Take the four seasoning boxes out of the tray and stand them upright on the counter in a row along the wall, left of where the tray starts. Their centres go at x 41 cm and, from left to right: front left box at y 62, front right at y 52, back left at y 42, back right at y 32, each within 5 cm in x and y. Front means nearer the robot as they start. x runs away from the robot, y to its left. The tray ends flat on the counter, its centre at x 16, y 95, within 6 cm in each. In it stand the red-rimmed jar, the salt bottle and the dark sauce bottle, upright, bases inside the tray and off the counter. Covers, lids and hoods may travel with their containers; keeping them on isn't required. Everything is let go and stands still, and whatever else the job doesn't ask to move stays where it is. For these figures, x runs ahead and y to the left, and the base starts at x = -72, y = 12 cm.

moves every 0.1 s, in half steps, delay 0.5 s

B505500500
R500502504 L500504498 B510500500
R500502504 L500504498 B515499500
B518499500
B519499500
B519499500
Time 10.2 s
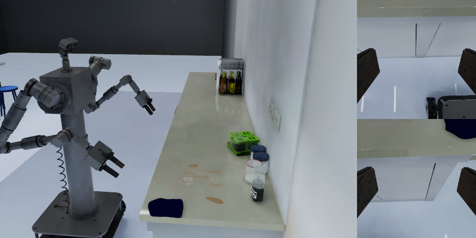C521 R431693583579561492488502401078e284671602 L452693802557582492488498401078e339687822 E500534

B519498500
B519498500
B518498500
B518498500
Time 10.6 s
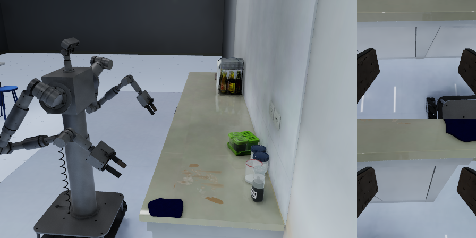C521 R435693583579561492488502401078e288671601 L456693801557582491487498401078e343687821 E500534

B518498500
B518498500
B519498500
B519499500
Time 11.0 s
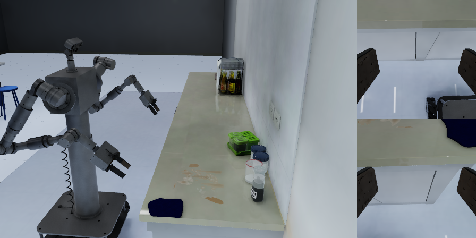C521 R440693582579561492488502401078e293671601 L461693800557582491487498401078e348687821 E500534

B519499500
B519498500
B519498500
B518498500
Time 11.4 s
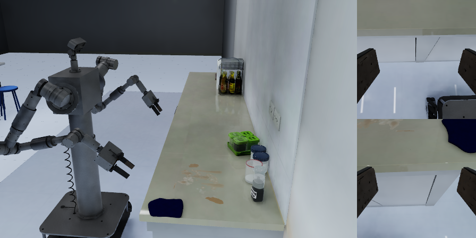C521 R444693581579561492488502401078e298671600 L465693800557582491487498401078e353687820 E500534

B518498500
B518498500
B518498500
B519498500
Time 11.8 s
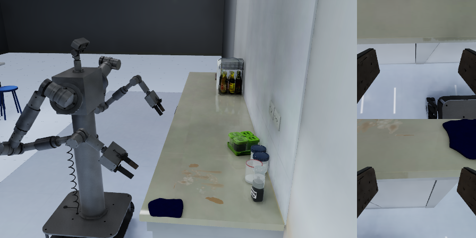C521 R449693581579561492488502401078e303671599 L471693799557582491487498401078e358687819 E500534

B519498500
B519499500
B519499500
B519499500
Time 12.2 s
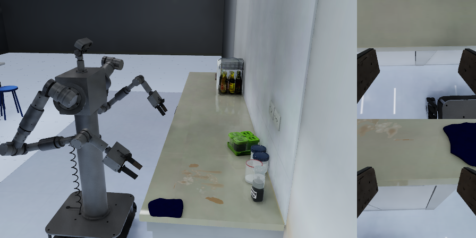C521 R454693580579561492488502401078e307671598 L475693798557582491487498401078e362687818 E500534

B518498500
B518498500
B518498500
B519498500
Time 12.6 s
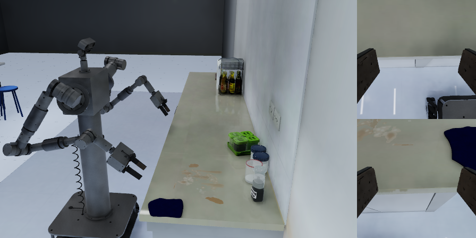C521 R459693579579561491488502401078e312671597 L480693797557582491487498401078e367687818 E500534

B519498500
B519498500
B519498500
B518498500
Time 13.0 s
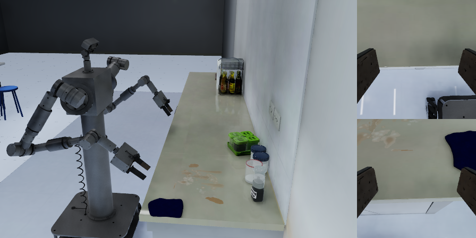C521 R464693578579561491488502401078e317671597 L485693797557582492487498401078e372687817 E500534

B518498500
B518498500
B519499500
B519499500
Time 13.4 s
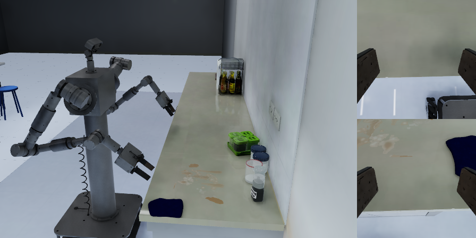C521 R469693578579561491488502401078e322671596 L490693796557582492487498401078e377687816 E500534

B519499500
B519498500
B518498500
B518498500
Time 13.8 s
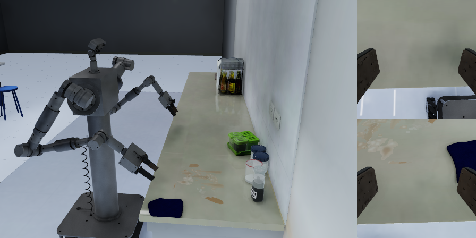C521 R474693577579561491488502401078e327671595 L495693795557582492487498401078e382687815 E500534

B518498500
B518498500
B519498500
B519498500
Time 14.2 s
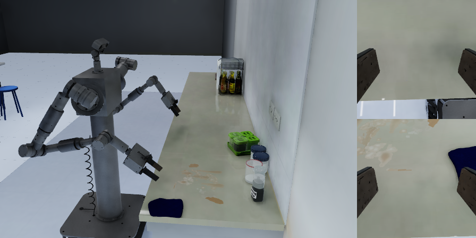C521 R479693576579561491488502401078e332671595 L500693794557582492487498401078e387687815 E500534

B519498500
B519498500
B519498500
B518498500
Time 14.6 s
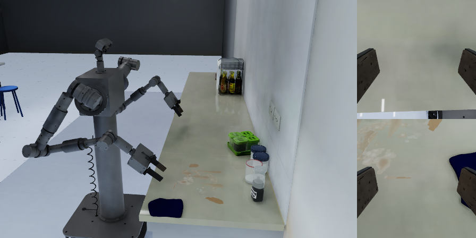C521 R484693575579561491488502401078e337671594 L505693794557582491487498401078e392687814 E500534

B518498500
B518499500
B519499500
B519499500
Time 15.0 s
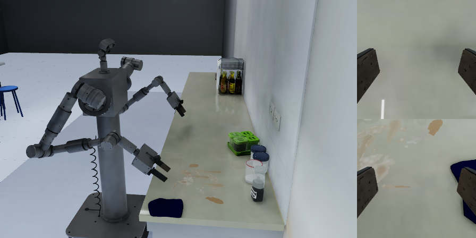C521 R489693575579561492488502401078e342671593 L510693793557582491487498401078e397687813 E500534

B519498500
B519498500
B518498500
B518498500
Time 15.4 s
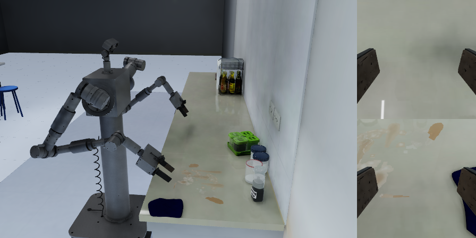C521 R493693574579561492488502401078e347671592 L515693792557582491487498401078e402687812 E500534

B518498500
B519498500
B519498500
B519498500
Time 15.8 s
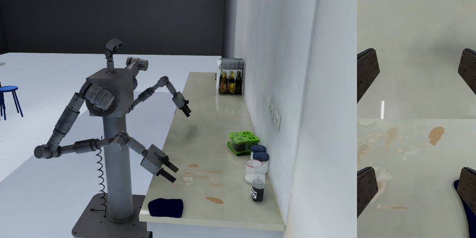C521 R498693573579561492488502401078e352671591 L520693791557582491487498401078e407687812 E500534

B519498500
B519498500
B519498500
B518499500
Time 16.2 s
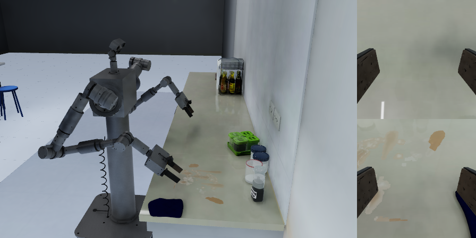C521 R503693572579561492488502401078e357671591 L524693791557582491487498401078e411687811 E500534

B518499500
B518499500
B518498500
B514498500
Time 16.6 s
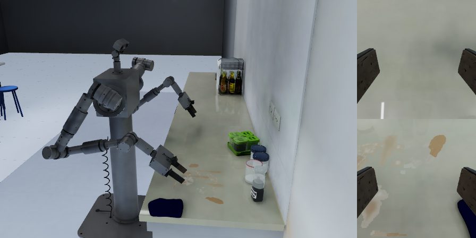C521 R508693571579561492488502401078e362671590 L529693790557582491487498401078e416687810 E500534

B509498500
hold
hold
hold
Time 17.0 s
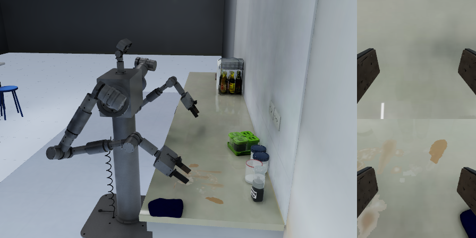C521 R513693571579561492488502401078e366671589 L534693789557582491487498401078e421687809 E500534

hold
L503502494e502502500
L515508474498498500500e516504498
L531514447e534508495
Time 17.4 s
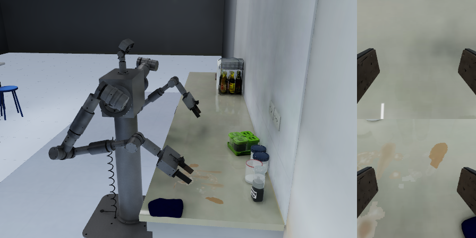C521 R515693570579561491488502401078e368671589 L536693789557582491487498401078e424687809 E500534

L544518419496498498500e551512491
L554518394496498496500e563512490
L558518376497498492500e577512486
L561512361499498490500e587508481
L558508352501498486500e596506474
L555498346502498480500e598500472
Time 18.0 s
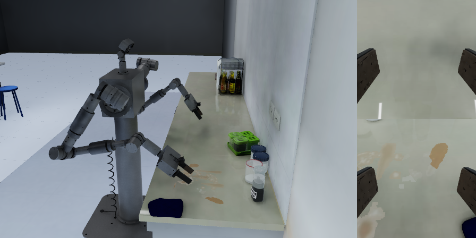C521 R515693570579561492488502401078e369671589 L542696779557582491490496401078e431688808 E500534

L547492345504500476500e597494468
L539486349503502472500e597490466
L532480358503502470500e591484465
L525478369501504468500e583480464
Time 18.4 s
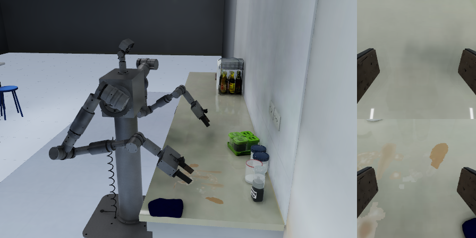C521 R515693571579561492488502401078e369671589 L554699751563578492493495400078e447690804 E500534

L521476383501506468500e573480467
L515478404501506470500e561480470
L510478423499506474500e550482475
L508484443500504480500e536484482
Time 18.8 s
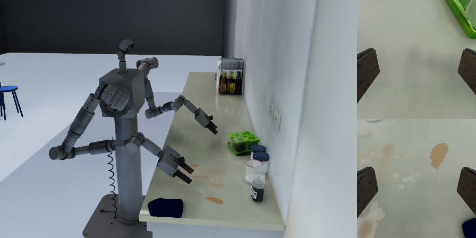C521 R515693571579561492488502401078e369671589 L562698720576564494494498400078e465688797 E500534

L505490467499502488500e523490488
L501494488e508496497
hold
hold
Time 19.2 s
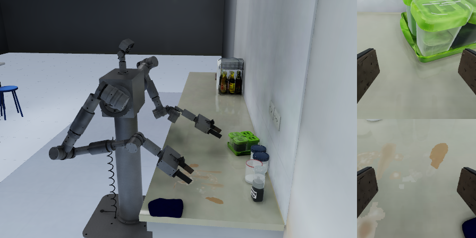C521 R515693571579561492488502401078e369671589 L565693699588547490490499401078e478684791 E500534

hold
hold
L512506499
L522512496500502500500
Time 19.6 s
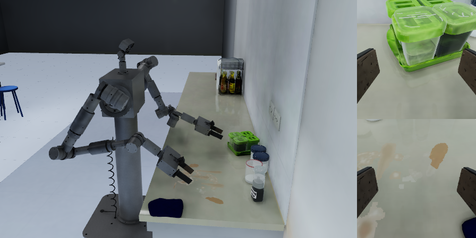C521 R515693570579561492488502401078e369671589 L566692695590542490489499401078e482683790 E500534

L540522494
L556530492500504500500
L554526493
L546520493
L536514494
L530512495
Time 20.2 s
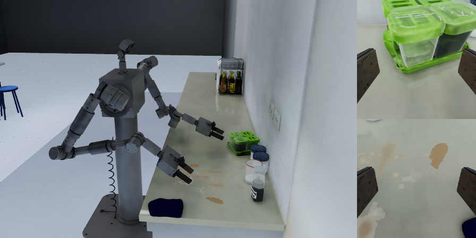C521 R515693570579561492488502401078e369671589 L570695694590542488487499401078e484682790 E500534

L524510496
L520510496
L512504499
L504500500
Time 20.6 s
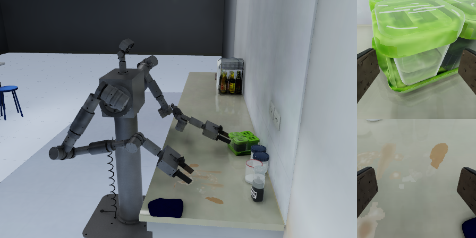C521 R515693570579561492488502401078e369671589 L580700693590542487486500401078e488680789 E500534

hold
hold
L500500500500500500495
L500500500500500500495
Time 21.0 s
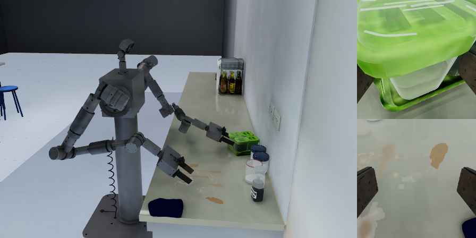C521 R515693570579561492488502401078e369671589 L584701692590542487486500401078e489679788 E500534

L500500500500500500490
L500500500500500500490
L500500500500500500490
L500500500500500500495
L496488500500500500495
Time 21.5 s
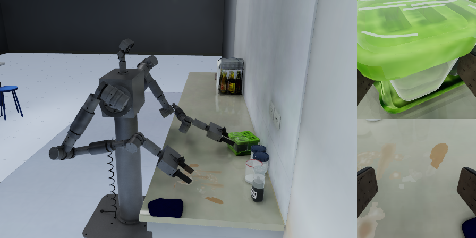C521 R515693570579561492488502401078e369671589 L584701692590542487486500401074e489679788 E500534

L494476503500500500495
L494446505500500500505
L494422505
L490424519
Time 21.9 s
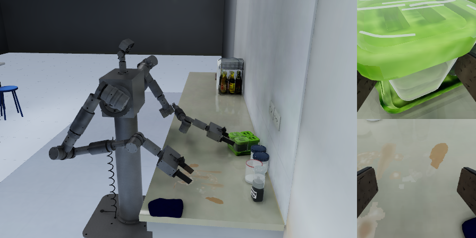C521 R515693570579561492488502401078e369671589 L584701692590542487486500401071e490679788 E500534

L484440538
L478468579
L475490609
L495506631502504500500
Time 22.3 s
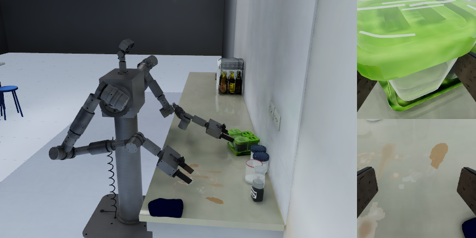C521 R515693570579561492488502401078e368671589 L583692693590542487486500401071e490679790 E500534

L514508635502508500500
L536512637502510500500
L550514632500512500500
L556514633500512500500
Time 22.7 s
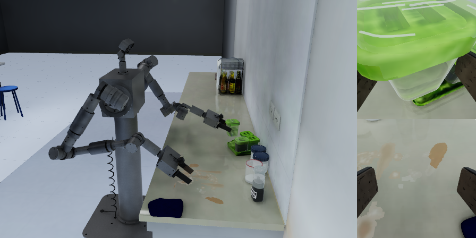C521 R515693570579561491487502401078e368671589 L578683706590542486485499401071e488678801 E500534

L556512633502512500500
L556512631502512500500
L556512631502512500500
L556510631502512500500
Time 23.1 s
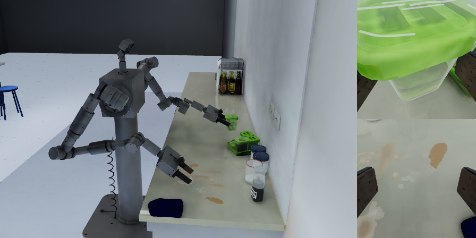C521 R515693570579561491487502401078e368671589 L585685733588542479477499403071e481673829 E500534

L555510629502512500500
L555510627500512500500
L555508629500512500500
L552512619502514500500
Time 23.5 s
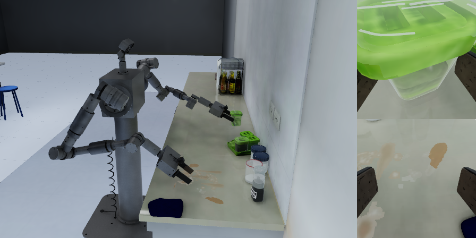C521 R515693570579561491487502401078e368671589 L597687759586542470468499405071e475658852 E500534

L551516607502514500500
L542522574502508500500
L533528547
L522536518
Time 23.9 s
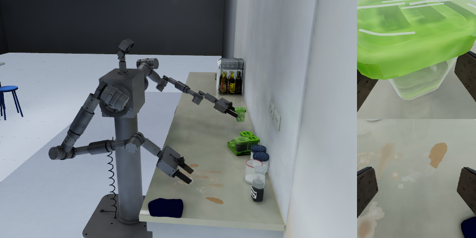C521 R515693570579561491487502401078e368671589 L608689785583541462459499409070e473642865 E500534

L516540502
L508534497
L502524496
L502510498
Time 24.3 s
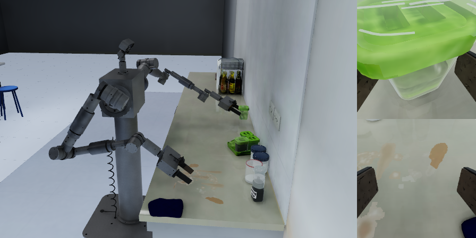C521 R515693570579561492488502401078e368671589 L617694803581542458454500411070e475634868 E500534

hold
hold
hold
hold
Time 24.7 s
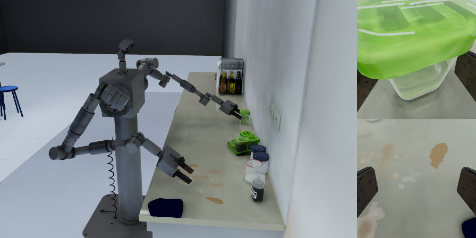C521 R515693570579561492488502401078e369671589 L619702803580542458454500411070e477638865 E500534

L500500500500500500514
L500500500500500500508
hold
hold
hold
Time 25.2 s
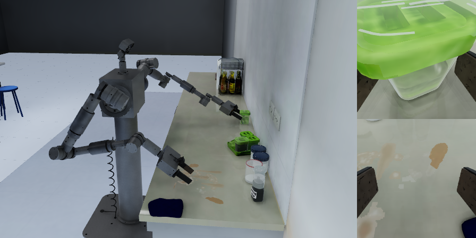C521 R515693570579561492488502401078e369671589 L619702803580542458454500411070e477639865 E500534

hold
L488494505
L479488510
L454478527
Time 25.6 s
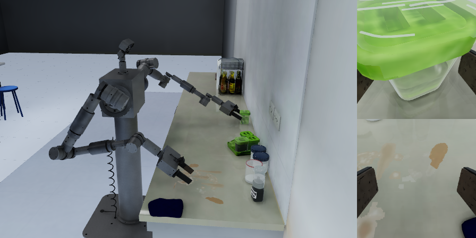C521 R515693570579561492488502401078e368671589 L619702803580542458454500411078e476638866 E500534

L433468537
L428470525
L430474507
L444486462500492500500
L458496424500488500500
L463496387498488500500
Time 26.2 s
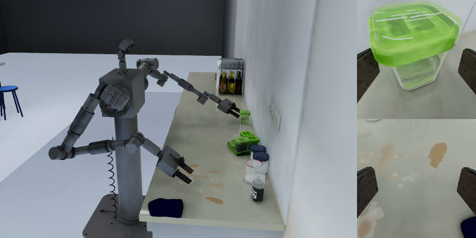C521 R515693570579561491487502401078e368671589 L611696807580542457453500412078e470636869 E500534

L464498375498486500500
L463496363498486500500
L465496363498486500500
L465492363498486500500
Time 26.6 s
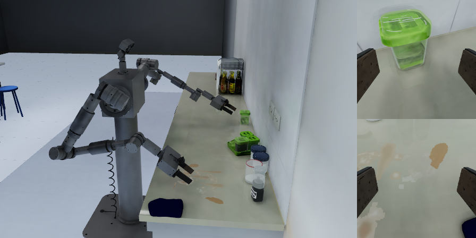C521 R516693571579561492488502401078e369671588 L599692801583542462458500409078e459639870 E500534

L465494363498486500500
L464494361498488500500
L464494359498488500500
L464492359500486498500
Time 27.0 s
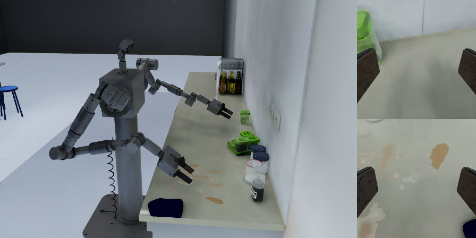C521 R516693571579561492488502401078e369671588 L591692775586542471468501405078e459658857 E500534

L464490359498486498500
L462492359498486500500
L462492361500486500500
L462490359498488500500
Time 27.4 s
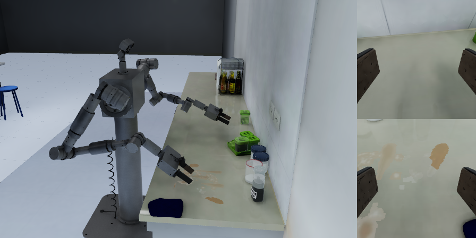C521 R516693571579561492488502401078e369671588 L584691747589542480478500402078e465675835 E500534

L464490361498488500500
L464492361500486498500
L462492361500486498500
L470492374500488500500
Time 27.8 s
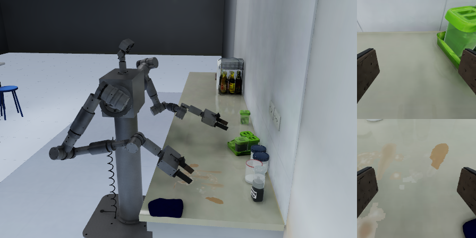C521 R516693571579561492488502401078e369671588 L576691719590542491490500401078e471685805 E500534

L479494389500488500500e533454386
L497500424500494500500e541458430
L511500453
L522506480
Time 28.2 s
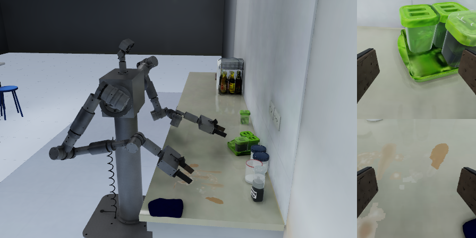C521 R516693571579561492488502401078e369671588 L569690691591542501501500400078e476684776 E500534

L528510497e534484503
L516506500e529488507
L506500501
hold
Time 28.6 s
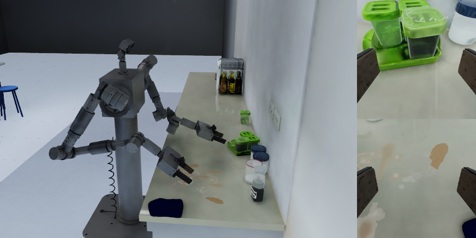C521 R515693570579561492488502401078e369671588 L567691675591542505505500400078e481677759 E500534

hold
hold
L510504499498498500500
L520508500
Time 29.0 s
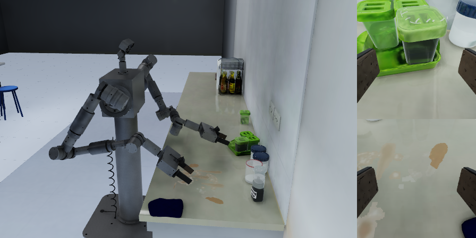C521 R515693570579561492488502401078e369671589 L571692674590542505506500400078e486675758 E500534

L540516498500496498500
L558522498500492498500e542466482
L558520498e545464487
L556514500
L545516504
L539516504
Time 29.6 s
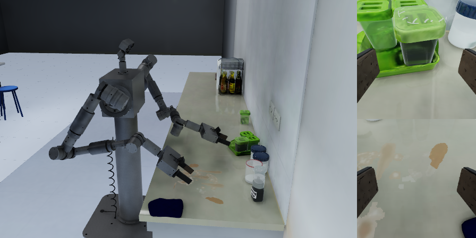C521 R515693570579561492488502401078e369671589 L575694674591542506507499400078e488673757 E500534

L530512503
L524510502e522482498
L512506501e518486500
L506498501
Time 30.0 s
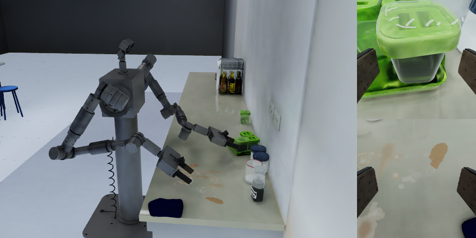C521 R515693570579561492488502401078e369671589 L586699674591542508509499400078e494668755 E500534

hold
hold
L500500500502500500495
L500500500500500500495
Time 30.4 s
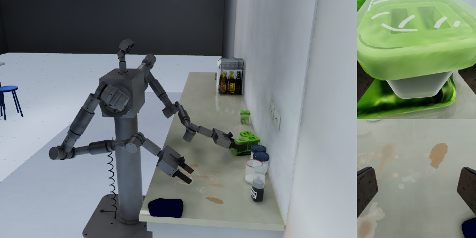C521 R515693570579561492488502401078e369671589 L591701675590542509510499400078e496666755 E500534

L500500498500500500490
L500500500500500502490
L500500500500500500490
L500500500500500500490e510492501
L500500500500500500490e510492501
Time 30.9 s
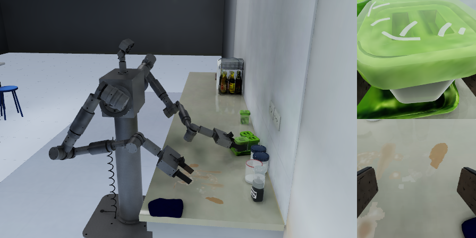C521 R515693570579561492488502401078e369671589 L592701675591542509510499400074e497666755 E500534

L502498500500500500495
L500500500500500500495
L500500500500500500495
L500500500500500500505
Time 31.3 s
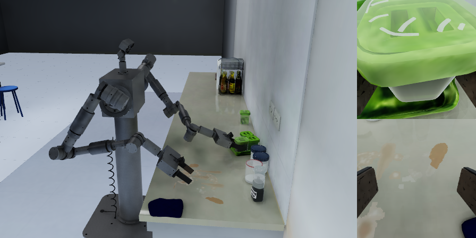C521 R515693570579561492488502401078e369671589 L591701674590542509510500400065e497665755 E500534

hold
hold
L498486500
L496472500
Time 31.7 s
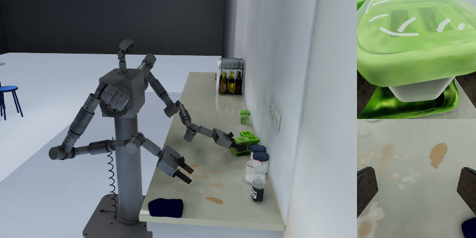C521 R515693570579561492488502401078e369671589 L591701674590542509510499400065e498665755 E500534

L494442505
L491418507
L487426531
L481446554e520508554
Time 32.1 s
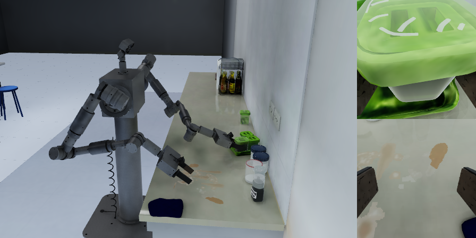C521 R515693570579561492488502401078e369671589 L591700674590542508510499400065e499664756 E500534

L473476595e509528590
L468496624
L470508638
L476508643
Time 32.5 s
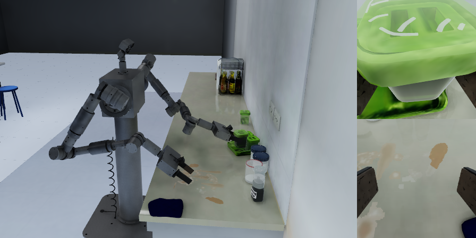C521 R515693570579561492488502401078e368671589 L589685676591541507508499400065e501665761 E500534

L499510645502502502500
L521514643502508502500
L546516638500510500500
L560518635502510500500
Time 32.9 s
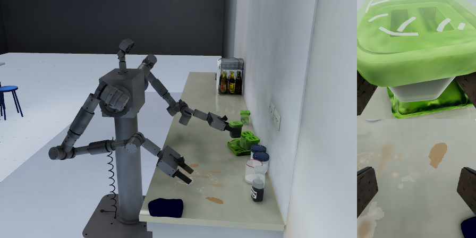C521 R515693570579561491487502401078e368671589 L583682699591542507509499400065e501670781 E500534

L568518632502512500500
L569516628502512500500
L570516630502512500500
L570516630500512500500
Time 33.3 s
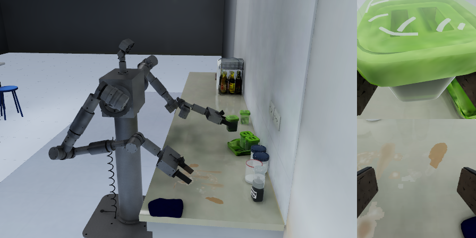C521 R515693570579561491487502401078e368671589 L586684727591542503504499400065e496671810 E500534

L567518622502512500500
L562522614502512500500
L549528583500508500500
L540536558
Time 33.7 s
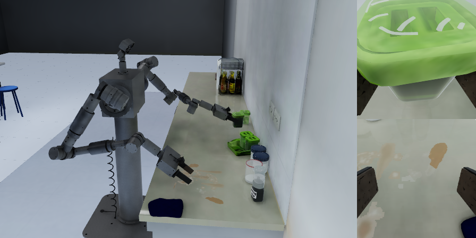C521 R515693570579561491487502401078e368671589 L601687752591542494494499400065e491662837 E500534

L527544527
L517544504
L508536499
L502524498
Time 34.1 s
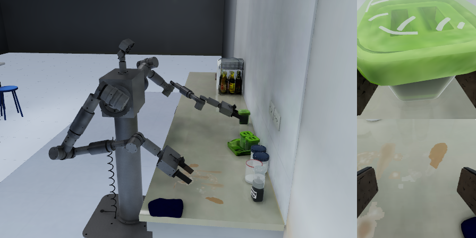C521 R515693570579561492488502401078e368671589 L614691776590541488487500401065e485653851 E500534

L500512500
L500506500
hold
hold
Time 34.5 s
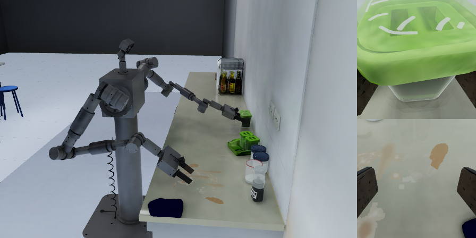C521 R516693571579561492488502401078e369671588 L618700779590542488486500401065e484654851 E500534

hold
L498500500500500500514
L498500500500500500514
L500500500500500502505
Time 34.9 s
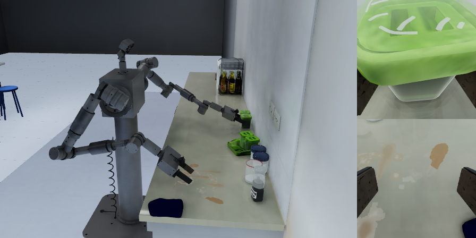C521 R516693571579561492488502401078e369671588 L618701778590541487486500401065e484655850 E500534

hold
hold
hold
hold
hold
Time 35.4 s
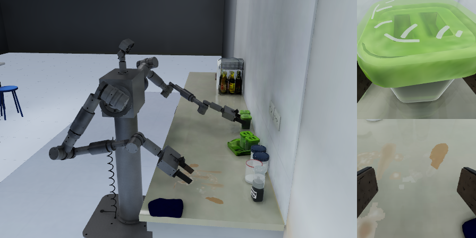C521 R516693571579561492488502401078e369671588 L618701779590542487486499401078e484655850 E500534

L488494501
L478490502
L451478509
L429468513
L422468500
L422472486
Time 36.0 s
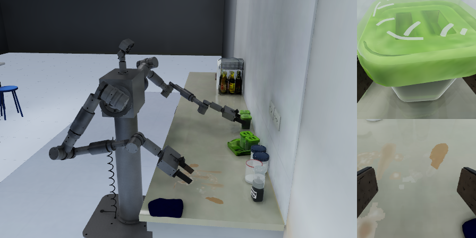C521 R516693570579561492488502401078e369671588 L617700778590542487486499401078e482655852 E500534

L440482444
L457494412
L464494381500498500500
L465492369
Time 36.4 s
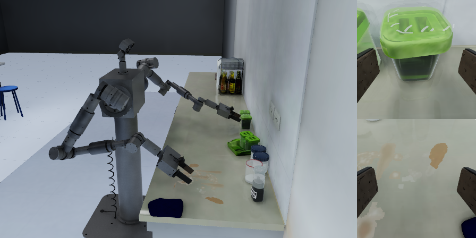C521 R515693570579561492488502401078e369671588 L604694779590542487486500401078e478654855 E500534

L466492361
L467492363
L465492365498498500500
L465494365
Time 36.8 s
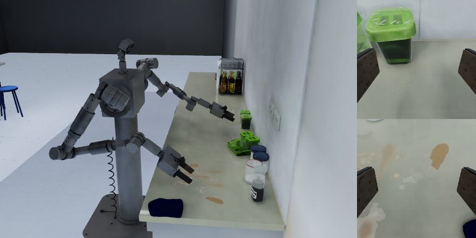C521 R516693571579561492488502401078e369671588 L594692764590542489488500401078e478659849 E500534

L467494363
L467492363
L474494378500498498500e517520382
L481498391e510512393
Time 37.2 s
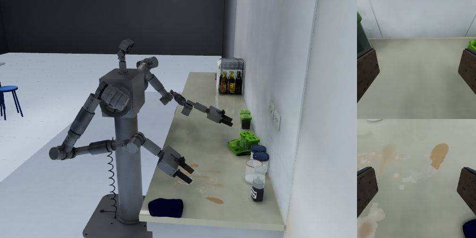C521 R516693571579561492488502401078e369671588 L586690736590542490489500401078e487669829 E500534

L497504426
L511506453
L522510478
L525510493
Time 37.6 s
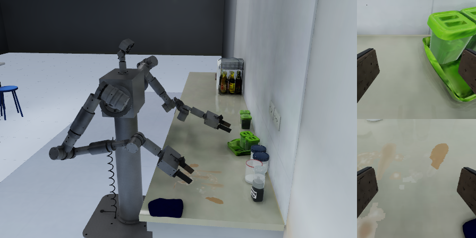C521 R516693571579561492488502401078e369671588 L580690710590542491490500401078e493675806 E500534

L514506499
L504502500
hold
hold
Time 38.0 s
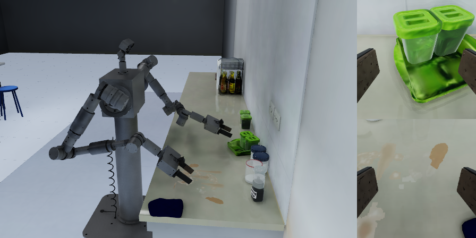C521 R515693570579561492488502401078e369671588 L581692698591541491490500401078e495676794 E500534

L510506501500502500500
L522512500
L544520502500506500500
L560526500500510500500
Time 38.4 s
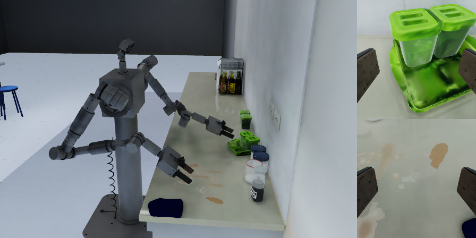C521 R515693570579561492488502401078e369671588 L583692698591541491490500401078e496675793 E500534

L559526502
L548520495
L536514494
L530512495
L524512496
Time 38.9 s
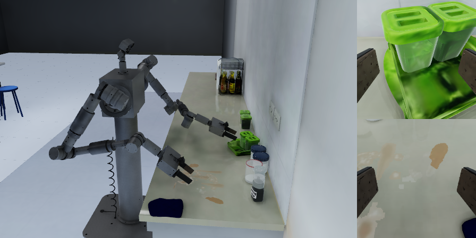C521 R515693570579561492488502401078e369671588 L591696698590542486485500401078e498674794 E500534

L522508496
L512504497
hold
hold
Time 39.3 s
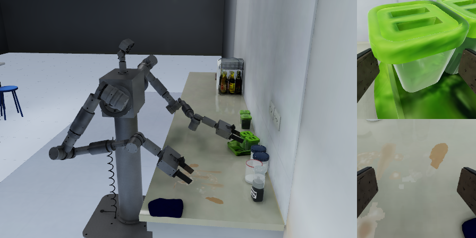C521 R515693570579561492488502401078e369671588 L600700697590541486485500401078e501671794 E500534

hold
L500500500500500500495
L500500500500500500495
L500500500500500500490
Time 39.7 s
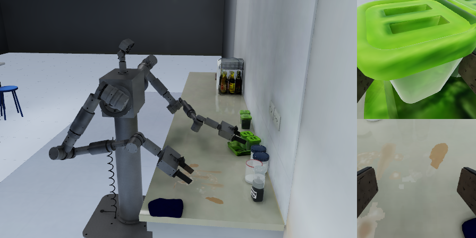C521 R515693570579561492488502401078e369671588 L603701697590541486485500401078e502671792 E500534

L500500500500500500490
L500500500500500500490
L500500500500500500495
L498488502500500500495
L494476503500500500495
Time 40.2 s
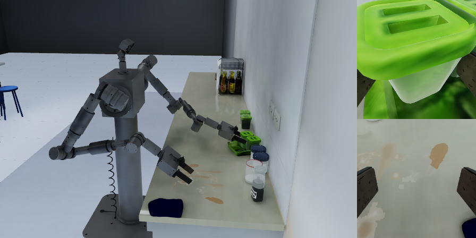C521 R515693570579561492488502401078e369671588 L603701697590541486485500401072e502671792 E500534

L488448503500500500505
L486424503
L493430515
L499446530498504500500
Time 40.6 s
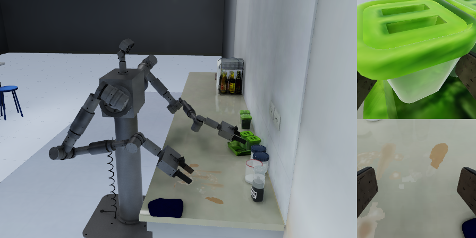C521 R515693570579561492488502401078e369671588 L602701697590542486485500401072e502670793 E500534

L511474567500512500500
L520498597500516500500
L526514622500518500500
L528520634502520500500
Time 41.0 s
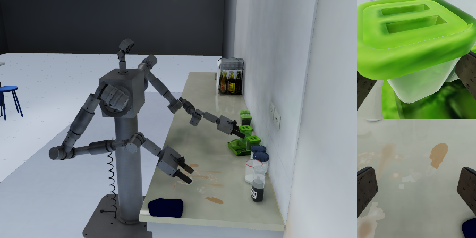C521 R515693570579561492488502401078e369671588 L600688698590542486484500401072e503669797 E500534

L528520640502520500500
L528520640502520502500
L527520628502520500500
L528522614500520500500
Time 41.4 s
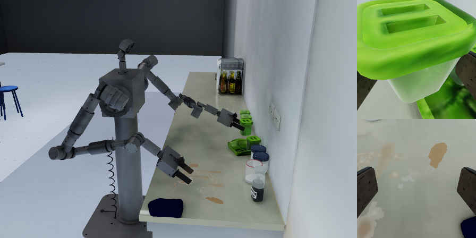C521 R515693570579561491487502401078e368671589 L604686714587542475473499404072e501665816 E500534

L522532580500512500500
L522538556
L519542526
L513542505
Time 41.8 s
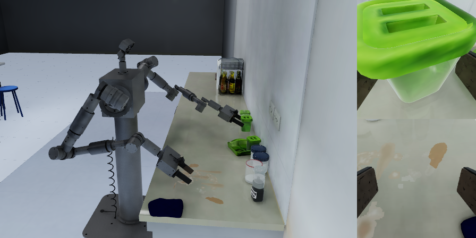C521 R515693570579561491487502401078e368671589 L610690742583542462458500409072e493657841 E500534

L506532497
L502522498
L500512498
L498504498
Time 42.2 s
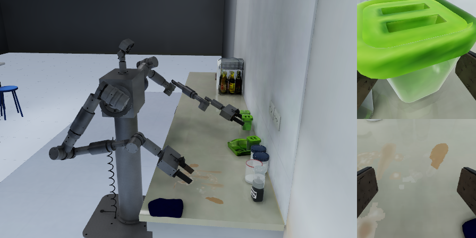C521 R516693571579561492488502401078e369671588 L614697755581542458454500411072e488652850 E500534

hold
hold
hold
L502498500500500500514
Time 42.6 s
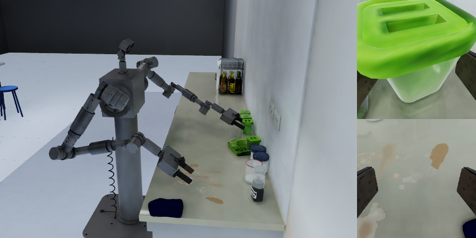C521 R516693571579561492488502401078e369671588 L615702754581542458454500411072e487655848 E500534

L500500500500500500507
hold
hold
hold
hold
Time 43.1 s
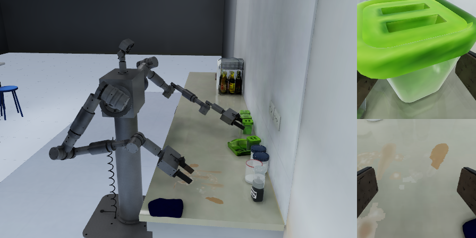C521 R516693571579561492488502401078e369671588 L615702754581542458454500411075e487656848 E500534

L490494505
L481488512
L456478524
L437470534
L438472528
L445476516
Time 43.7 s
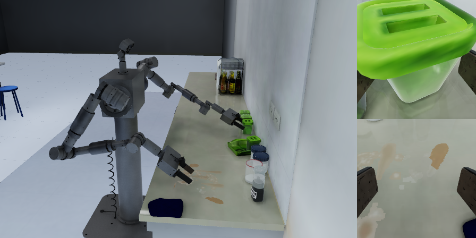C521 R516693571579561492488502401078e369671588 L614701754580541458453500412078e486655849 E500534

L462480480500512500500
L477488452500522500500
L492488414502530500500
L499490384502536500500
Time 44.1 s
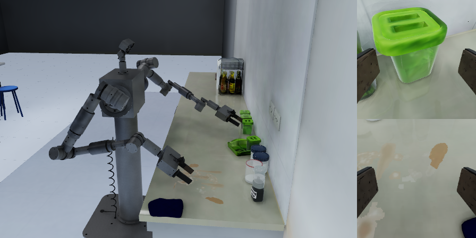C521 R515693570579561492488502401078e369671588 L603695759580541457453500412078e481651855 E500534

L505484369500538498500
L505484365500538498500
L503484367500540498500
L504486375500542498500
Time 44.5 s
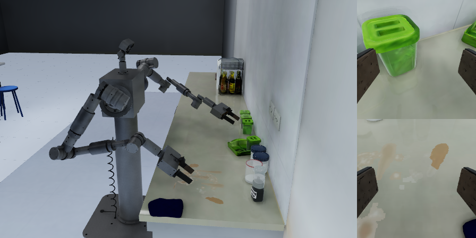C521 R516693571579561492488502401078e369671588 L597692749574542447442499419078e483645857 E500534

L506488401500534498500
L507488425500524498500
L510498435500512500500
L512504437
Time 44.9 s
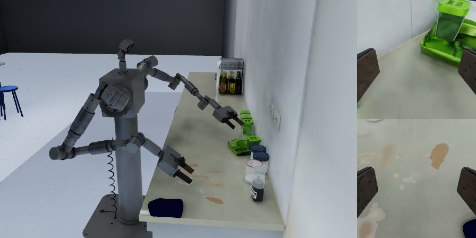C521 R516693571579561492488502401078e369671588 L597691722556542428421499439078e502636848 E500534

L511508451
L511510467
L506506483
L502502496
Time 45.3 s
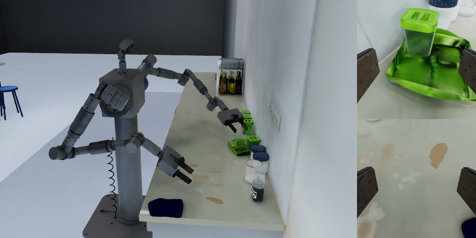C521 R515693570579561492488502401078e369671589 L598690704542542419411500454078e516628837 E500534

hold
hold
hold
L507504491500502500500
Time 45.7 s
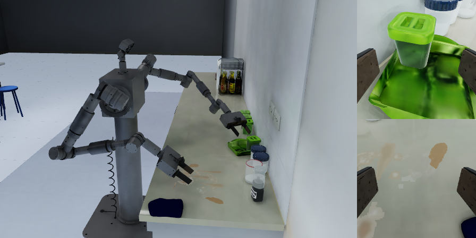C521 R515693570579561491488502401078e368671589 L600692696541541419411500455078e520630830 E500534

L514510484500504500500
L525520469500512500500
L536528458500516500500
L534524454500510498500
L523522451
L516520456
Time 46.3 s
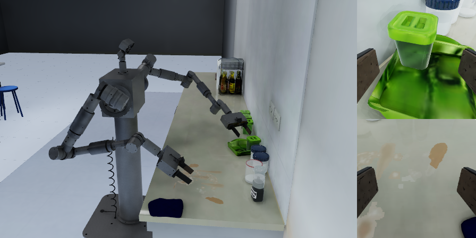C521 R515693570579561492488502401078e368671589 L602693695540542418410500456078e522630826 E500534

L510518461
L509514469
L508512477
L503506486
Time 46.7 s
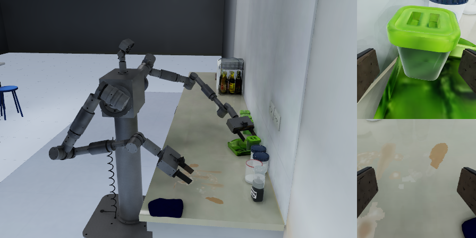C521 R515693570579561492488502401078e369671588 L609699688535542416408500461078e526631814 E500534

L499502494
hold
hold
L500498500500500500495
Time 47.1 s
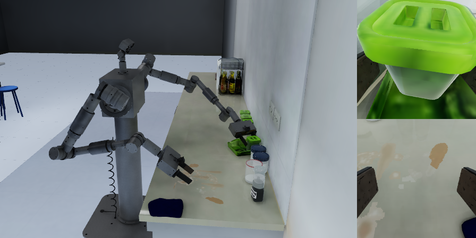C521 R515693570579561492488502401078e369671588 L611702681535541416408500462078e527634807 E500534

L500498500500500500495
L502500500500500500490
L500500500500500500490
L500498500500500500490
L500500500500500500490
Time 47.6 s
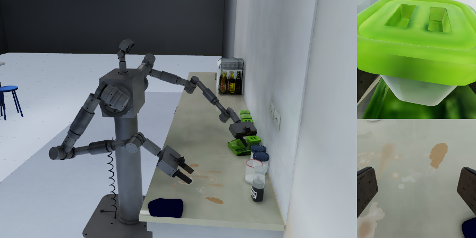C521 R515693570579561492488502401078e369671588 L611702680534541416407500462076e527635805 E500534

L500500500500500500495
L500500500500500500495
L498486500500500500495
L496474500500500500505
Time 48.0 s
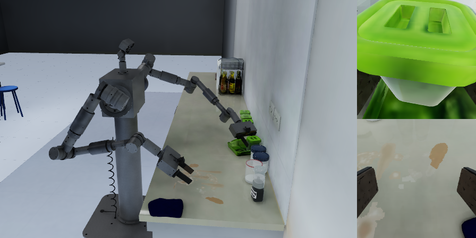C521 R515693570579561492488502401078e369671588 L611702680534541416407500462067e527634805 E500534

L490448503
L488422505
L491432513
L496454520
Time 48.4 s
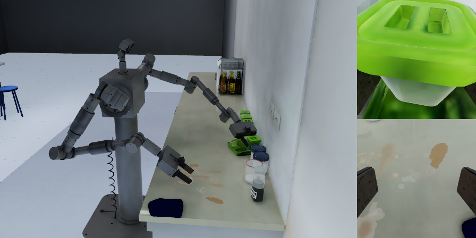C521 R515693570579561492488502401078e369671588 L611702680534542416407500462067e527633806 E500534

L499474526500484500500
L501486530502470500500
L501498550500458500500
L503506568500448500500
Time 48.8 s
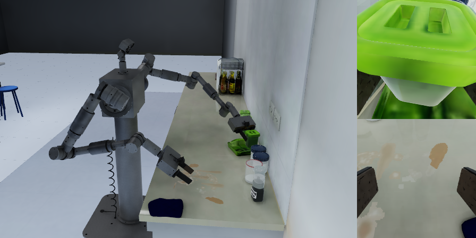C521 R515693570579561492488502401078e369671588 L609689681534542416407500462067e528626812 E500534

L504516582500444502500
L502516580498444502500
L502516580498442500500
L500514578500442500500
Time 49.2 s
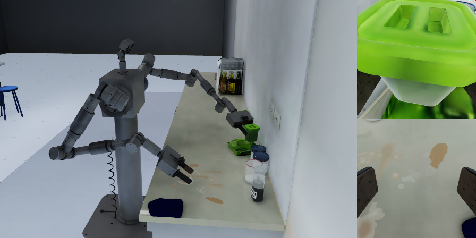C521 R515693570579561491488502401078e368671589 L609684688550542424416501445067e524629820 E500534

L500516574500444500500
L501514570500444500500
L502514556500448500500
L500512544498452500500
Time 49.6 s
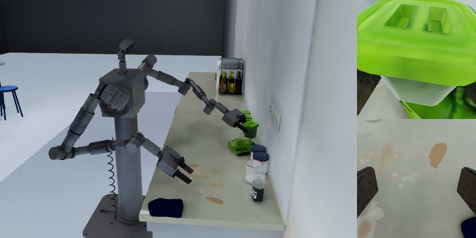C521 R515693570579561491488502401078e368671589 L611688706577542452447500415067e515645824 E500534

L499508528498466500500
L500506518500478500500
L506518523500490500500
L511530529
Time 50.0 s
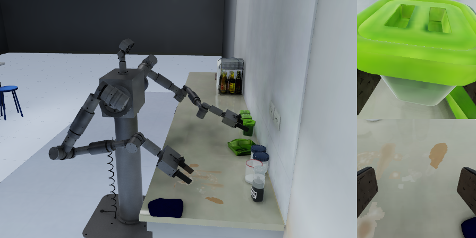C521 R515693570579561492488502401078e368671589 L611691721590542487486500401067e511656817 E500534

L512540521
L513542507
L508532499
L502524500
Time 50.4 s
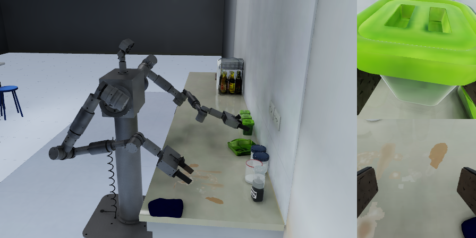C521 R515693570579561492488502401078e368671589 L611693726591542503503499400067e510660809 E500534

L500512500
hold
hold
hold
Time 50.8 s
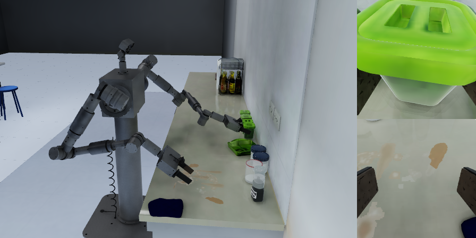C521 R515693570579561492488502401078e368671589 L614701730591542504505500400067e509661810 E500534

L500500500500500500514
L500500498500500500511
hold
hold
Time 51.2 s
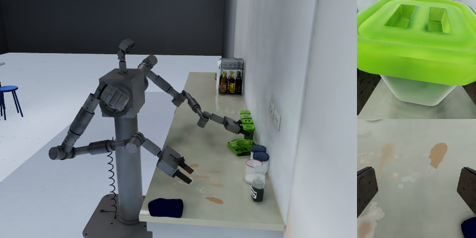C521 R515693570579561492488502401078e368671589 L614702730591542504504500400067e509661810 E500534

hold
hold
R504504498e502502500
R511510491500506500500e510508501
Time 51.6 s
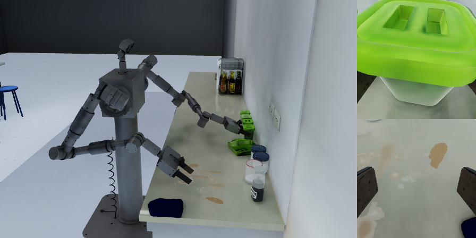C521 R515693570579561492488502401078e369671588 L614702729591542504504499400078e509661809 E500534

R524518481500512498500e520516502
R538524476500514496500e533524505
R548528475497516494500e543530506
R558532476497518494500e551534509
R566530481497518492500e561538510
R575526488497518490500e565538511
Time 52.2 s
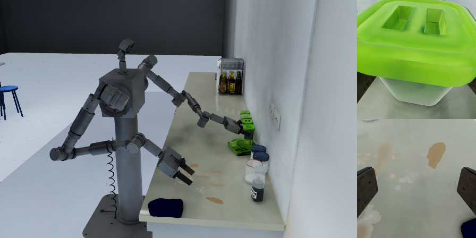C521 R518695568578561488483502401078e372673589 L614702729591542504504499400078e509661809 E500534

R582520500495516488500e572536513
R587510509493514487500e574532517
R591502521490512485500e574530519
R594492533490508483500e574524519
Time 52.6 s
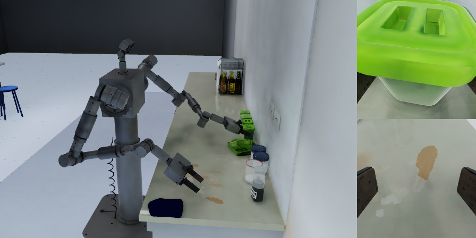C521 R529702562578557477470502405078e381680590 L614702729591542503504499400078e509661809 E500534

R591482543490504483500e570520519
R585476550490500483500e566516519
R578470552490498483500e558512520
R568470551492498483500e552508519
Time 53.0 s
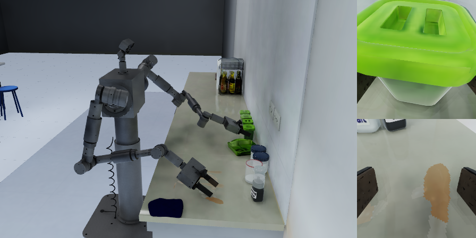C521 R546705563580549465459501409078e396686593 L614702729591542503504499400078e509661809 E500534

R555472547493496487500e542506514
R540478536493496491500e531504511
R524484522497498494500e519502508
R509494509e508500503
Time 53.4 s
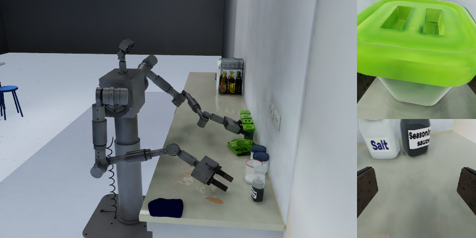C521 R564701572585536461458500409078e409690597 L614702729591542503504499400078e509661809 E500534

hold
hold
hold
hold
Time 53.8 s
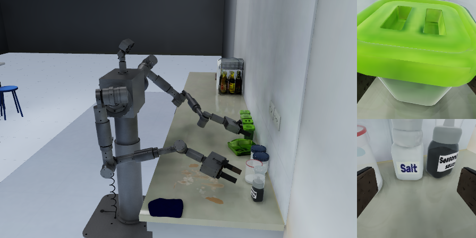C521 R573697580588528461460500408078e416691599 L614702729591542503504499400078e509661809 E500534

R512502497500500500489 L486494501
R522504496500500500489 L474488501
R543506492500500500495 L445476498
R561510486 L419466498
R560508482 L416464521500498504500
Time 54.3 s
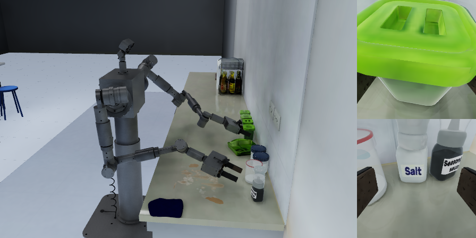C521 R573696580588528461460500408078e418691599 L614702729591542503504499400078e509662810 E500534

R554510482 L422468544501496508500
R545512483 L439480587497490514500
R537510484 L452488618496486521500
R529508487 L458490637498484524500
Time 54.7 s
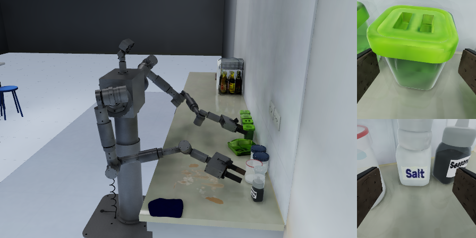C521 R581699579588528461460500408068e424691598 L603697728591542503504499400078e506663813 E500534

R525504489 L456490637498484524500
R514502495 L460490621498486522500
R504500498 L466492604498488518500
L479494570497492512500
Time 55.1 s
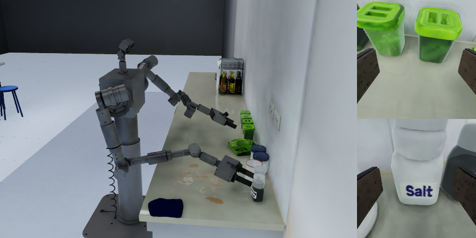C521 R590701575588528461460500408068e433691596 L590692744586551508510499401078e500663824 E500534

L487498546499494508500
L492500519
L498500504
hold
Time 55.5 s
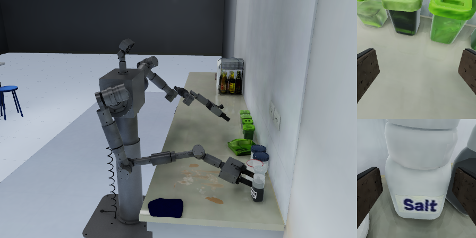C521 R594702574588528461460500408068e437691595 L581689769575564515520499402078e492660839 E500534

hold
R500500500500500500495
R500500500500500500495
R500500500500500500490
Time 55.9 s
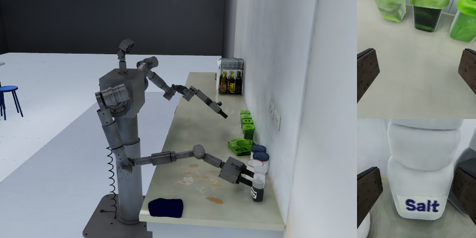C521 R594702574588528462460500408068e437691595 L580689775573566517523499403078e489658843 E500534

R500498500500500500490
R500498500500500500490
R500500500500500500490
R500500500500500500490
R500500500500500500490
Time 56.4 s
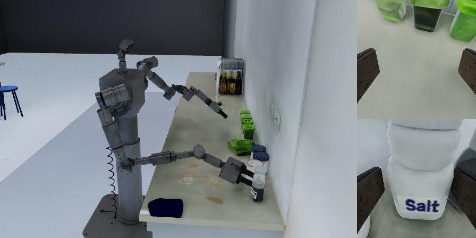C521 R594702574588528462460500408060e437691595 L580689775573566517523499403078e489658843 E500534

R500500500500500500495
R496488502500500500495
R492474505500500500495
R469464513500500500505
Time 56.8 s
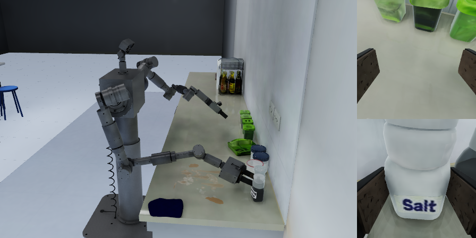C521 R594702574588528462460500408052e437691594 L580689775573566517523499403078e489658843 E500534

R448458521
R421456534
R400456544
R418466562500496500500
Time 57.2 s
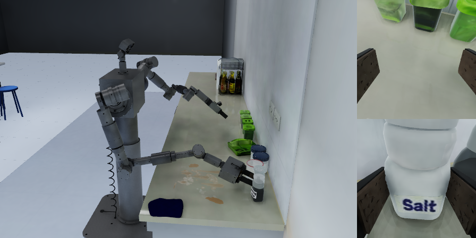C521 R593700574588528461460500408051e435691595 L580689775573566517523499403078e489658843 E500534

R443476576500492500500
R480486602500482500500
R510494624500476500500
R526498634500474500500
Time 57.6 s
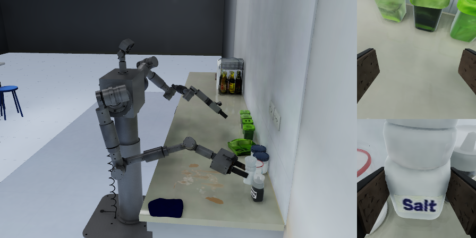C521 R578689581588528462460500408051e426691598 L580689775573566517523499403078e489658843 E500534

R528496638500474500500
R528496638502474500500e544504498
R530496638502474500500e550502495
R530494636500474498500
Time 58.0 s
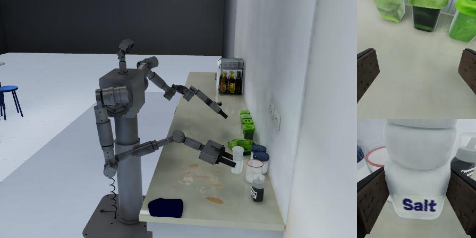C521 R572687601592528471470500405051e418691603 L580689775573566517523499403078e490658843 E500534

R530494638500474498500
R530496640500472500500
R530494638500472500500
R531496629500472498500
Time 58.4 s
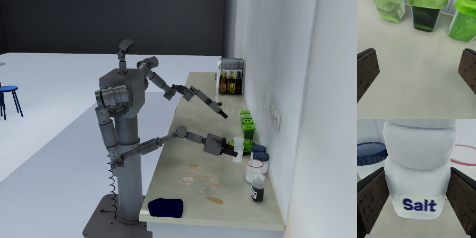C521 R578687630595529490489501401051e426691604 L580689775573566517523499403078e490658843 E500534

R535498621500472498500
R537500603500484500500
R539504588
R544510580e559472544
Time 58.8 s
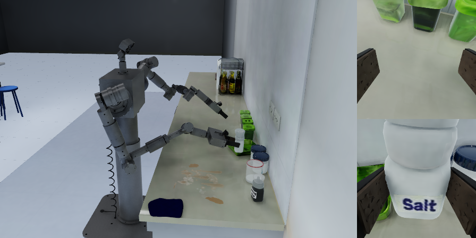C521 R584686659595529509509500400051e437690606 L580689775573566517523499403078e490658843 E500534

R552510571e566468535
R541504548
R525504532
R512500517
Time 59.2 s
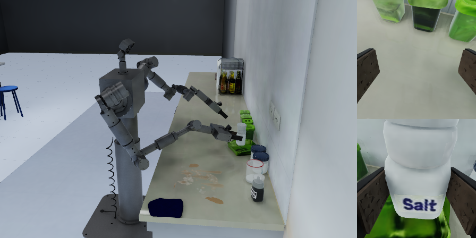C521 R592688681594529520521500402051e450686611 L580689775573566517523499403078e490658843 E500534

R503498506
hold
Re505500491
Re505500491
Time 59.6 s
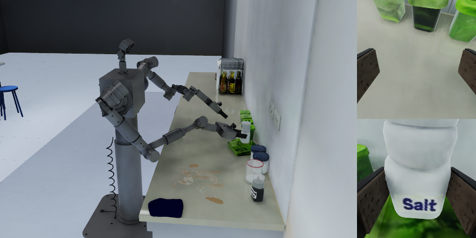C521 R600690691594528521522500402051e459682617 L580689775573566517523499403078e490658843 E500534

hold
hold
hold
R509510505
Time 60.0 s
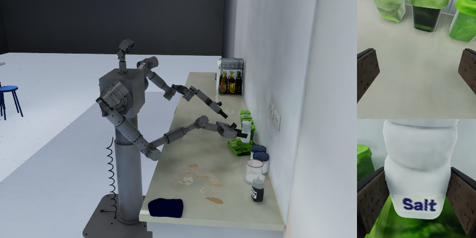C521 R600690692594529521521500402051e460681618 L580689775573566517523499403078e490658843 E500534

R515518511500502500500
R513532511
R509548509
R507540511
R510526517e524488500
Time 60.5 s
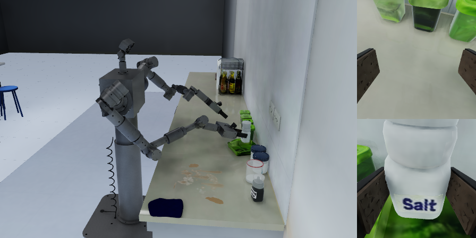C521 R601690693594528521522500402051e461680618 L580689775573566517523499403078e490658843 E500534

R510514519e530486499
R512510515
R507506509
R502500504
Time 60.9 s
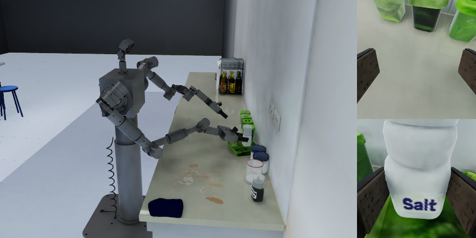C521 R603699694594529520521500402051e463679620 L580689775573566517523499403078e490658843 E500534

hold
hold
hold
R500500498500502500516
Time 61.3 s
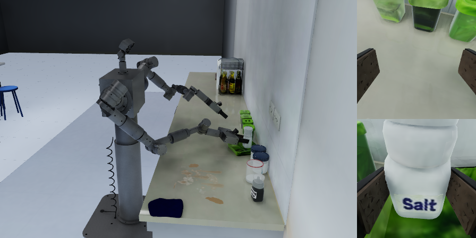C521 R605701698594528520521500402051e466677621 L580689775573566517523500403078e490658843 E500534

R500500500500502500516
R500500500500500500507
hold
hold
hold
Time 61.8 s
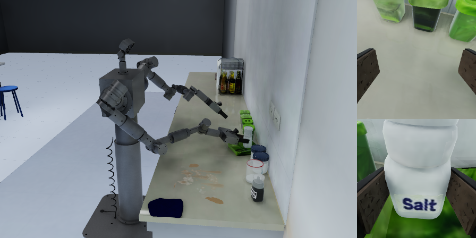C521 R605701698594528520520500402060e467677621 L580689775573566517523500403078e490658843 E500534

R488496497
R476492496
R453486491
R434478487
R423476472e443538457
R418472460e442538447
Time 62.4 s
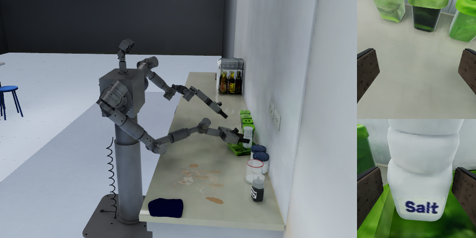C521 R604700698594527520520500402067e465678621 L580689775573566517523500403078e490658843 E500534

R440486424500506500500
R463498393500512500500
R473508370500514500500
R474506364500514500500
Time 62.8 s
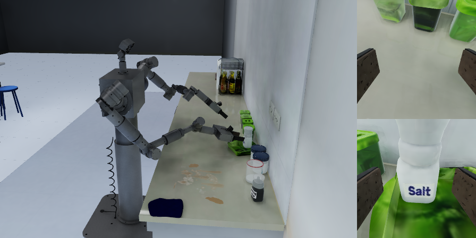C521 R592695696594527520521500402067e456683616 L580689775573566517523500403078e489658843 E500534

R476508358500514502500
R476504358500514502500
R476506358498514500500
R476506360498512500500
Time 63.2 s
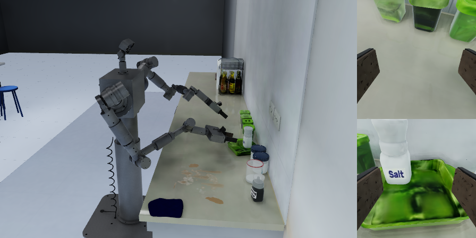C521 R582692676595526514515500401067e444689604 L580689775573566517523500403078e489658843 E500534

R476506358500512500500
R476504358500514500500
R476504358500514500500
R476504360500514500500
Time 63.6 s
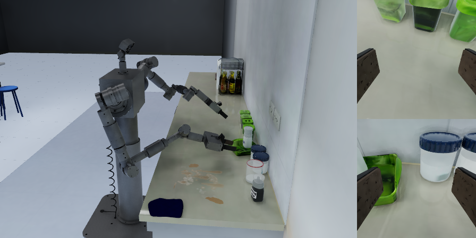C521 R577693647596527504504500400067e433692590 L580689775573566517523500403078e489658843 E500534

R476504360498514500500
R476504360498514500500
R476504358500514500500
R476504360500514502500
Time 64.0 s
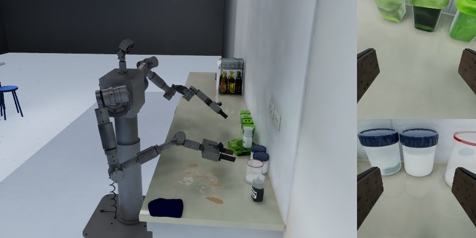C521 R572693617596527495495500400067e422690575 L580689775573566517523500403078e489658843 E500534

R481504371498514502500
R488504383498512500500e471480471
R504506415500506500500
R515510444
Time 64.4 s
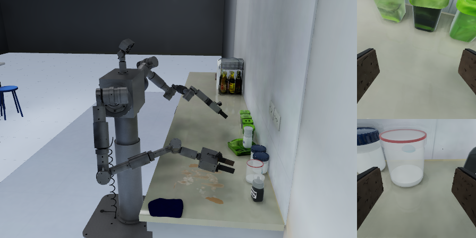C521 R567694588595527485485500401067e413686563 L580689775573566517523500403078e489658843 E500534

R523508474
R527506487
R516502496
R504500500
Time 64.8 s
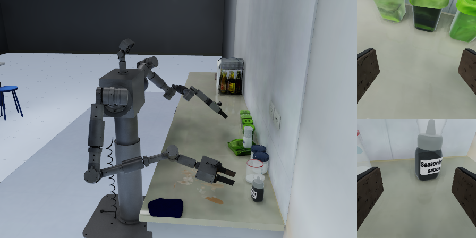C521 R565695563593528477476500403067e408682555 L580689775573566517523500403078e489658843 E500534

hold
hold
R512502499500502500511
R522504498500502500511
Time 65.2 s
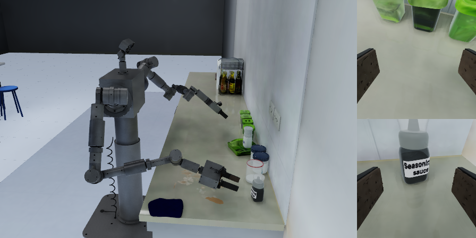C521 R569697560593528478477500403067e410681552 L580689775573566517523500403078e490658843 E500534

R542506498500504498500
R560508496500506500500
R560510496
R556508492
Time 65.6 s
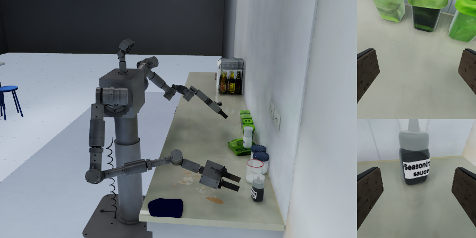C521 R570697560593528477476500403074e413682553 L580689775573566517523500403078e490658843 E500534

R545510489
R539508490
R529508491
R525506493
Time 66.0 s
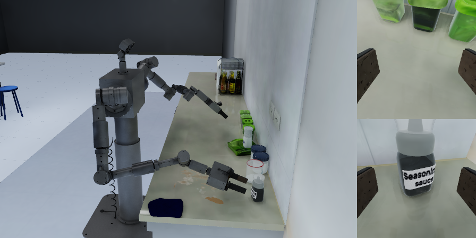C521 R581698560593528475474500404078e421684555 L580689775573566517523500403078e490658843 E500534

R514502497
hold
hold
hold
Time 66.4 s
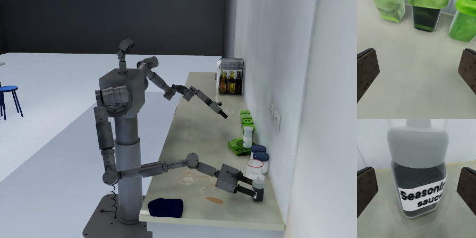C521 R588701557592528474473500404078e429684555 L580689775573566517523500403078e490658843 E500534

R500500500500500500495
R500500500500500500495
R500500500500500500490
R500498500500500500490
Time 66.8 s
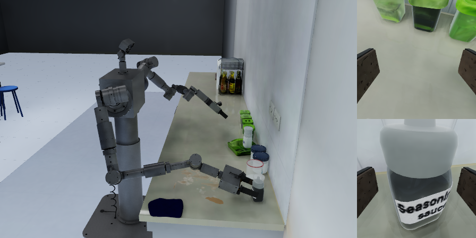C521 R590701557593528474473500404078e431684555 L580689775573566517523500403078e490658843 E500534

R500500500500500500490
R500500500500500498490
R500500502500500500490
R500500500500500500490
R500500500500500500490
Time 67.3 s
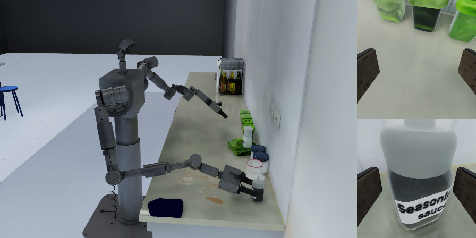C521 R590701557593528475474500404067e431684555 L580689775573566517523500403078e490658843 E500534

R500500500500500500495
R500500500500500500495
R496486502500500500495
R490474503500500500505
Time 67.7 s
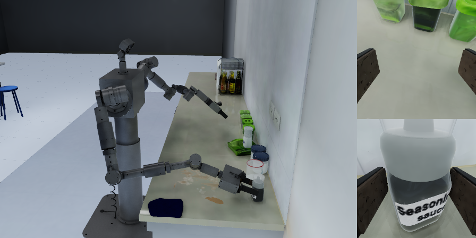C521 R590701557593527475474500404057e431684556 L580689775573566517523500403078e490658843 E500534

R465464508
R441460514
R408462523
R382462528
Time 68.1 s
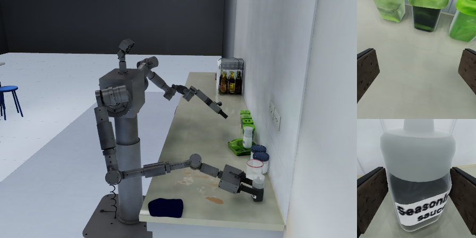C521 R590701557592528474473500404057e430684555 L580689775573566517523500403078e490658843 E500534

R391468537
R408474545
R455482571500494500500
R495490595500486500500
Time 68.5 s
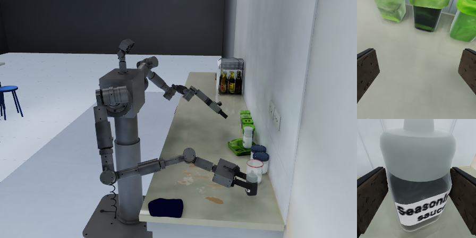C521 R579692561593528475474500403057e421683554 L580689775573566517523500403078e489658843 E500534

R528494618500482500500
R544494632500480500500
R550494638500478500500
R552494637502480498500
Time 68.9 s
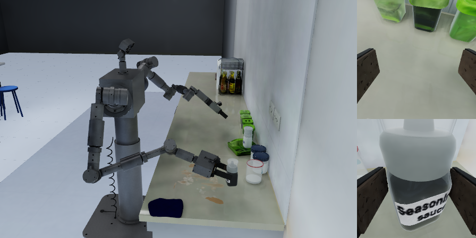C521 R560686570593528475474500403057e409683557 L580689775573566517523500403078e490658843 E500534

R551494640502480498500e574518553
R551494642500480500500
R551494640500480500500
R551494640500478500500
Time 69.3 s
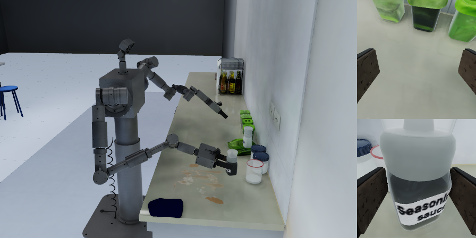C521 R568686596595528489489500401057e418687563 L580689775573566517523500403078e490658843 E500534

R550494640500478498500
R550492640502480498500
R551494627502480500500
R552498617500480500500
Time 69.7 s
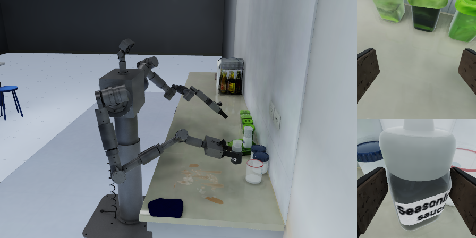C521 R578686625596528503503500400057e434690573 L580689775573566517523500403078e490658843 E500534

R552502599500490498500
R553504585e548484576
R556508577
R561512568
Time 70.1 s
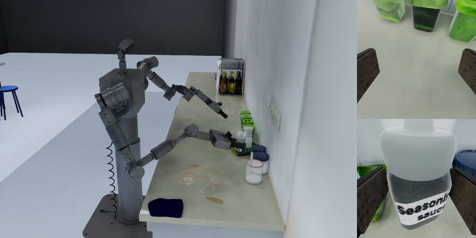C521 R589686654594528518519501402057e449688583 L580689775573566517523500403078e490658843 E500534

R547506549
R530500533
R514500515
R505500506
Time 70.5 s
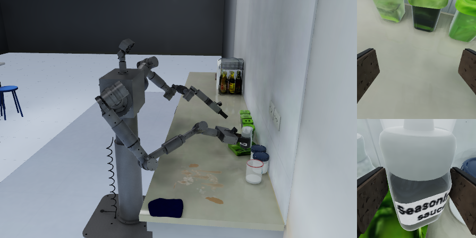C521 R600688672594528522523500403057e461685595 L580689775573566517523500403078e490658843 E500534

hold
hold
hold
hold
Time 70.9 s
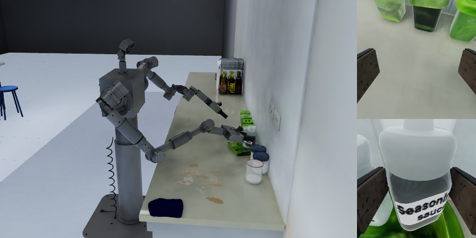C521 R607690679593528522523500403057e468681602 L580689775573566517523500403078e489658843 E500534

R508508503
R519518506500498500500
R515536505
R508548501
R506540497
R508528497
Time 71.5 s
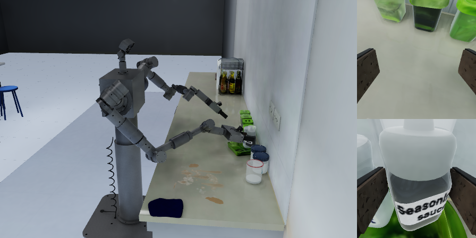C521 R608690680594527522523500403057e469681603 L580689775573566517523500403078e489658843 E500534

R506514497
R502504500
hold
hold
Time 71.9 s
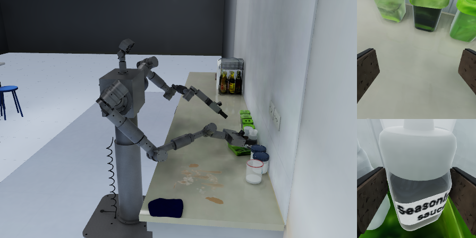C521 R610699680593528523524500403057e469680604 L580689775573566517523500403078e489658843 E500534

hold
R500500500500500500516
R500500500500500500516
R500500500500500500507
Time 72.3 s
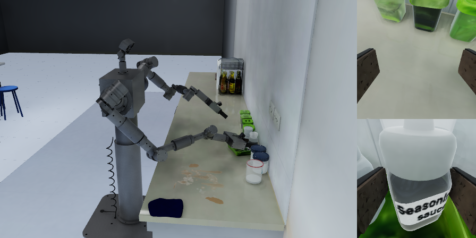C521 R611700680593528523524500403057e469680605 L580689775573566517523500403078e489658843 E500534

hold
hold
hold
R488498497
R475494494
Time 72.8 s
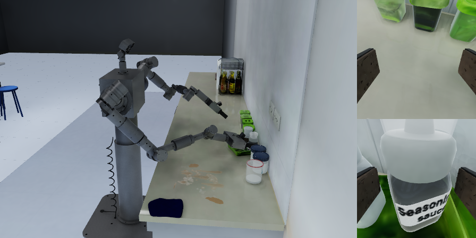C521 R611700680593527523524500403073e469680605 L580689775573566517523500403078e489658843 E500534

R453484489
R436480482
R422476467
R413474454500502502500
R426486423500514500500
R441500393500524500500
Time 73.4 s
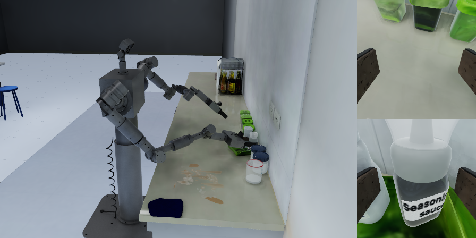C521 R606697679594527523524500403073e465683602 L580689775573566517523500403078e489658843 E500534

R446510377500528500500
R447508371500528500500
R449512368498526500500
R449510368500526500500
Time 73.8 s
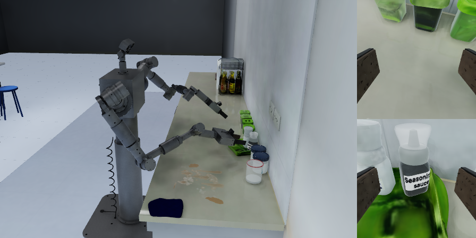C521 R590691670594526520521500402073e451688595 L580689775573566517523500403078e489658843 E500534

R449512366500528500500e415502496
R449510366500530500500e420498504
R458510380500528500500
R467510393498526500500
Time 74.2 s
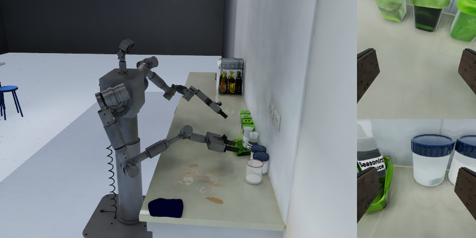C521 R579692644597526501501500400073e433692592 L580689775573566517523500403078e489658843 E500534

R489510425498516500500
R507510451
R520508474
R525508486
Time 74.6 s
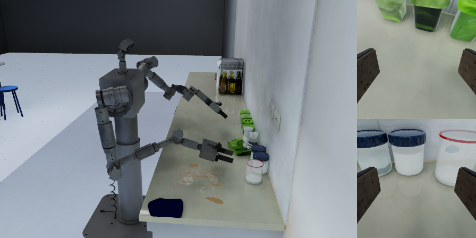C521 R569694616595526481480500402073e419692590 L580689775573566517523500403078e489658843 E500534

R518504496
R506500499
hold
hold
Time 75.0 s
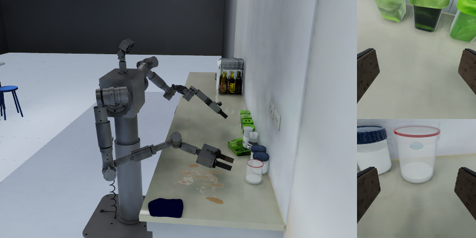C521 R569696604593526473473499404073e416691589 L580689775573566517523500403078e489658843 E500534

hold
R514502497
R527506493
R551508489
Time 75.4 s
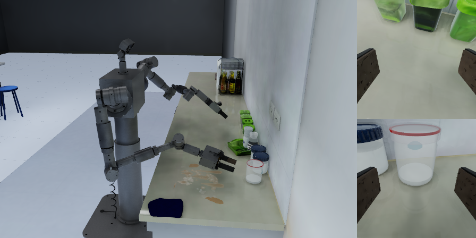C521 R571697604593526474473499404073e419692588 L580689775573566517523500403078e489658843 E500534

R567512487
R565510485
R555510486
R543508490
R533508491
R527506493
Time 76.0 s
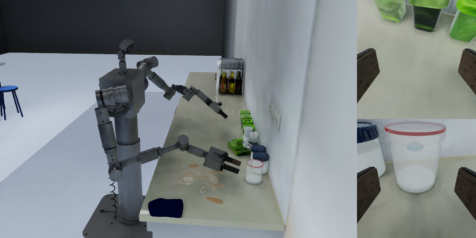C521 R581699601593526474473499404073e426692588 L580689775573566517523500403078e489658843 E500534

R523506494
R514502497
R504500498
hold
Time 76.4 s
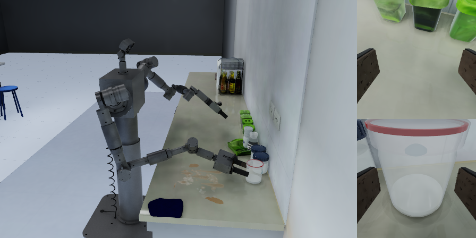C521 R590701599593526474473499404073e435691587 L580689775573566517523500403078e489658843 E500534

hold
R500500502500500500495
R500500500500500500495
R500500500500500500495
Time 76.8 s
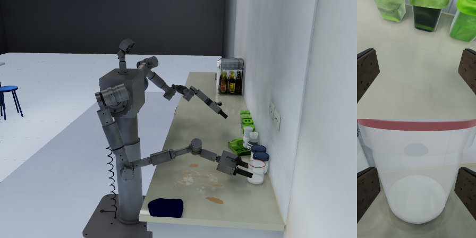C521 R593702598593526474473499404073e437691587 L580689775573566517523500403078e489658843 E500534

R500500500500500500505
hold
hold
R494486503
R490474503
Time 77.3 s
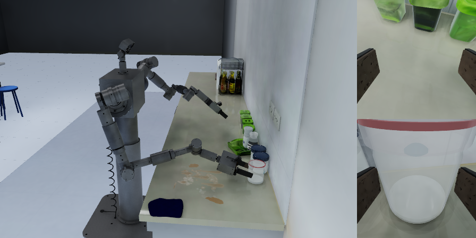C521 R593702598593526474473499404073e437691586 L580689775573566517523500403078e489658843 E500534

R467458509
R441446516
R427446533
R422452546502498500500
R448470582502486500500
R475484609500476500500
R491494630500472500500
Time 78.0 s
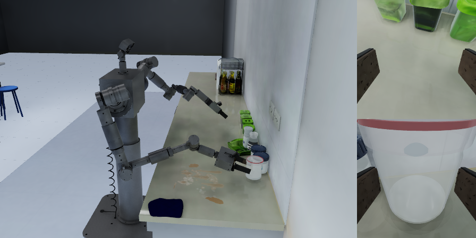C521 R587693600593526473473499404073e433691587 L580689775573566517523500403078e489658843 E500534

R498496639500470500500
R501496645500470500500
R501496645500470500500
R504496642500468500500
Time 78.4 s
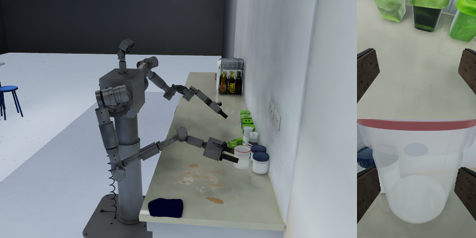C521 R575687615595526482481500402073e427692589 L580689775573566517523500403078e489658843 E500534

R508498636500468500500
R518500617502478498500e542494534
R524504598502490498500
R535510585
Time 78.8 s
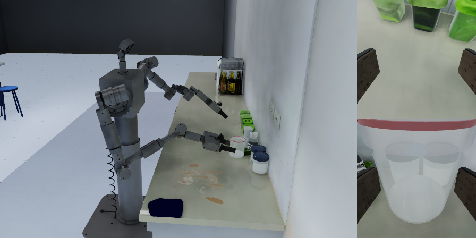C521 R575686645596526503503500400073e432692591 L580689775573566517523500403078e490658843 E500534

R546512576
R538510554
R524504536
R512500517
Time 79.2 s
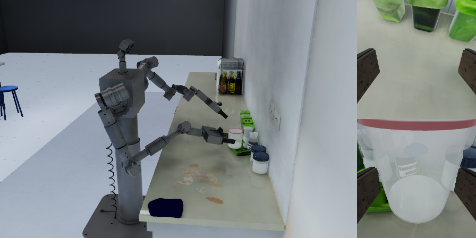C521 R578687670595526519519500402072e441691597 L580689775573566517523500403078e490658843 E500534

R503498506
R500500500
hold
R509510505
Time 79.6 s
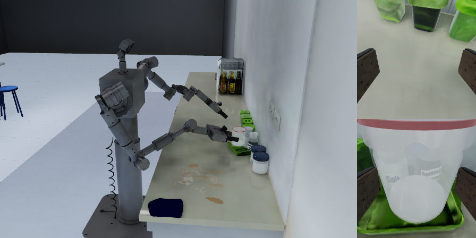C521 R586690682595526519520500402072e447688607 L580689775573566517523500403078e490658843 E500534

R517522510
R513538509
R506548503
R502542500
R500530500e505502491
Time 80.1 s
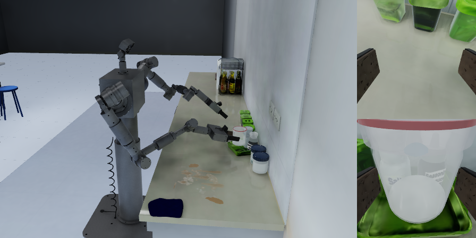C521 R587690683595526519520500402072e448688608 L580689775573566517523500403078e490658843 E500534

R498514500e507500491
hold
hold
hold
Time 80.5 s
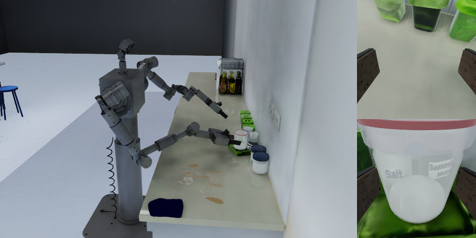C521 R589699683595526519520500402072e449687609 L580689775573566517523500403078e490658843 E500534

hold
R500500500500500500514
R500500502500500500506
hold
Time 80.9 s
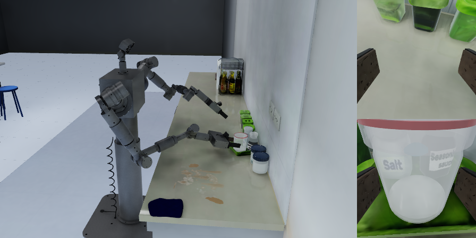C521 R588701684595526519520501402072e449688608 L580689775573566517523500403078e490658843 E500534

hold
hold
hold
R488496497 L498500500500500500495
R475494494 L498500500500500500495
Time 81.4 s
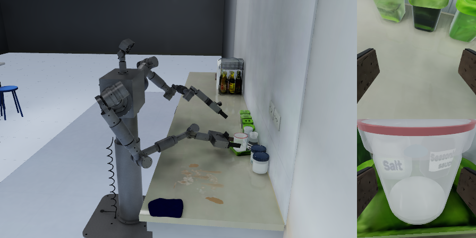C521 R589700684595526519520500402078e448688608 L580689775573566517523500403078e490658843 E500534

R455486490 L500502502500500500490
R436480486 L500500500500500500490
R423472474 L500500500500500500490
R418468462 L500500500500500500490
R437474428 L500500500500500500490
R458480400 L500500500500500500490
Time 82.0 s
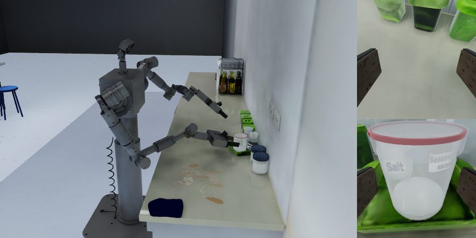C521 R584698683595525519520500402078e444689607 L580689775573567517523500403069e489658843 E500534

R473482374 L500500500500500500490
R475480366 L500500500500500500490
R476482362 L499500486500500500490
R476482364 L497500472500500500494
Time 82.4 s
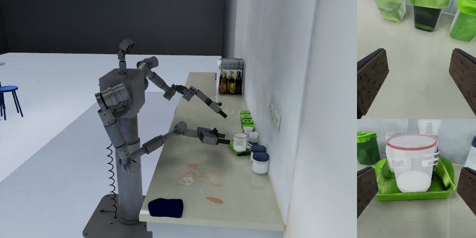C521 R568691675595525521521501402078e432691597 L580689775573567517523500403055e489658843 E500534

R477480366 L494498436
R475478366 L493496408
R478482382 L492494374
R482486399 L488494358500498498500
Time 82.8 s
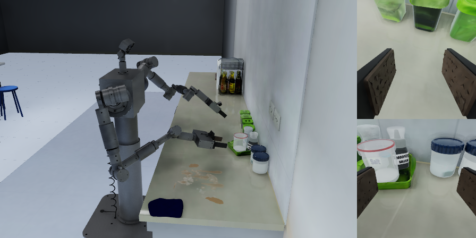C521 R563686648595525520520501402078e424690575 L579689775572567518524500403041e491659841 E500534

R487492433 L487492349
R492496459 L487492349
R496498482 L487490351
R499500494 L485492351500498500500
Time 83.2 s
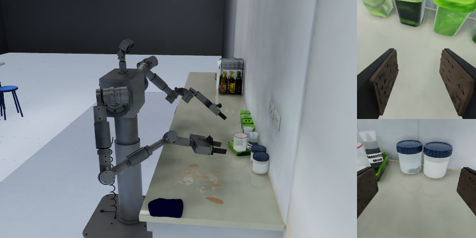C521 R558682621595525519520500402078e418683552 L578689758572567518524500403040e497663826 E500534

L489496364
L492500374
L499512414
L507520449
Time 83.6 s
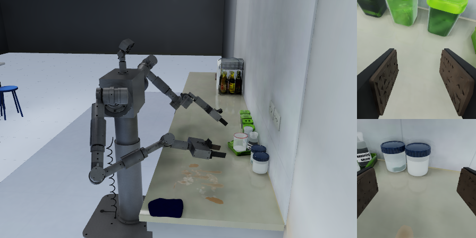C521 R556681612595526519520500402078e414676541 L575688727572566518525500403040e506665798 E500534

L510528481
L514530499
L508518503
L502506502
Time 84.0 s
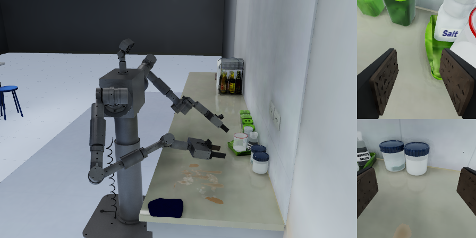C521 R556681611595526519520500402078e413676541 L574689702573566518525500403040e509663777 E500534

hold
hold
L508506503
L519512504
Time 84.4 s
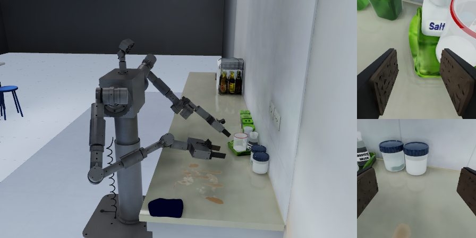C521 R556681611595526519520500402078e413676541 L576694700572567519525500403040e508663773 E500534

L529524509
L537532512
L527536509
L513534505
L506534503
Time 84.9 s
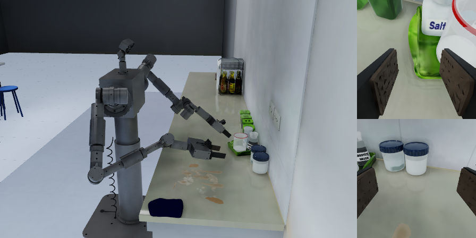C521 R556681611595526519520500402078e413676541 L578695700572566519525500403040e508663774 E500534

L504536502
L504532502
L502526502
L502514500
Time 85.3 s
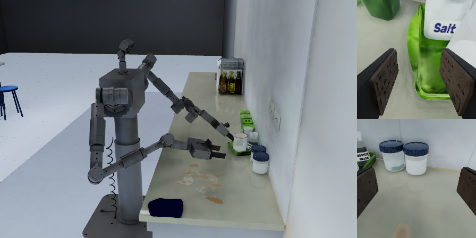C521 R556681611595526519520500402078e413676541 L584702702572566519525500403040e508664775 E500534

L500504500
hold
hold
L500500500500502500468
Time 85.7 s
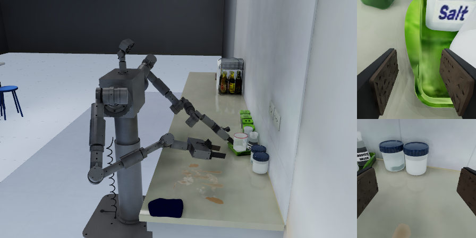C521 R556681611595526519520500402078e413676541 L585708703572566519525500403040e507665776 E500534

L500500500500502500468
L500502500500500500486
L500500500500500500494
L500500500500500500494
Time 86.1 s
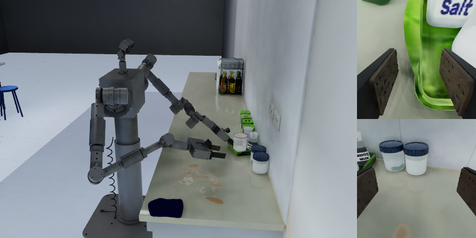C521 R556681611595526519520500402078e413676541 L585709703572566519526500403040e507665776 E500534

L500500502500500500494
hold
hold
L496492500
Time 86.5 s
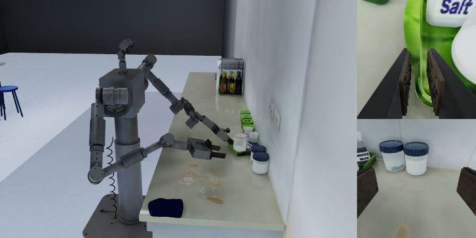C521 R556681611595526519520500402078e413676541 L584709703572566519525500403014e507665776 E500534

L492484501
L477484506
L465486510
L441492516
L424496522
L410498527
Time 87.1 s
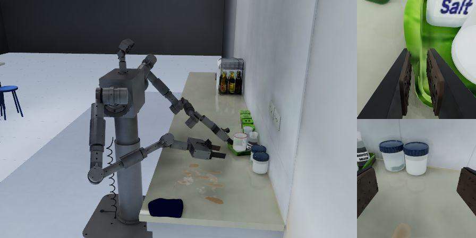C521 R556681611595526519520500402078e413676541 L583708703572567519525501403013e506666777 E500534

L405500532
L411500549
L420502564
L442502584
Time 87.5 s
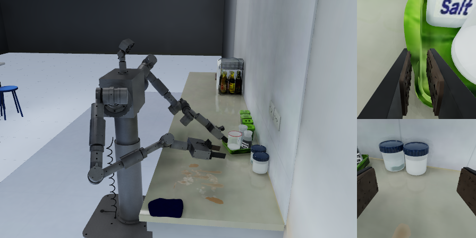C521 R556681611595526519520500402078e413676541 L571707706572567519524502403013e503669780 E500534

L462502596
L485500606498496500490
L497502609
L503500610
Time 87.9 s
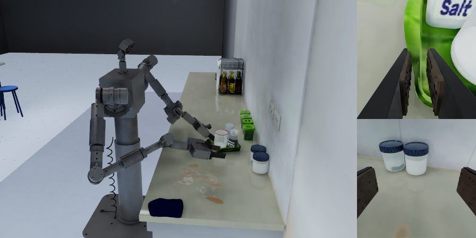C521 R556681611595526519520500402078e413676541 L552706715572567519524502403013e496675790 E500534

L505500608500496498490
L505500610
L503500610
L503500610
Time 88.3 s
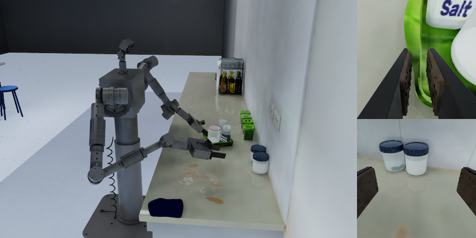C521 R556681611595526519520500402078e413676541 L548706736572567519525501403013e489676809 E500534

L505500610500496500490
L503500610
L505498610
L505500610
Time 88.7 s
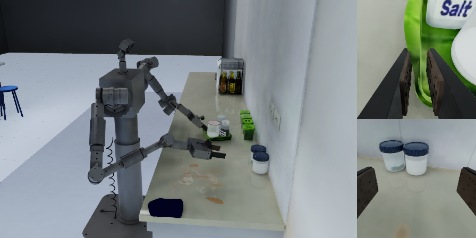C521 R556681611595526519520500402078e413676541 L548706758572567520526501403013e482671831 E500534

L503498610500496500490e436428581
L503498610e435424571
L503500610
L503500610500496498490
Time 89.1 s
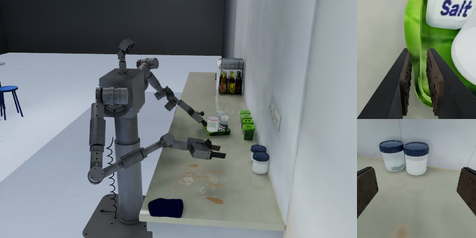C521 R556681611595526519520500402078e413676541 L550706780571567520527501404013e472659851 E500534

L501500610
L503498610
L501498610
L501498610502496500490
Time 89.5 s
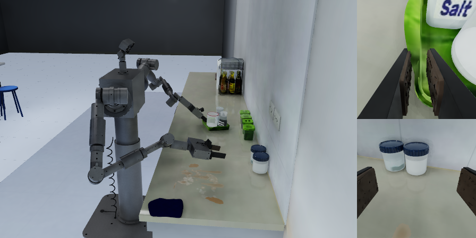C521 R556681611595526519520500402078e413676541 L551706802571568521528501404013e459643867 E500534

L503498608
L505498608
L503498608
L501498608500496500490
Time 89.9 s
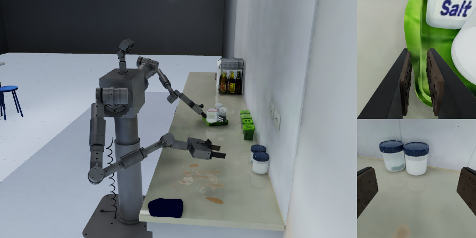C521 R556681611595526519520500402078e413676541 L551706824571567521529500404013e449623876 E500534

L501498608e462460500
L501500606e462472498
L503500606
L503500606
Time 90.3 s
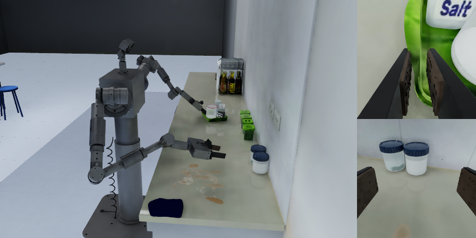C521 R556681611595526519520500402078e413676541 L552706846571567522530500404013e441606879 E500534

L505498606500496500490
L502498604
L504498602
L503498592
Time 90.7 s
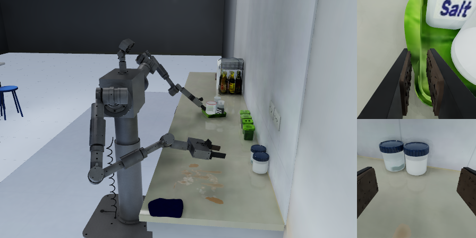C521 R556681611595526519520500402078e413676541 L553706868571567523530500405013e435599879 E500534

L504498578498496498490
L504506558
L504512542
L505514526
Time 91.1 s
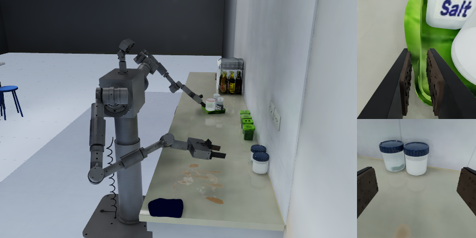C521 R556681611595526519520500402078e413676541 L554706889570567523531500405013e431597879 E500534

L504514516
L503508508
hold
hold
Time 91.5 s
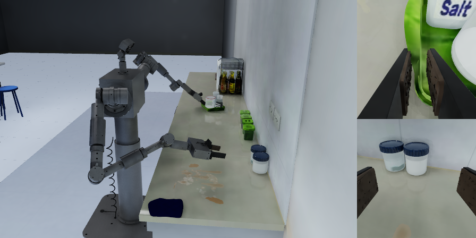C521 R556681611595526519520500402078e413676541 L555707903571567524533499406013e429600879 E500534

hold
L500498498500500500522
L500500500500500500522
L500500500500500500511
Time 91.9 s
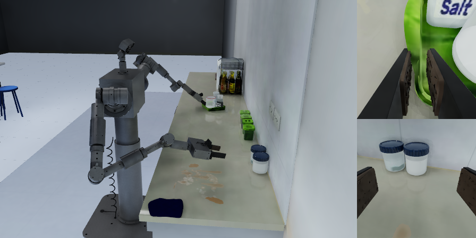C521 R556681611595526519520500402078e413676541 L556708905571566524533499406013e429603879 E500534

hold
L498488498
L496478498
L488460497
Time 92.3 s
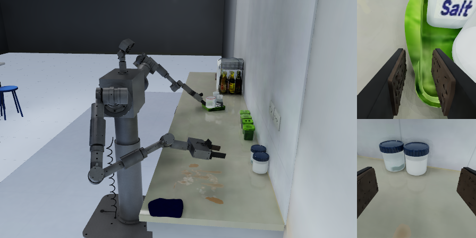C521 R556681611595526519520500402078e413676541 L556708905571566524533499406034e429603879 E500534

L479448494
L463438490
L448432487
L440436486
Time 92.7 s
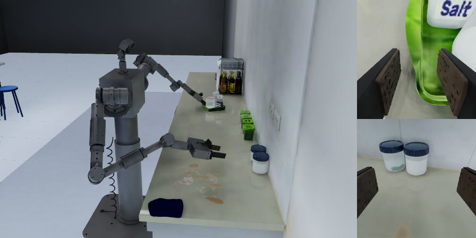C521 R556681611595526519520500402078e413676541 L555706905571566524533500406034e428600878 E500534

L440442486
L455460491
L472476497
L486490499
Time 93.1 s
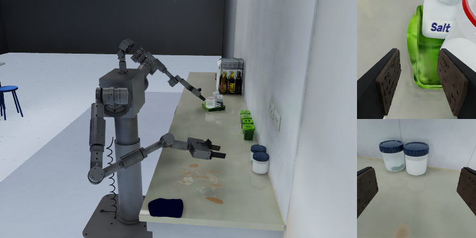C521 R556681611595526519520500402078e413676541 L550693902571566524533499406034e423589876 E500534

L494498499
hold
hold
hold
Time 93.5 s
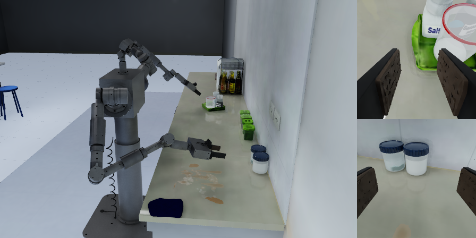C521 R556681611595526519520500402078e413676541 L541684900571566525533499406034e415579872 E500534

hold
hold
hold
hold
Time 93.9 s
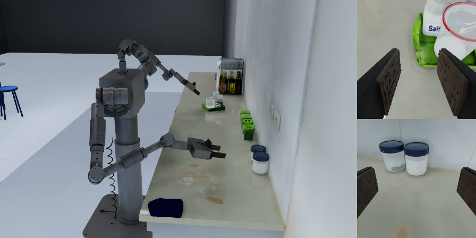C521 R556681611595526519520500402078e413676541 L540684900571566525534500406034e414578872 E500534

hold
hold
hold
hold
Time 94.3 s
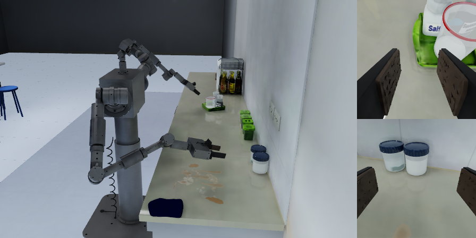C521 R556681611595526519520500402078e413676541 L540684900571566525534500406034e414578872 E500534

hold
hold
hold
hold
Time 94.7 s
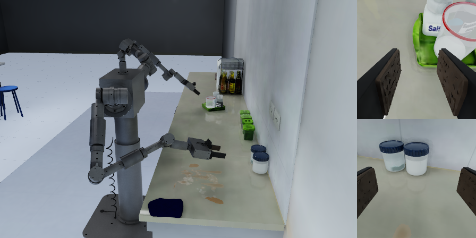C521 R556681611595526519520500402078e413676541 L540684900571566525534500406034e414578872 E500534

done
